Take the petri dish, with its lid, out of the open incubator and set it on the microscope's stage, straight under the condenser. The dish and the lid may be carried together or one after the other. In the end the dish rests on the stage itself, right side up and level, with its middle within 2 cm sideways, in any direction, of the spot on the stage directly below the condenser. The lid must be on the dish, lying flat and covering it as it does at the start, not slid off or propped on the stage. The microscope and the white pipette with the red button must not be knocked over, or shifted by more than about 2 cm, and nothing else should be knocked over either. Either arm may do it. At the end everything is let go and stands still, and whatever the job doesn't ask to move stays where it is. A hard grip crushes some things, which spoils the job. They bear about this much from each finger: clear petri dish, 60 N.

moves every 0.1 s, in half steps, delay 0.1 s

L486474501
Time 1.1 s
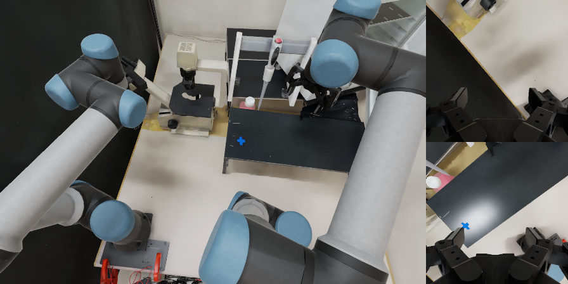C560 R573636362501600502572500431084 L434671368497600496571499429085

L456416495
L426366486
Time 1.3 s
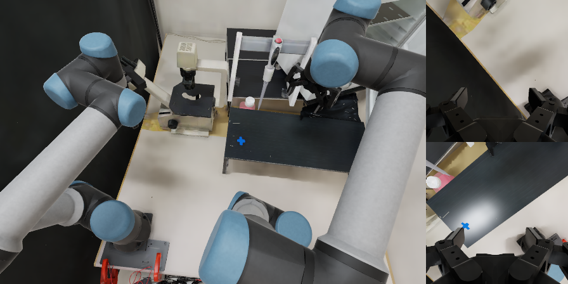C560 R573636362501600502572500431084 L429662368497600496571499429085

L430376479
L461436486
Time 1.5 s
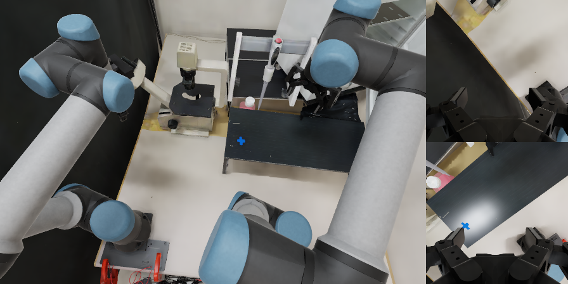C560 R573636362501600502572500431084 L424652367497600496571499429085

L488486495
L499502499
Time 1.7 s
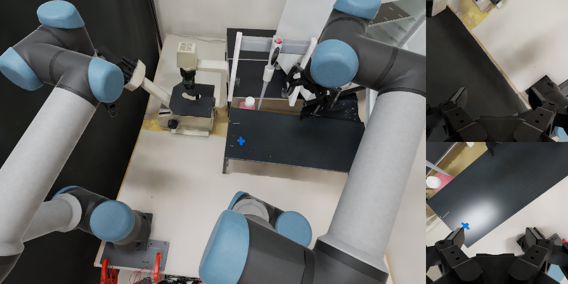C560 R574636362501600502572500431084 L422650366497600496571500429085

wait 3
R503502506
R512510519506498503500
R527520539513494504500
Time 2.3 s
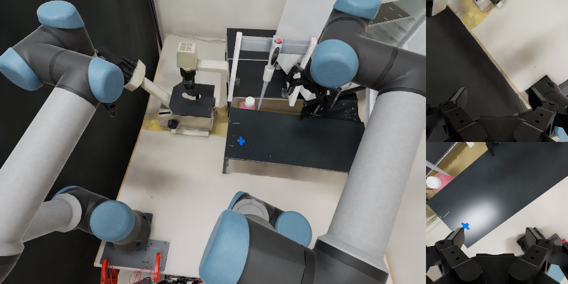C560 R574637363501600503572501431084 L422650366497600496571500429085

R542530558519492504500
R555536570526488502500
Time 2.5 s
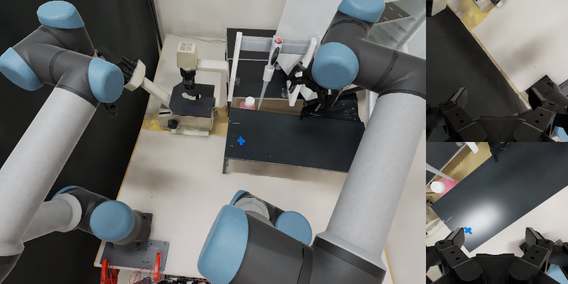C560 R578639368499600509574506433084 L422651366497600496571499429085

R571544579530486500500
R585546582534484499500
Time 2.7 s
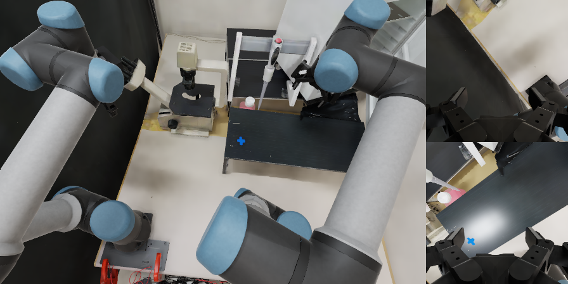C560 R584643376499598518577513437084 L422651366497600496571499429085

R598546580535482494500
R606546574538480489500
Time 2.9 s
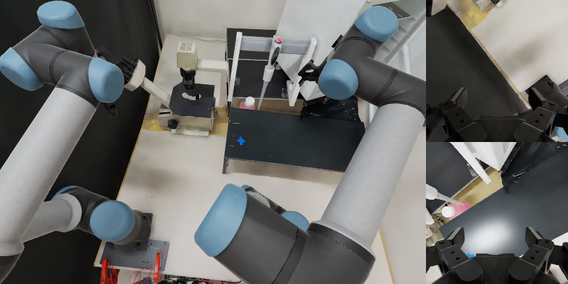C560 R595647385499595533581519445084 L422651366497600496571499429085

R611544562539480484500
R614540551537480480500
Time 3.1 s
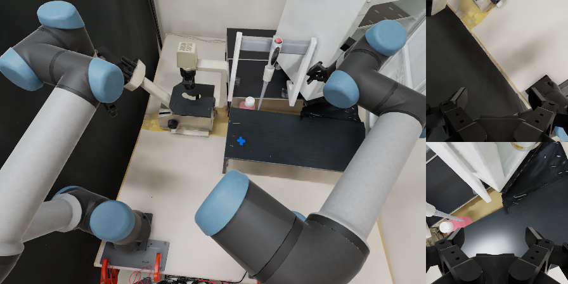C560 R603650390501591542585521451084 L422651366497600496571499429085

R612534538536480476500
R606530524533480470500
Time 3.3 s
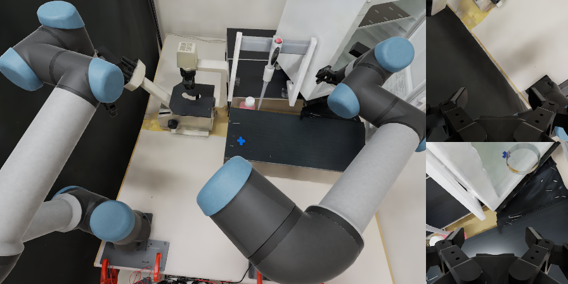C560 R613653394505585553589520459084 L422651366497600496571499429085

R595526512530482471500
R585522502526484469500
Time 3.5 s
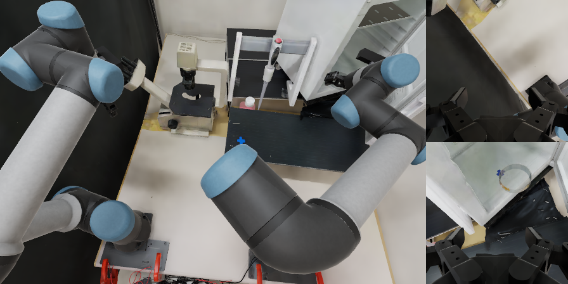C560 R625655395511577563594513468084 L422651366497600496571499429085

R572518496520486472500
R556514492515490475500
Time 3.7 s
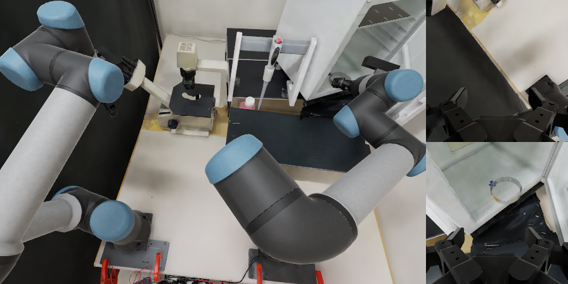C560 R631656395515571569596506473084 L422651366497600496571499429085

R541512491511492483500
R522510493508496488500
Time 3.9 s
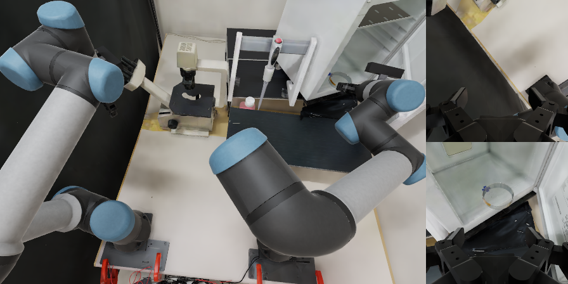C560 R634657394518568571597501475084 L422651366497600496571499429085

R508508497503498494500
R501506499
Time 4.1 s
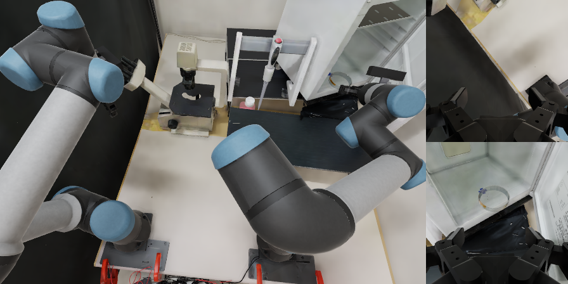C560 R635657394519567572597500475084 L422651366497600496571499429085

R500504500
R500504500
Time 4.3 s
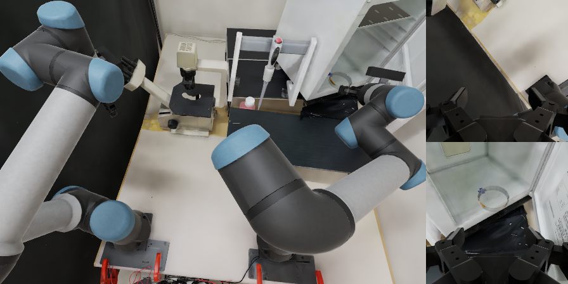C560 R635657394519567572597499475084 L422651366497600496571499429085

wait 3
R506504514
R523514554
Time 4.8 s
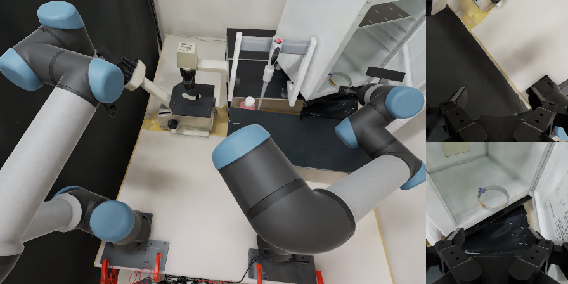C560 R635657395519567572597500475084 L422651366497600496571499429085

R541530609
R546552657
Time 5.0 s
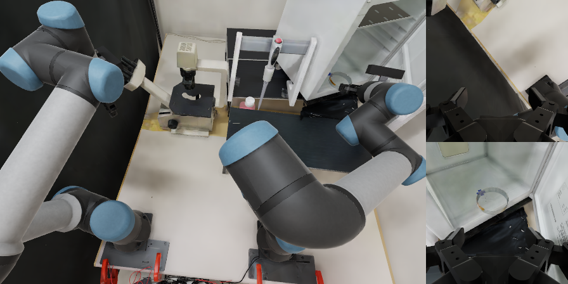C560 R639660403519567572597500475084 L422651366497600496571499429085

R534570678
R516576665
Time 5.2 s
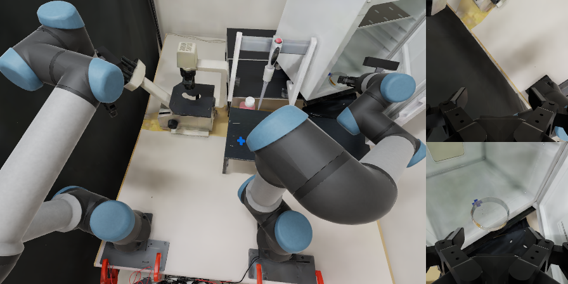C560 R643668423519567572597500475084 L422651366497600496571499429085

R503558615
R498528552
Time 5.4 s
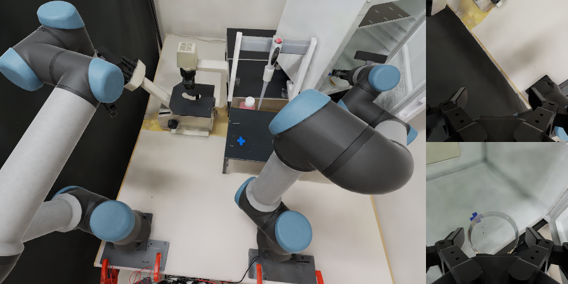C560 R643673433518567572597500475084 L422651366497600496571499429085

R499504513
hold
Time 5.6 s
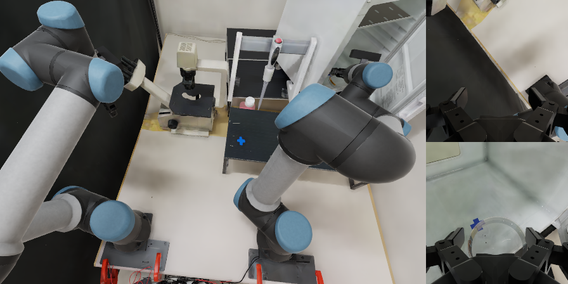C560 R643673433518567572597500475084 L422651366497600496571499429085

hold
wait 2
R500500500501500501470
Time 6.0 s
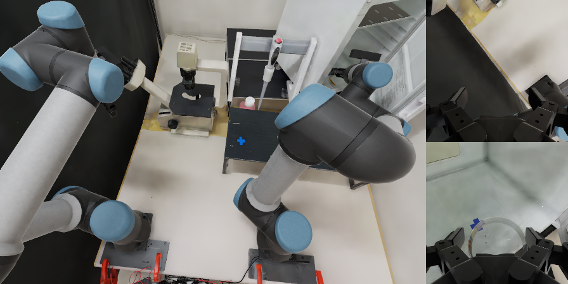C560 R643673434518567572597500475084 L422651366497600496571499429085

R500502500501500501470
R500504500500500500460
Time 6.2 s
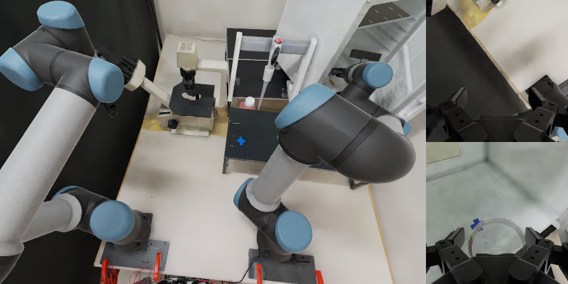C560 R643673434518567572597500476069 L422651366497600496571499429085

R500506500500500500460
R500508500500500500468
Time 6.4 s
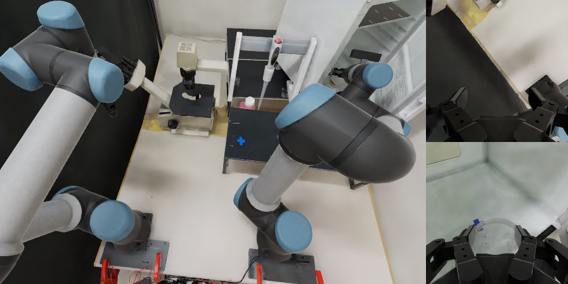C560 R643673434518567572597500475037 L422651366497600496571499429085

R500508500500500500480
R500510500499500501494
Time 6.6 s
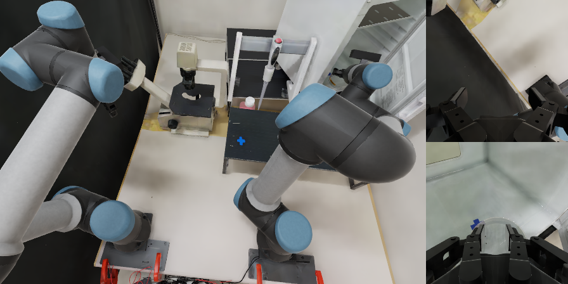C560 R643674434518566572597500475024 L422651366497600496571499429085

R500512500
R500512500
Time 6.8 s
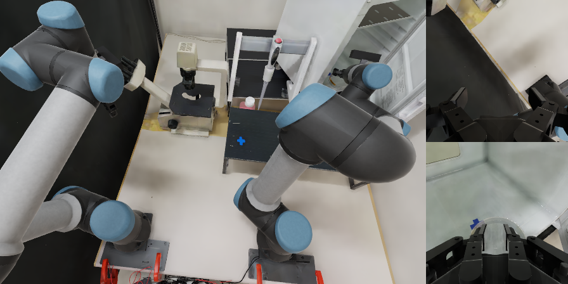C560 R643674434518567572597500476024 L422651366497600496571499429085

R500510500
R500510500
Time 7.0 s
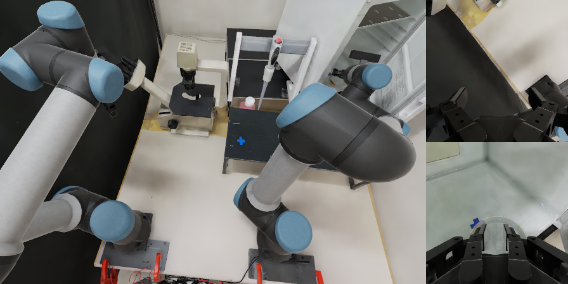C560 R643674434518567572597500476024 L422651366497600496571499429085

R499510499
R499510499
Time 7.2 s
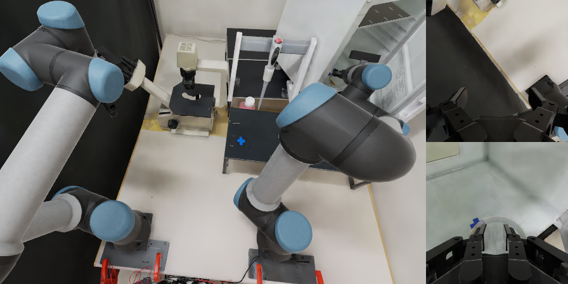C560 R643675434518567572597500476024 L422651366497600496571499429085

R499512499
R500512500
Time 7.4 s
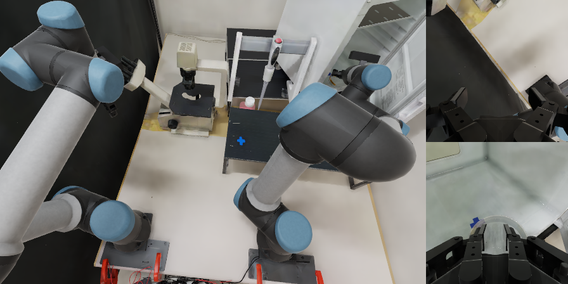C560 R643675434518567572597500476024 L422651366497600496571499429085

R500512500
R500500500
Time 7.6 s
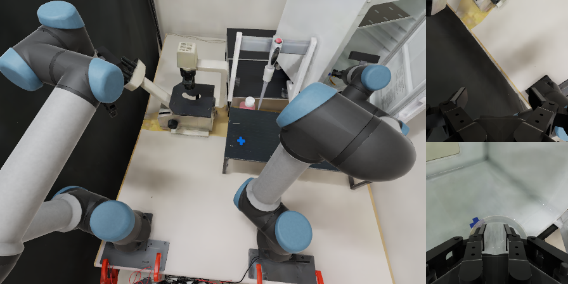C560 R643675434518567572597500476024 L422651366497600496571499429085

hold
hold
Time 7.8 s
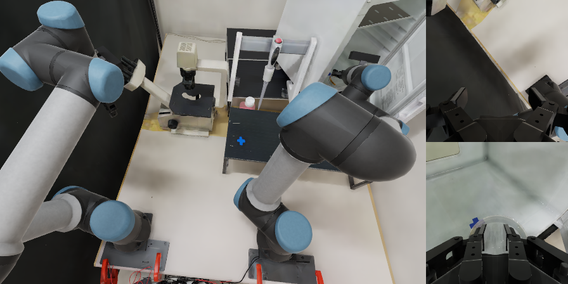C560 R643675434518567572597500476024 L422651366497600496571499429085

hold
R500506500
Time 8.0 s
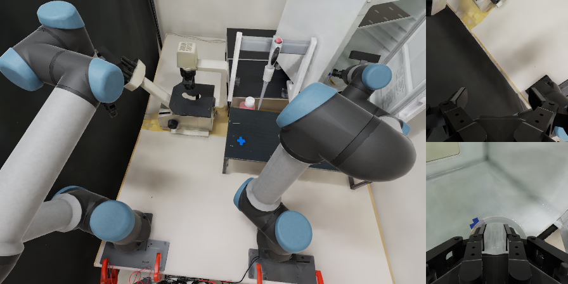C560 R643675434518567572597500476024 L422651366497600496571499429085

R500508500
R501506496
R502506491
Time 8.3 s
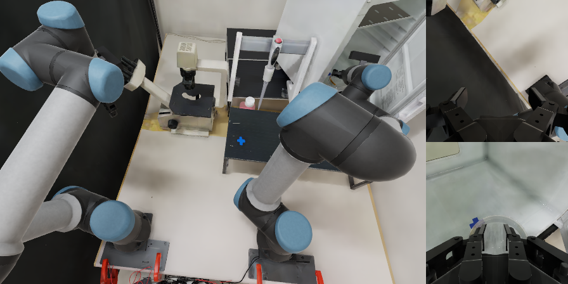C560 R643675434518567572597500476024 L422651366497600496571499429085

R504506487
R504506487
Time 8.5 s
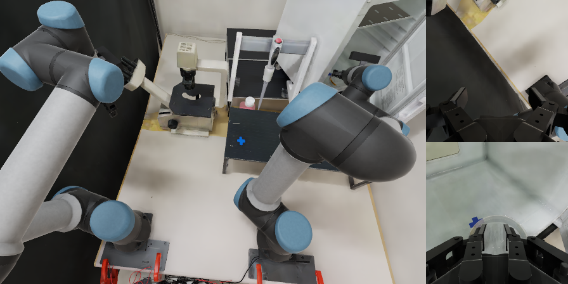C560 R644675433518567572597500476024 L422651366497600496571499429085

R504504487
R504502490
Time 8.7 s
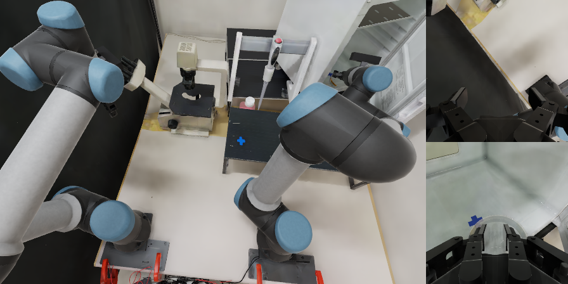C560 R644675432518567572597500476024 L422651366497600496571499429085

R502488491
R501472496
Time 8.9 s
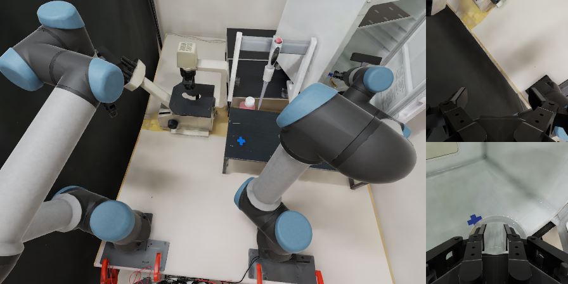C560 R644674432518567572597501476024 L422651366497600496571499429085

R491448459499490486516
R483432421500478473516
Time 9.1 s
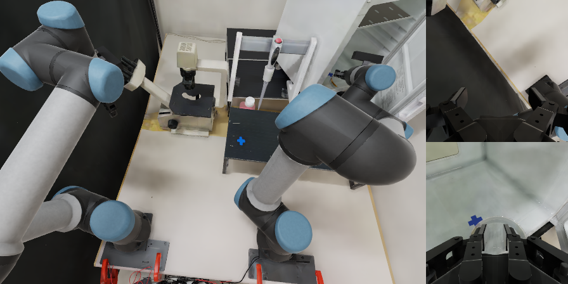C560 R643670428518567572598496479030 L422651366497600496571499429085

R475422392500472465525
R475422392499472466513
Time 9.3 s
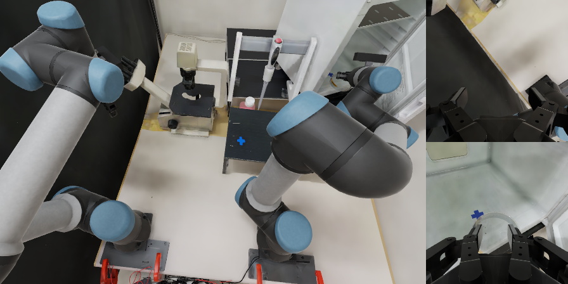C560 R641663418518565574598486488045 L422651366497600496571499429085

R483450433498482479510
R493476472498492490500
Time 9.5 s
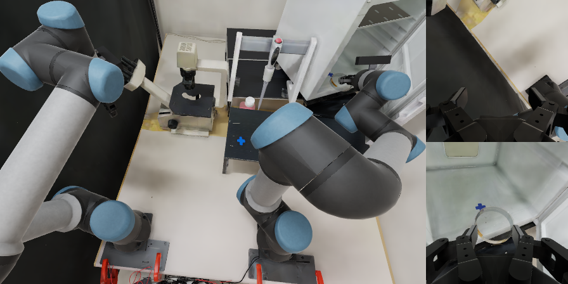C560 R639659412518564574598479494050 L422651366497600496571499429085

hold
hold
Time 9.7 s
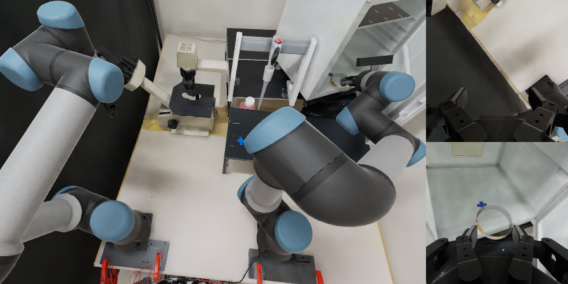C560 R639659412519564574598479494050 L422651366497600496571499429085

hold
hold
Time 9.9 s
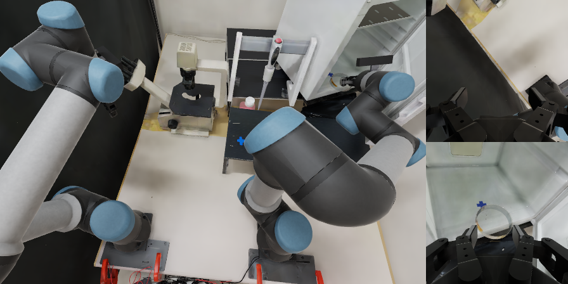C560 R639659412519564574598479494050 L422651366497600496571499429085

R501500501503498497500
R507506504502492489500
R516518509503486479500
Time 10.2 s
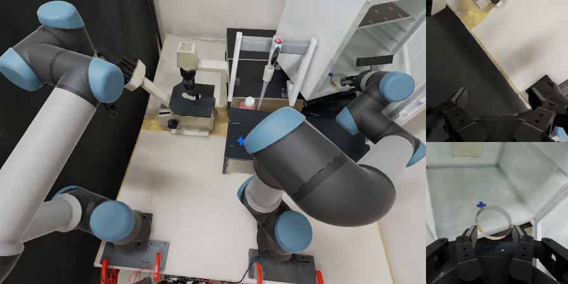C560 R640659412519563575597477495050 L422651366497600496571499429085

R522530512503478467500
R525540515504472457500
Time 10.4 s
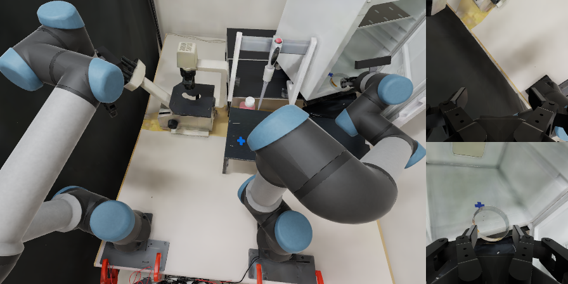C560 R642661413520560577595467501050 L422651366497600496571499429085

R526544513502468448500
R525550512502466442500
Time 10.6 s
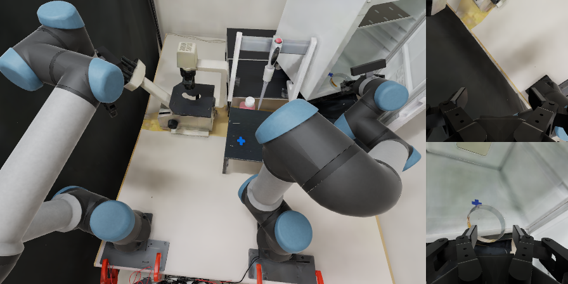C560 R644665415522554581585448512050 L422651366497600496571499429085

R519552506502466436500
R513554504502466433500
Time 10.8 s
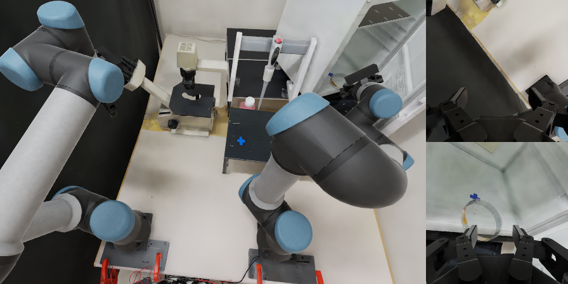C560 R646669416524549584570431520050 L422651366497600496571499429085

R507550498502468433500
R501548496500470435500
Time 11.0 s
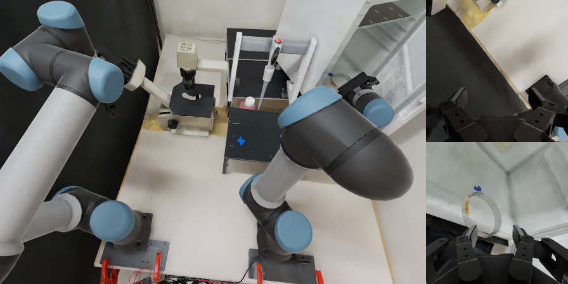C560 R647673416525543587551418526050 L422651366497600496571499429085

R495542490499474439500
R493538490498478443500
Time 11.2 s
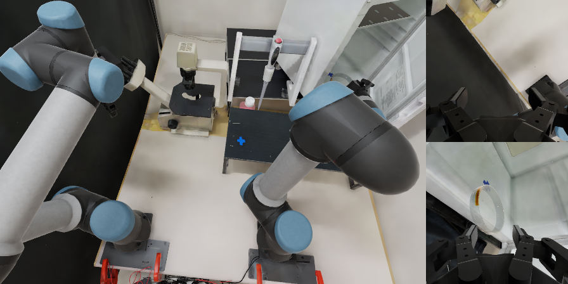C560 R646676415526539588536411528050 L422651366497600496571499429085

R491532489500482453500
R493526490499486463500
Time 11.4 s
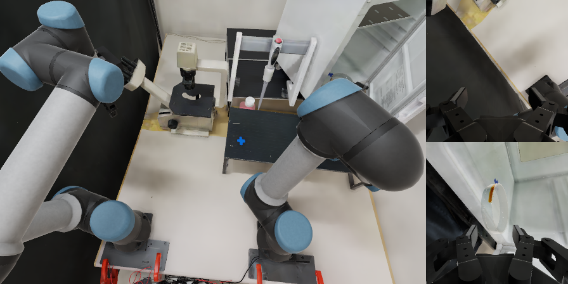C560 R645679414526534590516406530050 L422651366497600496571499429085

R495518493498492479500
R498510496498496490500
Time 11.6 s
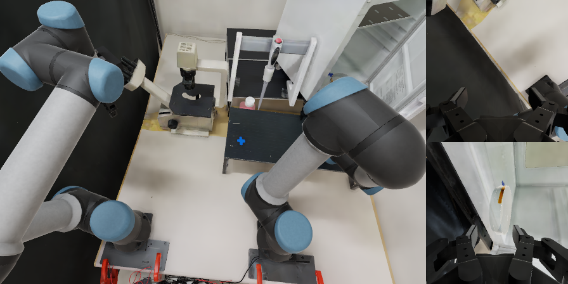C560 R645680414526533591509405531050 L422651366497600496571499429085

R499506499
R500506500
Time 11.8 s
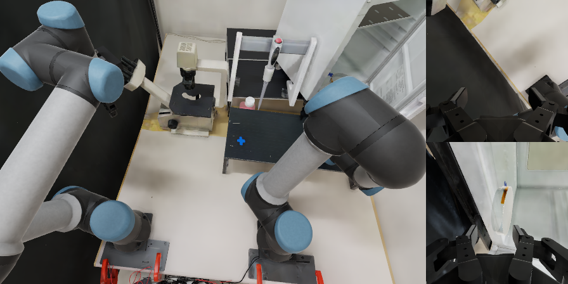C560 R645680413526532591508405531050 L422651366497600496571499429085

R500506500
R500506500
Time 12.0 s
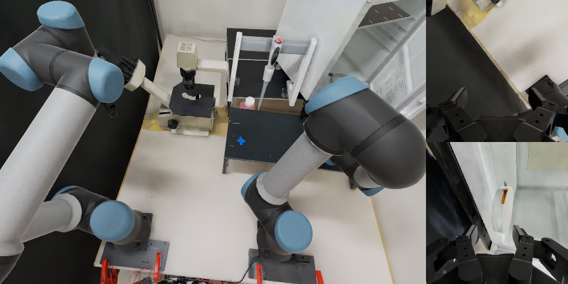C560 R645680413526532591508405531050 L422651366497600496571499429085

hold
hold
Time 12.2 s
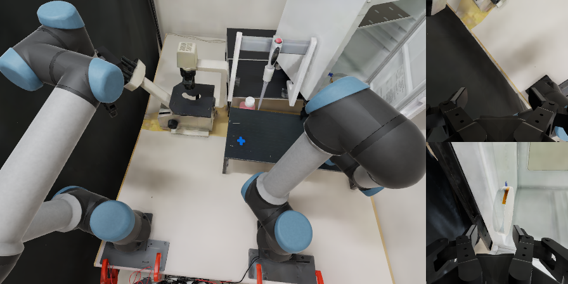C560 R645681413526533591509405531050 L422651366497600496571499429085

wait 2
R503500511
R507498522
R510498531
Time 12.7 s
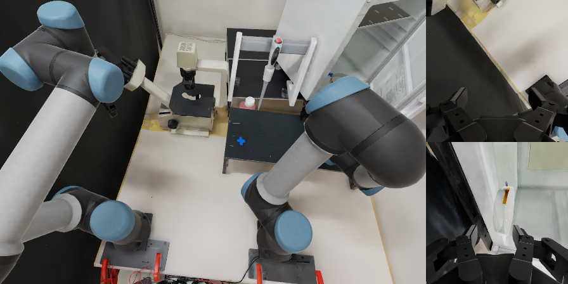C560 R645681416526533591508405531050 L422651366497600496571499429085

R510498531
R511498532
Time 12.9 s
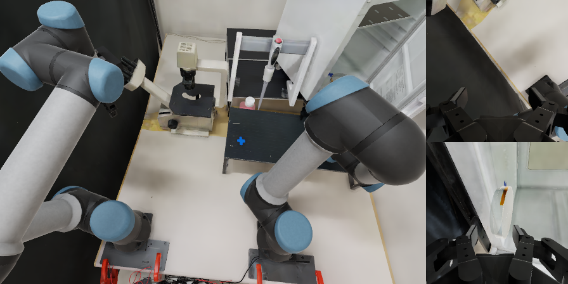C560 R646681418526533591508405532050 L422651366497600496571499429085

R511498532
R510498528
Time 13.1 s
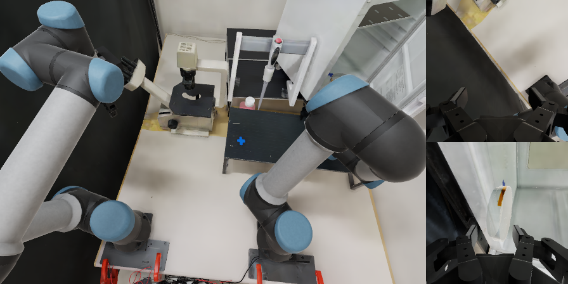C560 R647681421526533591508405532050 L422651366497600496571499429085

R507498525
R505488515
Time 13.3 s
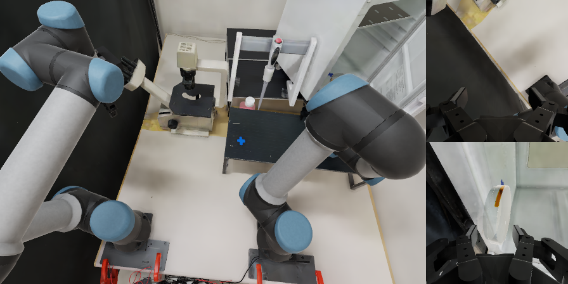C560 R648680423526533591508405532050 L422651366497600496571499429085

R503480508
R501472501
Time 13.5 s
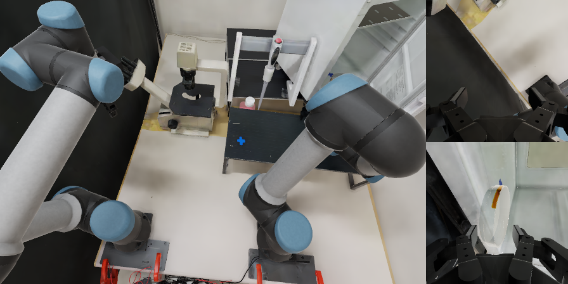C560 R648679424526533591509406532050 L422651366497600496571499429085

R500466500
R500472500501500501476
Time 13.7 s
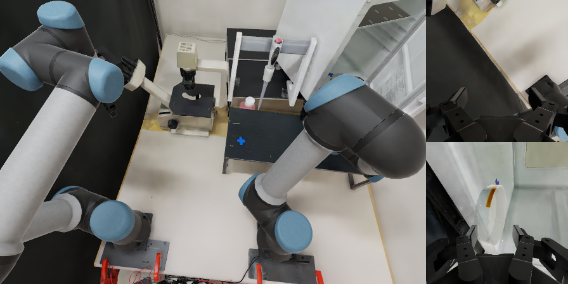C560 R648677424526533591509406532050 L422651366497600496571499429085

R500478500501500501476
R501484501500500500460
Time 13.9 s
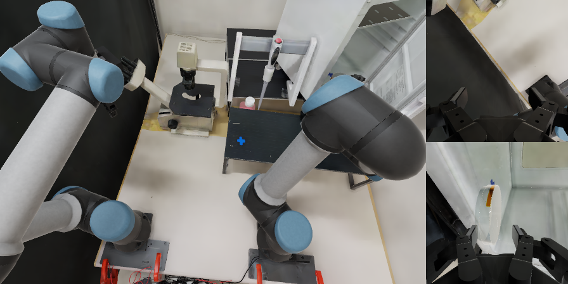C560 R648676424526533591510406532034 L422651366497600496571499429085

R501482501501500499470
R501482501501500499474
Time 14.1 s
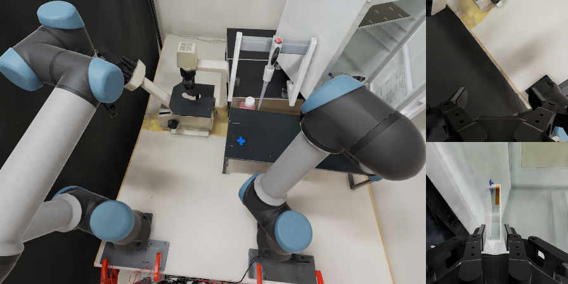C560 R648675424526534591510406532018 L422651366497600496571499429085

R500480500501500499482
R500476500501500499481
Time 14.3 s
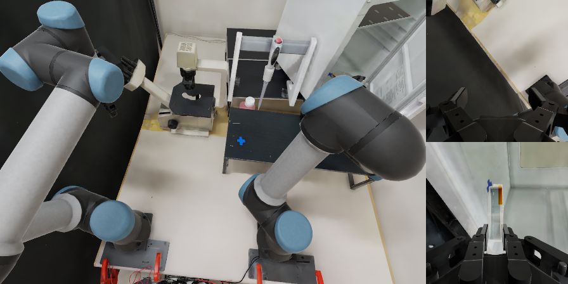C560 R648674424526533591510406532018 L422651366497600496571499429085

R500472500501500499481
R494446480501504499490
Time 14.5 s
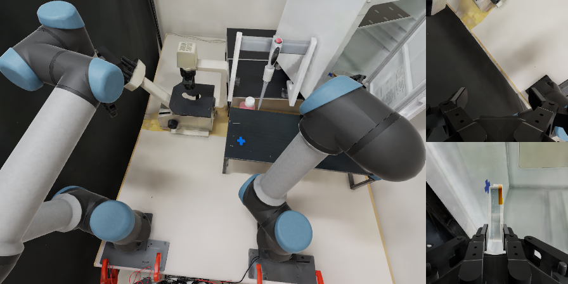C560 R648673424526533591509406532018 L422651366497600496571499429085

R486420460504506498490
R473410435506508497490
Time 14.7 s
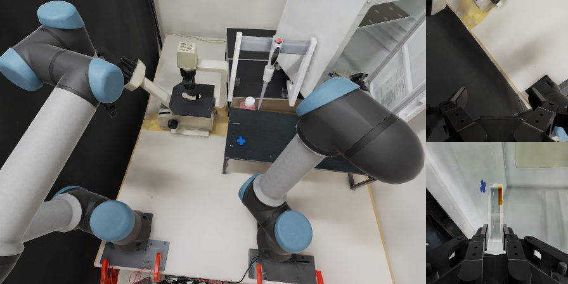C560 R646665419528532590510405531018 L422651366497600496571499429085

R469420425506508497490
R463428417506510497490
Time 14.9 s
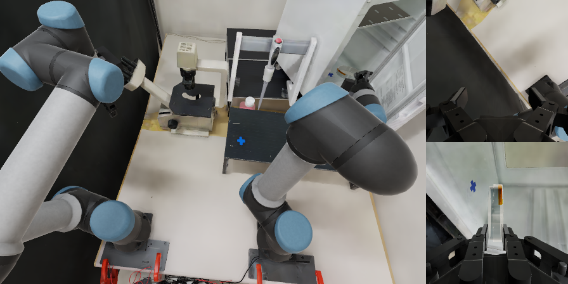C560 R644660414530531590510405529018 L422651366497600496571499429085

R463430414507512498490
R454432417507512498490
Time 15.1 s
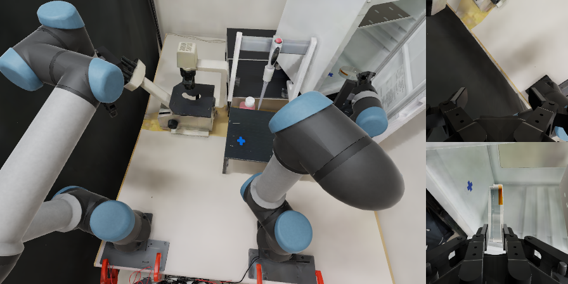C560 R641654406533529590510404527018 L422651366497600496571499429085

R449432420507514498490
R438432432506514497490
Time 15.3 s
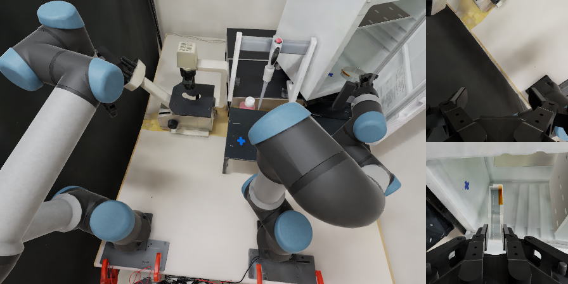C560 R635646397538527588511404524018 L422651366497600496571499429085

R431434436506516497490
R423434445504516496490
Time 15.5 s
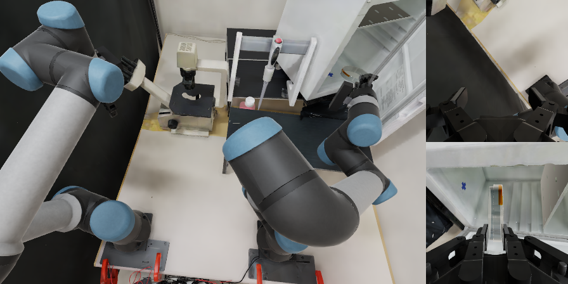C560 R630642393542526587511403523018 L422651366497600496571499429085

R417434448506516497490
R413434452504516498490
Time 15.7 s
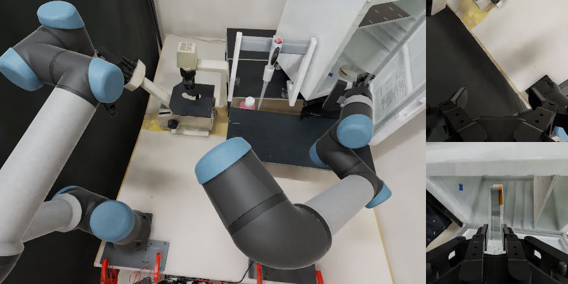C560 R621635387548524585511403521018 L422651366497600496571499429085

R415436451504518498490
R415436451504518498490
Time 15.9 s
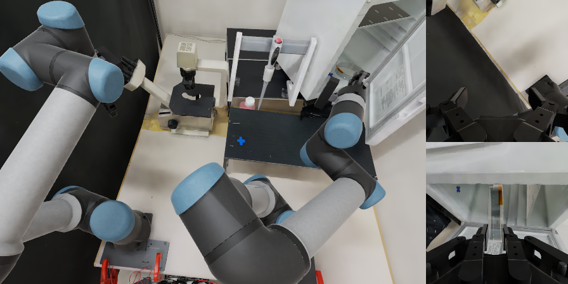C560 R615631384551523583512403520018 L422651366497600496571499429085

R415434451506518497490
R444456470504510498490
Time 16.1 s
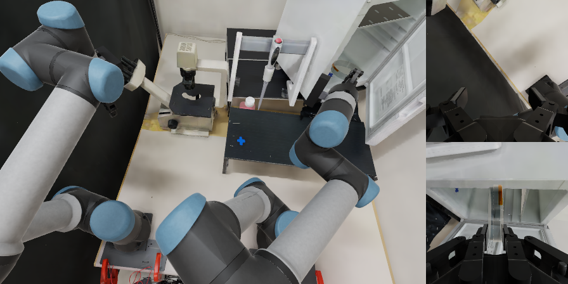C560 R608625379556522580513402518018 L422651366497600496571499429085

R475478485
R499494499
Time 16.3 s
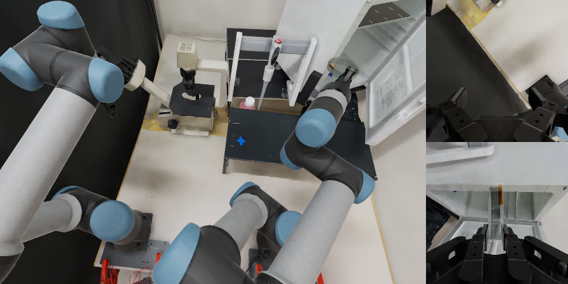C560 R605623378558521579513402517018 L422651366497600496571499429085

R499494499
R499494499
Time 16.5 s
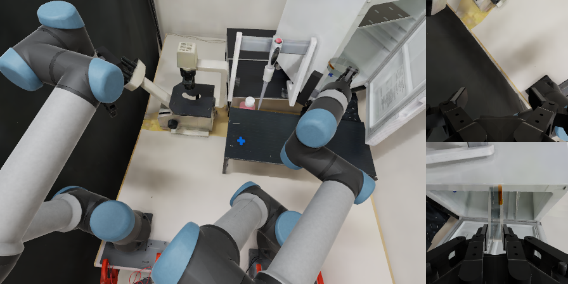C560 R605623378558521579513402517018 L422651366497600496571499429085

R499496499
hold
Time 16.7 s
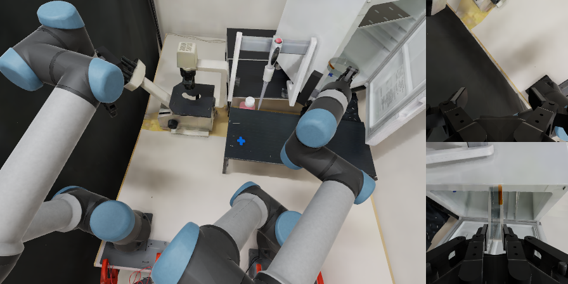C560 R605623378558521579513402517018 L422651366497600496571499429085

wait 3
R499502501
R492508506499498501490
R481520512497498506490
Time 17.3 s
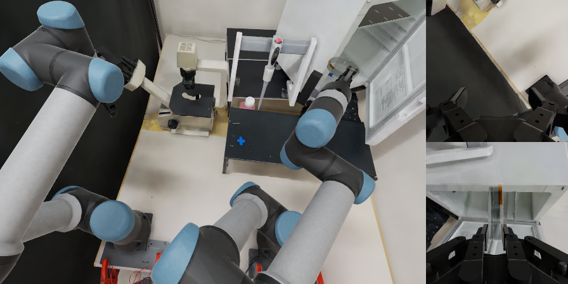C560 R604623378557521579513402517018 L422651366497600496571499429085

R470536518496498510490
R457548523495498512490
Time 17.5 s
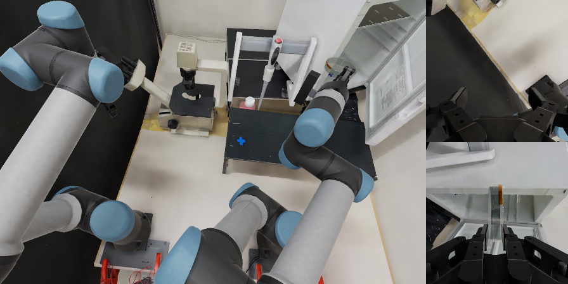C560 R602625379557523579515403517018 L422651366497600496571499429085

R446558526495496512490
R432566527493496513490
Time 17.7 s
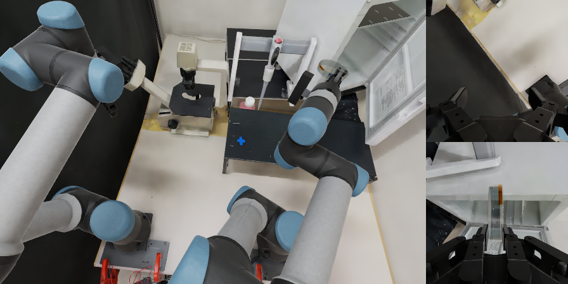C560 R595631382554527580519404519018 L422651366497600496571499429085

R420572524492496512490
R407576518490496510490
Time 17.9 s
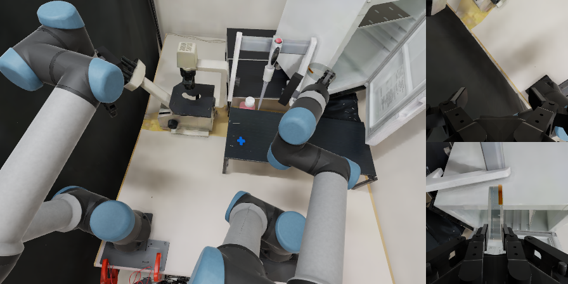C560 R588637384552531580522405522018 L422651366497600496571499429085

R398578510490496507490
R390578501492496506490
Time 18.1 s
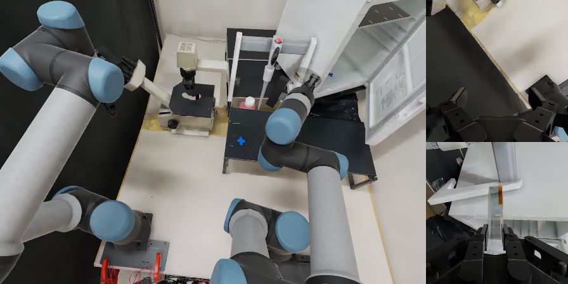C560 R578644385551534579524406525018 L422651366497600496571499429085

R384576490493496502490
R382572478496494499490
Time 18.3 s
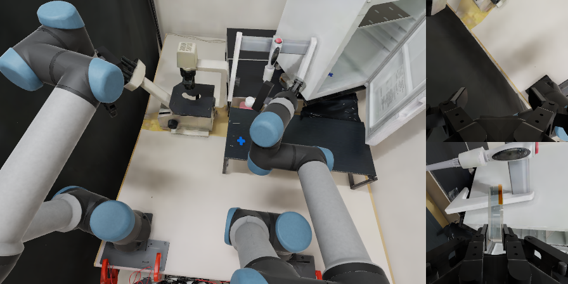C560 R570648385550535579525407526018 L422651366497600496571499429085

R381568466496494496490
R385560456497494494490
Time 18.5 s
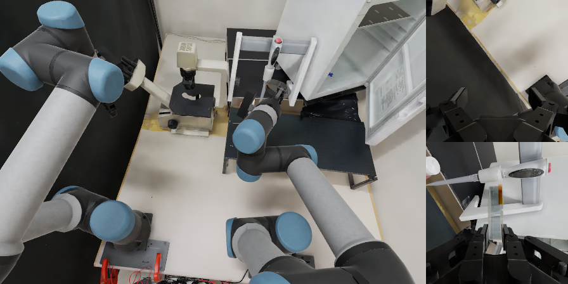C560 R559654382548535580523407527018 L422651366497600496571499429085

R390552448500494492490
R400544440504492490490
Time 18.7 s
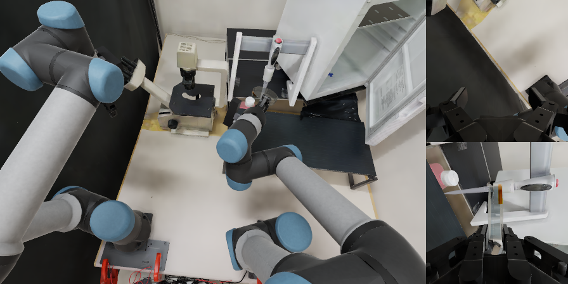C560 R549659377548535581521406528018 L422651366497600496571499429085

R410536436507492490490
R420530434508492491490
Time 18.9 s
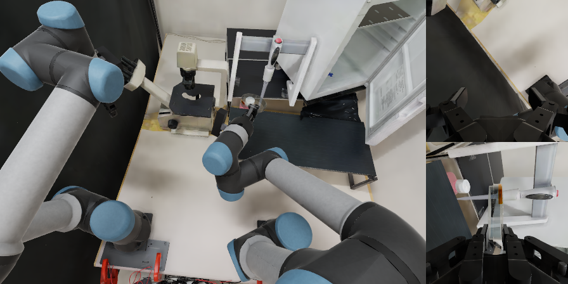C560 R538663370546530583516405526018 L422651366497600496571499429085

R431522436508492491490
R444518443507492493490
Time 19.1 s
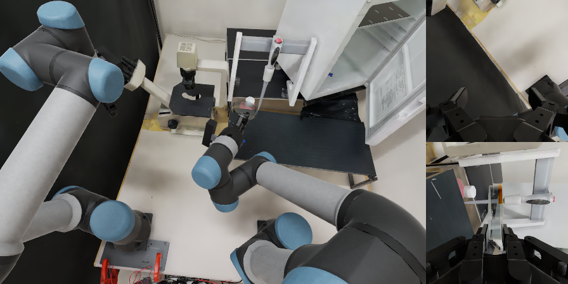C560 R533664365545528585514404524018 L422651366497600496571499429085

R457512452507494493490
R469510463507496495490
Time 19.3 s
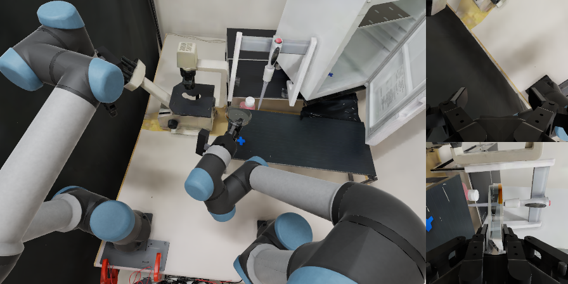C560 R528665360544524587511403521018 L422651366497600496571499429085

R482508475
R494506489
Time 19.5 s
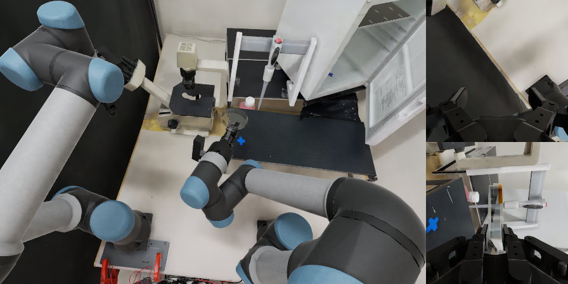C560 R527665358543522587511403520018 L422651366497600496571499429085

R498504496
hold
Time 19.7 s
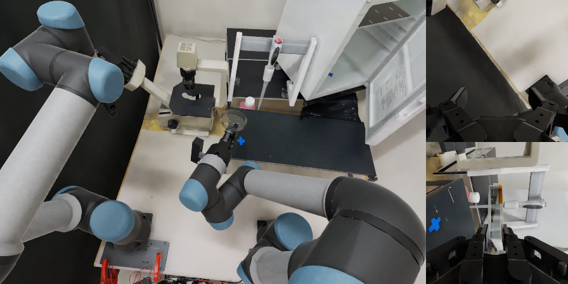C560 R527665358543522587510403520018 L422651366497600496571499429085

hold
hold
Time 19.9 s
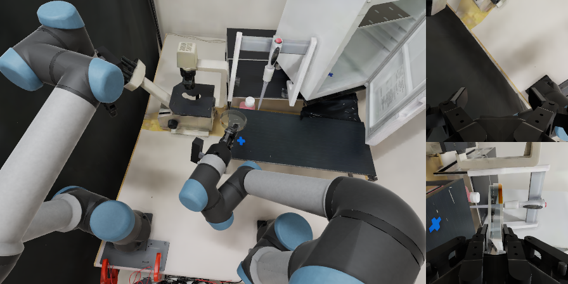C560 R527665358543522587510403520018 L422651366497600496571499429085

R489504509
R455508534497496500490
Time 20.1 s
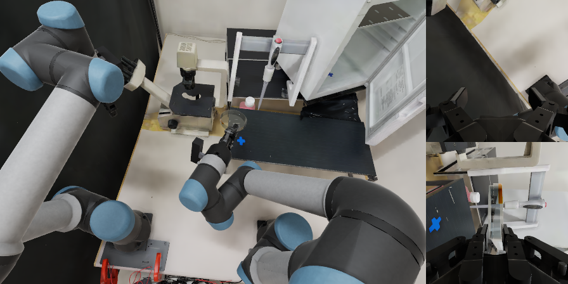C560 R525666359543523587510403520018 L422651366497600496571499429085

R406518566496494502490
R366532592494492503490
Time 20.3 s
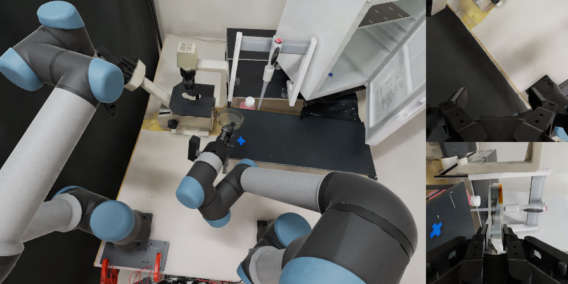C560 R516667365541524588510403522018 L422651366497600496571499429085

R343552602494492503490
R337570603493490502490
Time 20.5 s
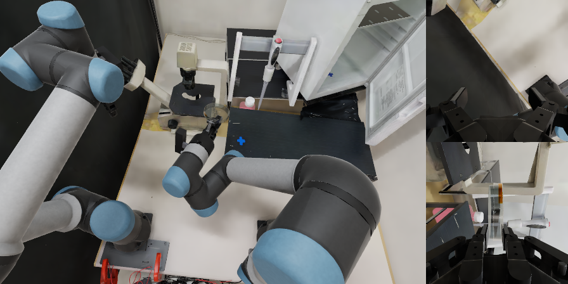C560 R505671373539526588511403523018 L422651366497600496571499429085

R345580591493490502490
R373576570494492500490
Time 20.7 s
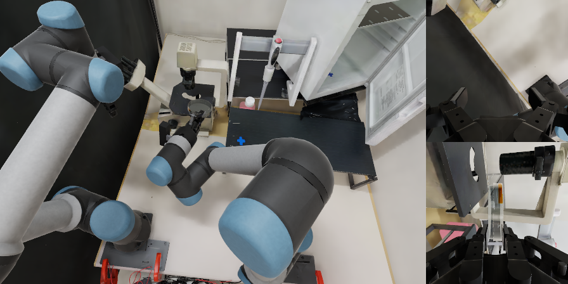C560 R490678382536528589511404526018 L422651366497600496571499429085

R417554543
R463528520
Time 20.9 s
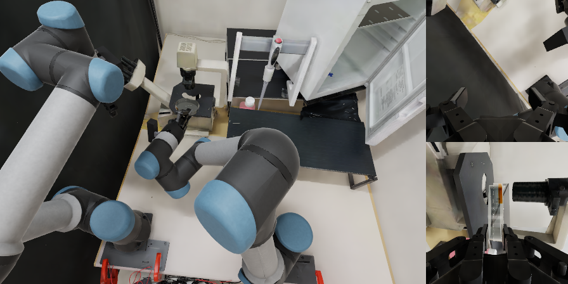C560 R481684387535529589510404527018 L422651366497600496571499429085

R490510505
hold
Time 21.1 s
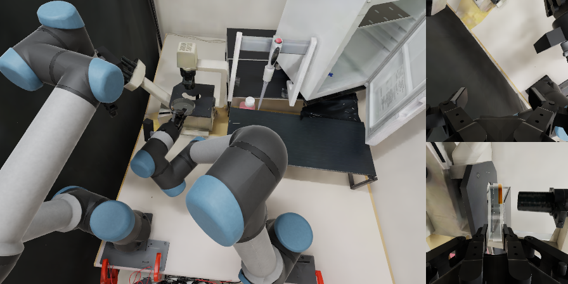C560 R480684387535529589510404527018 L422651366497600496571499429085

hold
hold
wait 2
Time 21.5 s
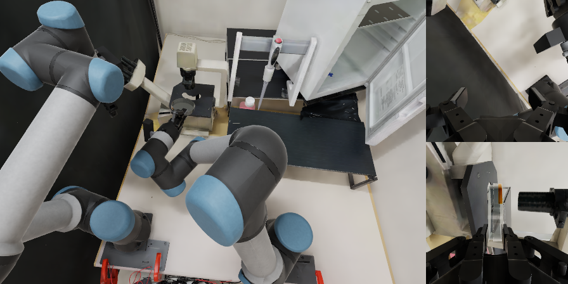C560 R480684387535529589510404527018 L422651366497600496571499429085

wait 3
R500504511
R501510523
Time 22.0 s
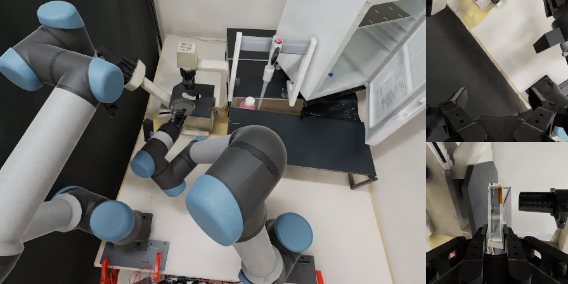C560 R480685388535529589510404527018 L422651366497600496571499429085

R501508520
R501508517
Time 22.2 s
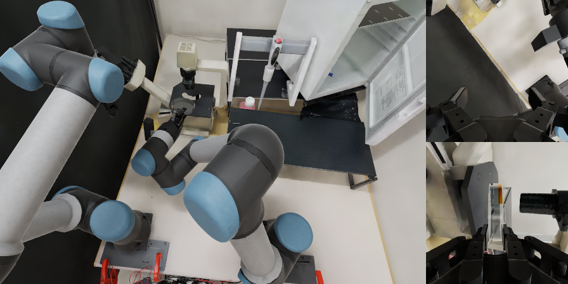C560 R480686390535529589510404527018 L422651366497600496571499429085

R502508518
R502512521
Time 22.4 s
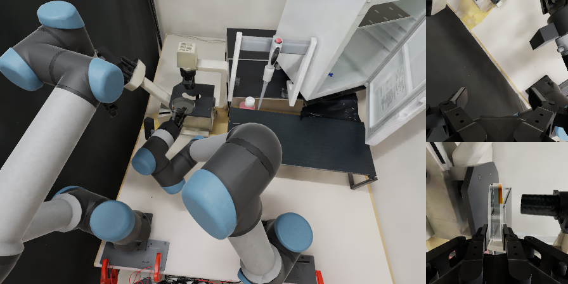C560 R480686391535529589510404527018 L422651366497600496571499429085

R501514520
R500512511
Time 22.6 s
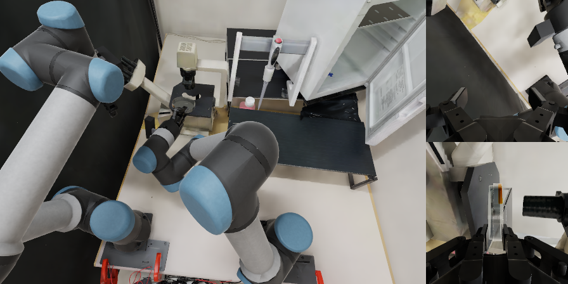C560 R480688393535529589510404527018 L422651366497600496571499429085

R500510506
R501504501
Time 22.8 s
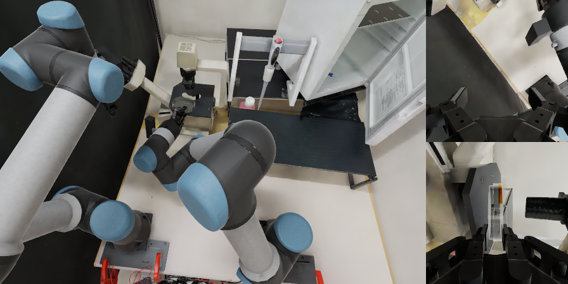C560 R480689393535529589510404527018 L422651366497600496571499429085

R501504501
R501502501499500501514
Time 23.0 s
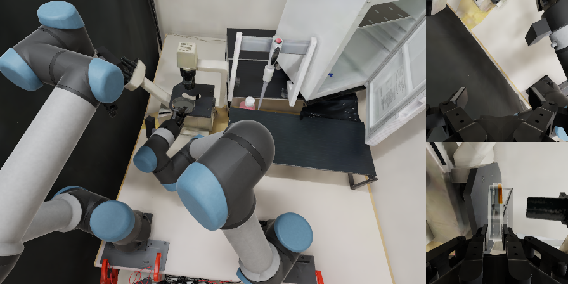C560 R480689393535529589510404527018 L422651366497600496571499429085

R501504501499500501512
R503508503496500502521
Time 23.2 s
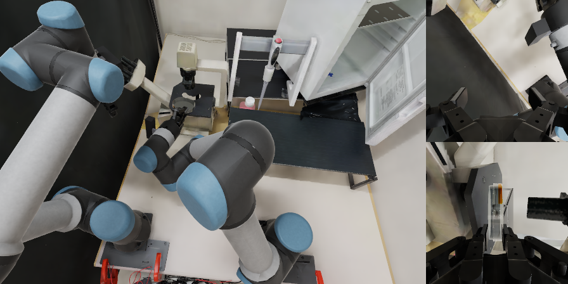C560 R480689393534530589511404528024 L422651366497600496571499429085

R503512503493500502515
R504520501490500505509
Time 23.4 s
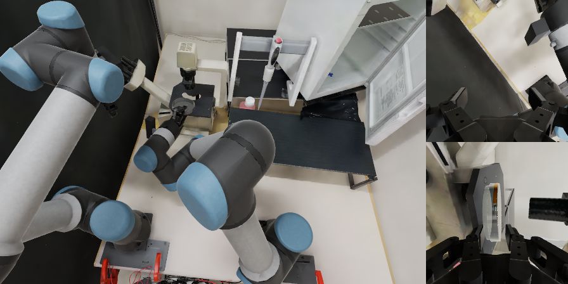C560 R480691394534532588511405530039 L422651366497600496571499429085

R503524500490500505500
R503520497493500505500
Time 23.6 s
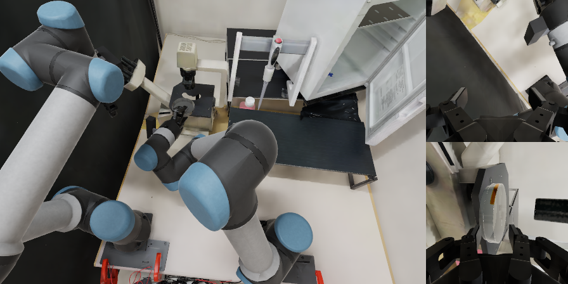C560 R480693394534535587512406533039 L422651366497600496571499429085

R501512496494500503500
R499502486494502503500
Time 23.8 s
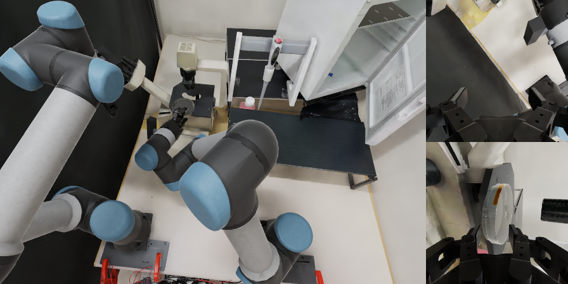C560 R480695393533537587513407534039 L422651366497600496571499429085

R495498479
R489494474494500503500
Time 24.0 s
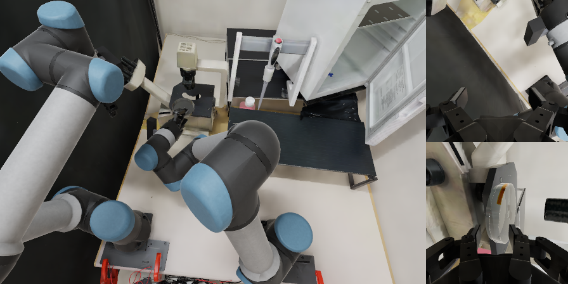C560 R479695392534539586514408536039 L422651366497600496571499429085

R486496476
R479484478494500503500
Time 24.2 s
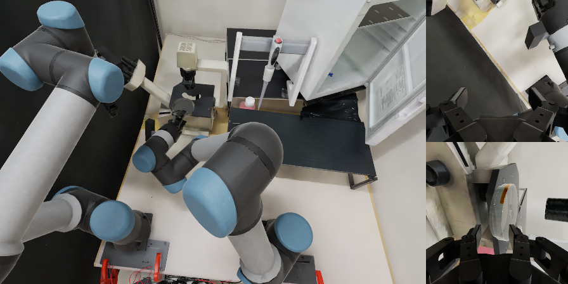C560 R477696389533541585514409538039 L422651366497600496571499429085

R475478480
R473460491496500504500
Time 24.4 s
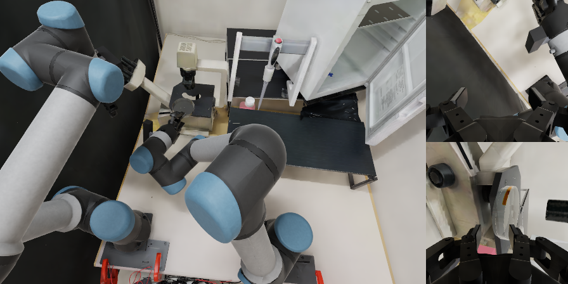C560 R475694387533542584514409540039 L422651366497600496571499429085

R473452502496500504500
R487460518
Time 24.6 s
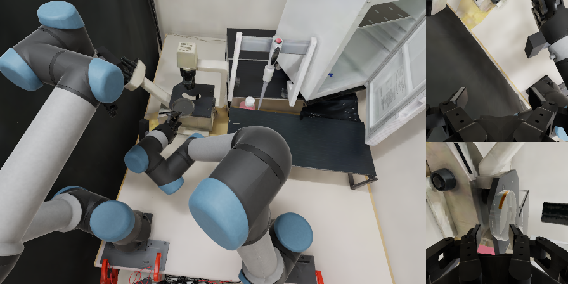C560 R473690388533544584515410541039 L422651366497600496571499429085

R501480523
R512494528
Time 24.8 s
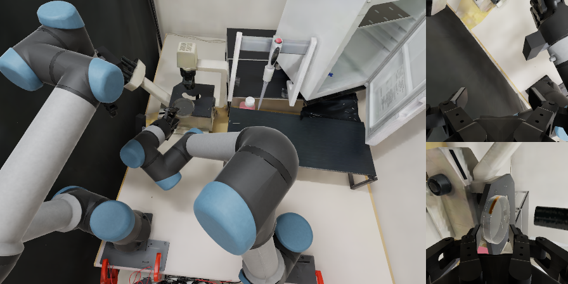C560 R473689390533544584516410541039 L422651366497600496571499429085

R512496528
R511496529
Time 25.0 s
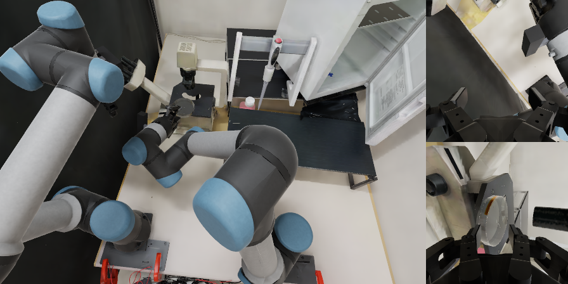C560 R474689392533544584516410541039 L422651366497600496571499429085

R511498529
R511498529
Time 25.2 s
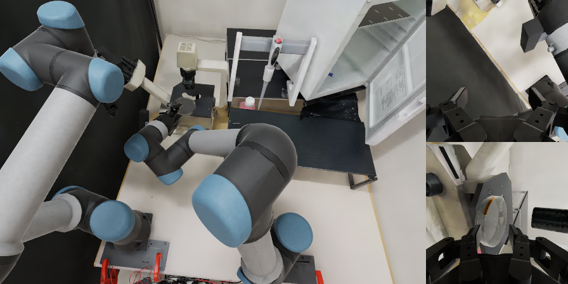C560 R475688395533544584516410541039 L422651366497600496571499429085

R511498529
R511498529
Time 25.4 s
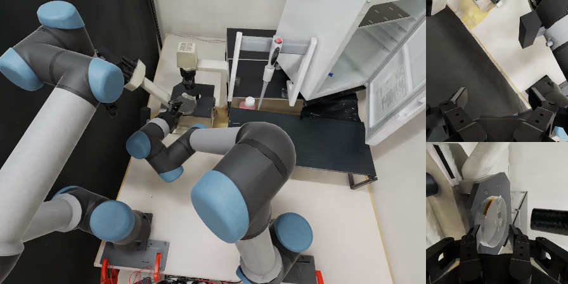C560 R476688397533544584516410541039 L422651366497600496571499429085

R511500529
R512500528
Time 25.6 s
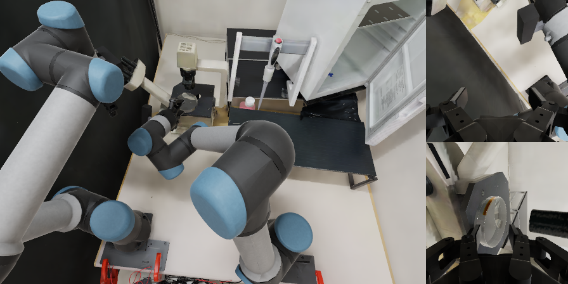C560 R477688399533544584516410541039 L422651366497600496571499429085

R512500528
R513500531
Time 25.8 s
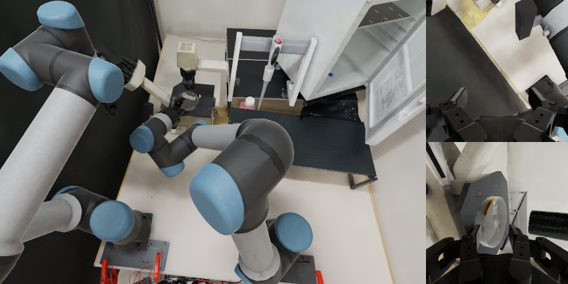C560 R478688402533544584516410541039 L422651366497600496571499429085

R513500531
R511500524
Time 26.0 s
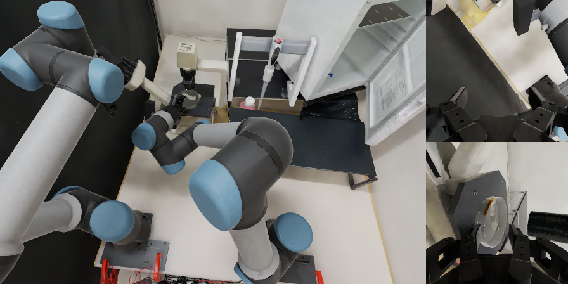C560 R479688405533544584516410541039 L422651366497600496571499429085

R506500517
R501494501
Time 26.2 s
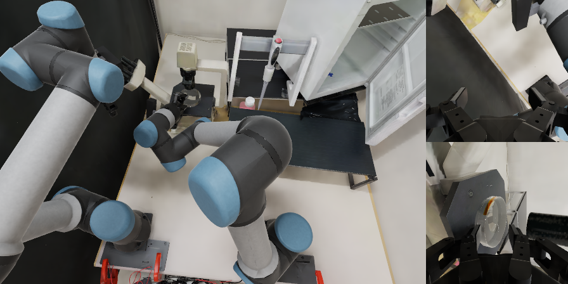C560 R479688406533544584516410541039 L422651366497600496571499429085

R495488490
R486468460
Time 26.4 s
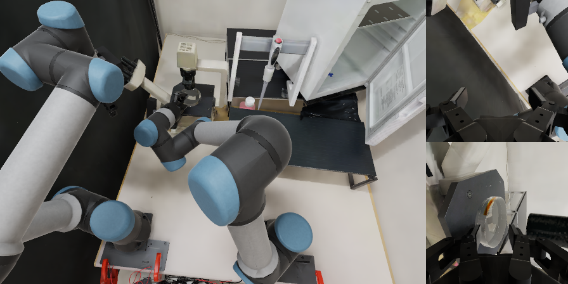C560 R478687405533544583516410541039 L422651366497600496571499429085

R475450436
R468432413501500501540
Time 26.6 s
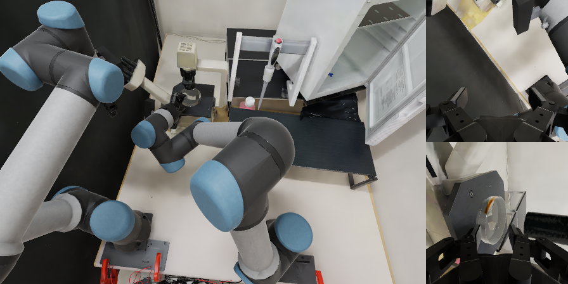C560 R476683398533544583516410541040 L422651366497600496571499429085

R467428406501500501540
R479450437500500500540
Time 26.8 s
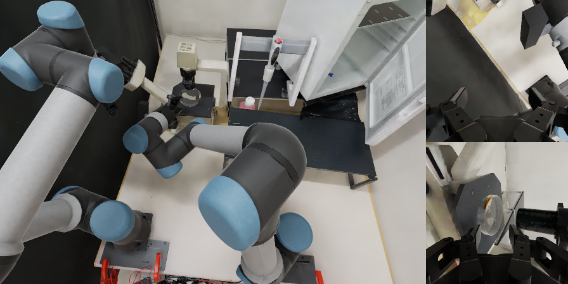C560 R473678392533544584516410541052 L422651366497600496571499429085

R492476473500500500533
R503494500501500501521
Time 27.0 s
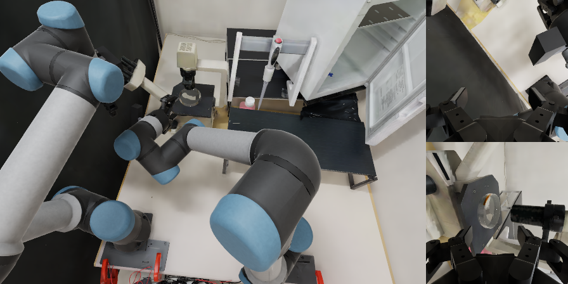C560 R472676388533544583516410542079 L422651366497600496571499429085

R503494500501500501510
R503496500
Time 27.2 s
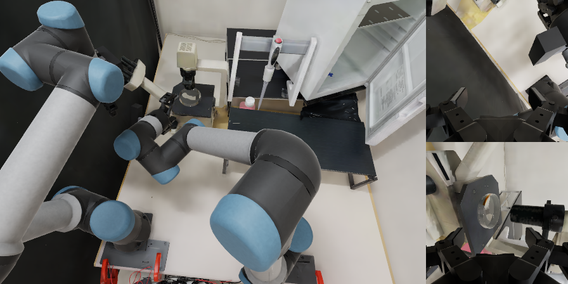C560 R472676388533544584516410541084 L422651366497600496571499429085

hold
R500496500
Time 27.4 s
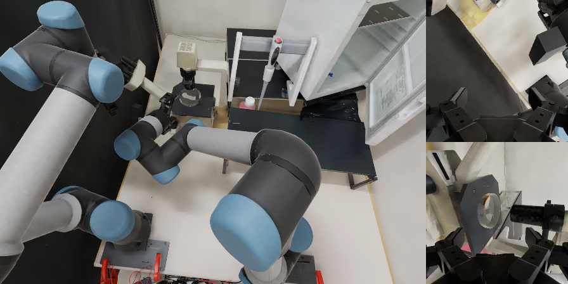C560 R472676388533544584516410541084 L422651366497600496571499429085

hold
hold
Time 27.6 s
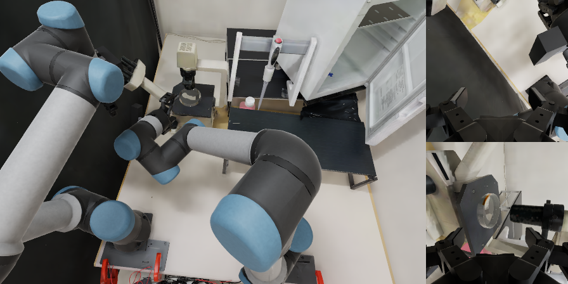C560 R472675388533544584516410541084 L422651366497600496571499429085

hold
hold
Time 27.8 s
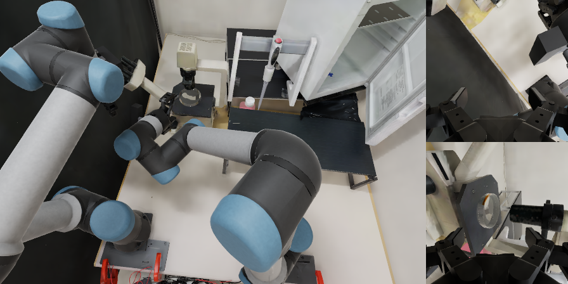C560 R472675388533544584516410541084 L422651366497600496571499429085

hold
hold
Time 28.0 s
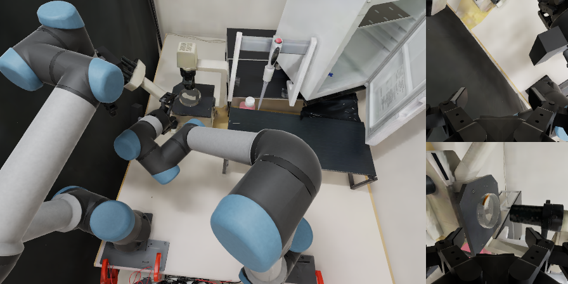C560 R472675388533544584516410541084 L422651366497600496571499429085

hold
hold
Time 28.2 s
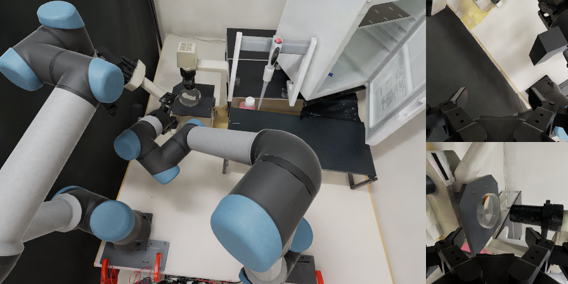C560 R472675388533544584516410541084 L422651366497600496571499429085

hold
hold
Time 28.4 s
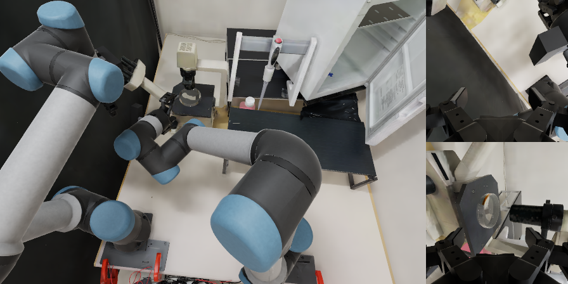C560 R472675388533544584516410541084 L422651366497600496571499429085

hold
hold
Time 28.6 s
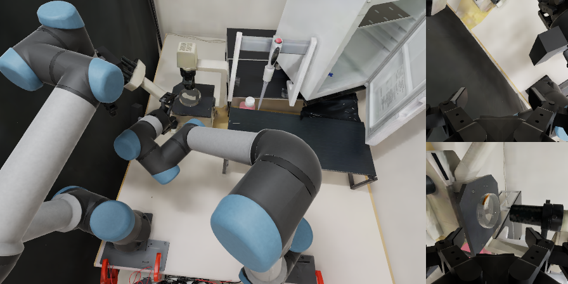C560 R472675388533544584516410541084 L422651366497600496571499429085

done
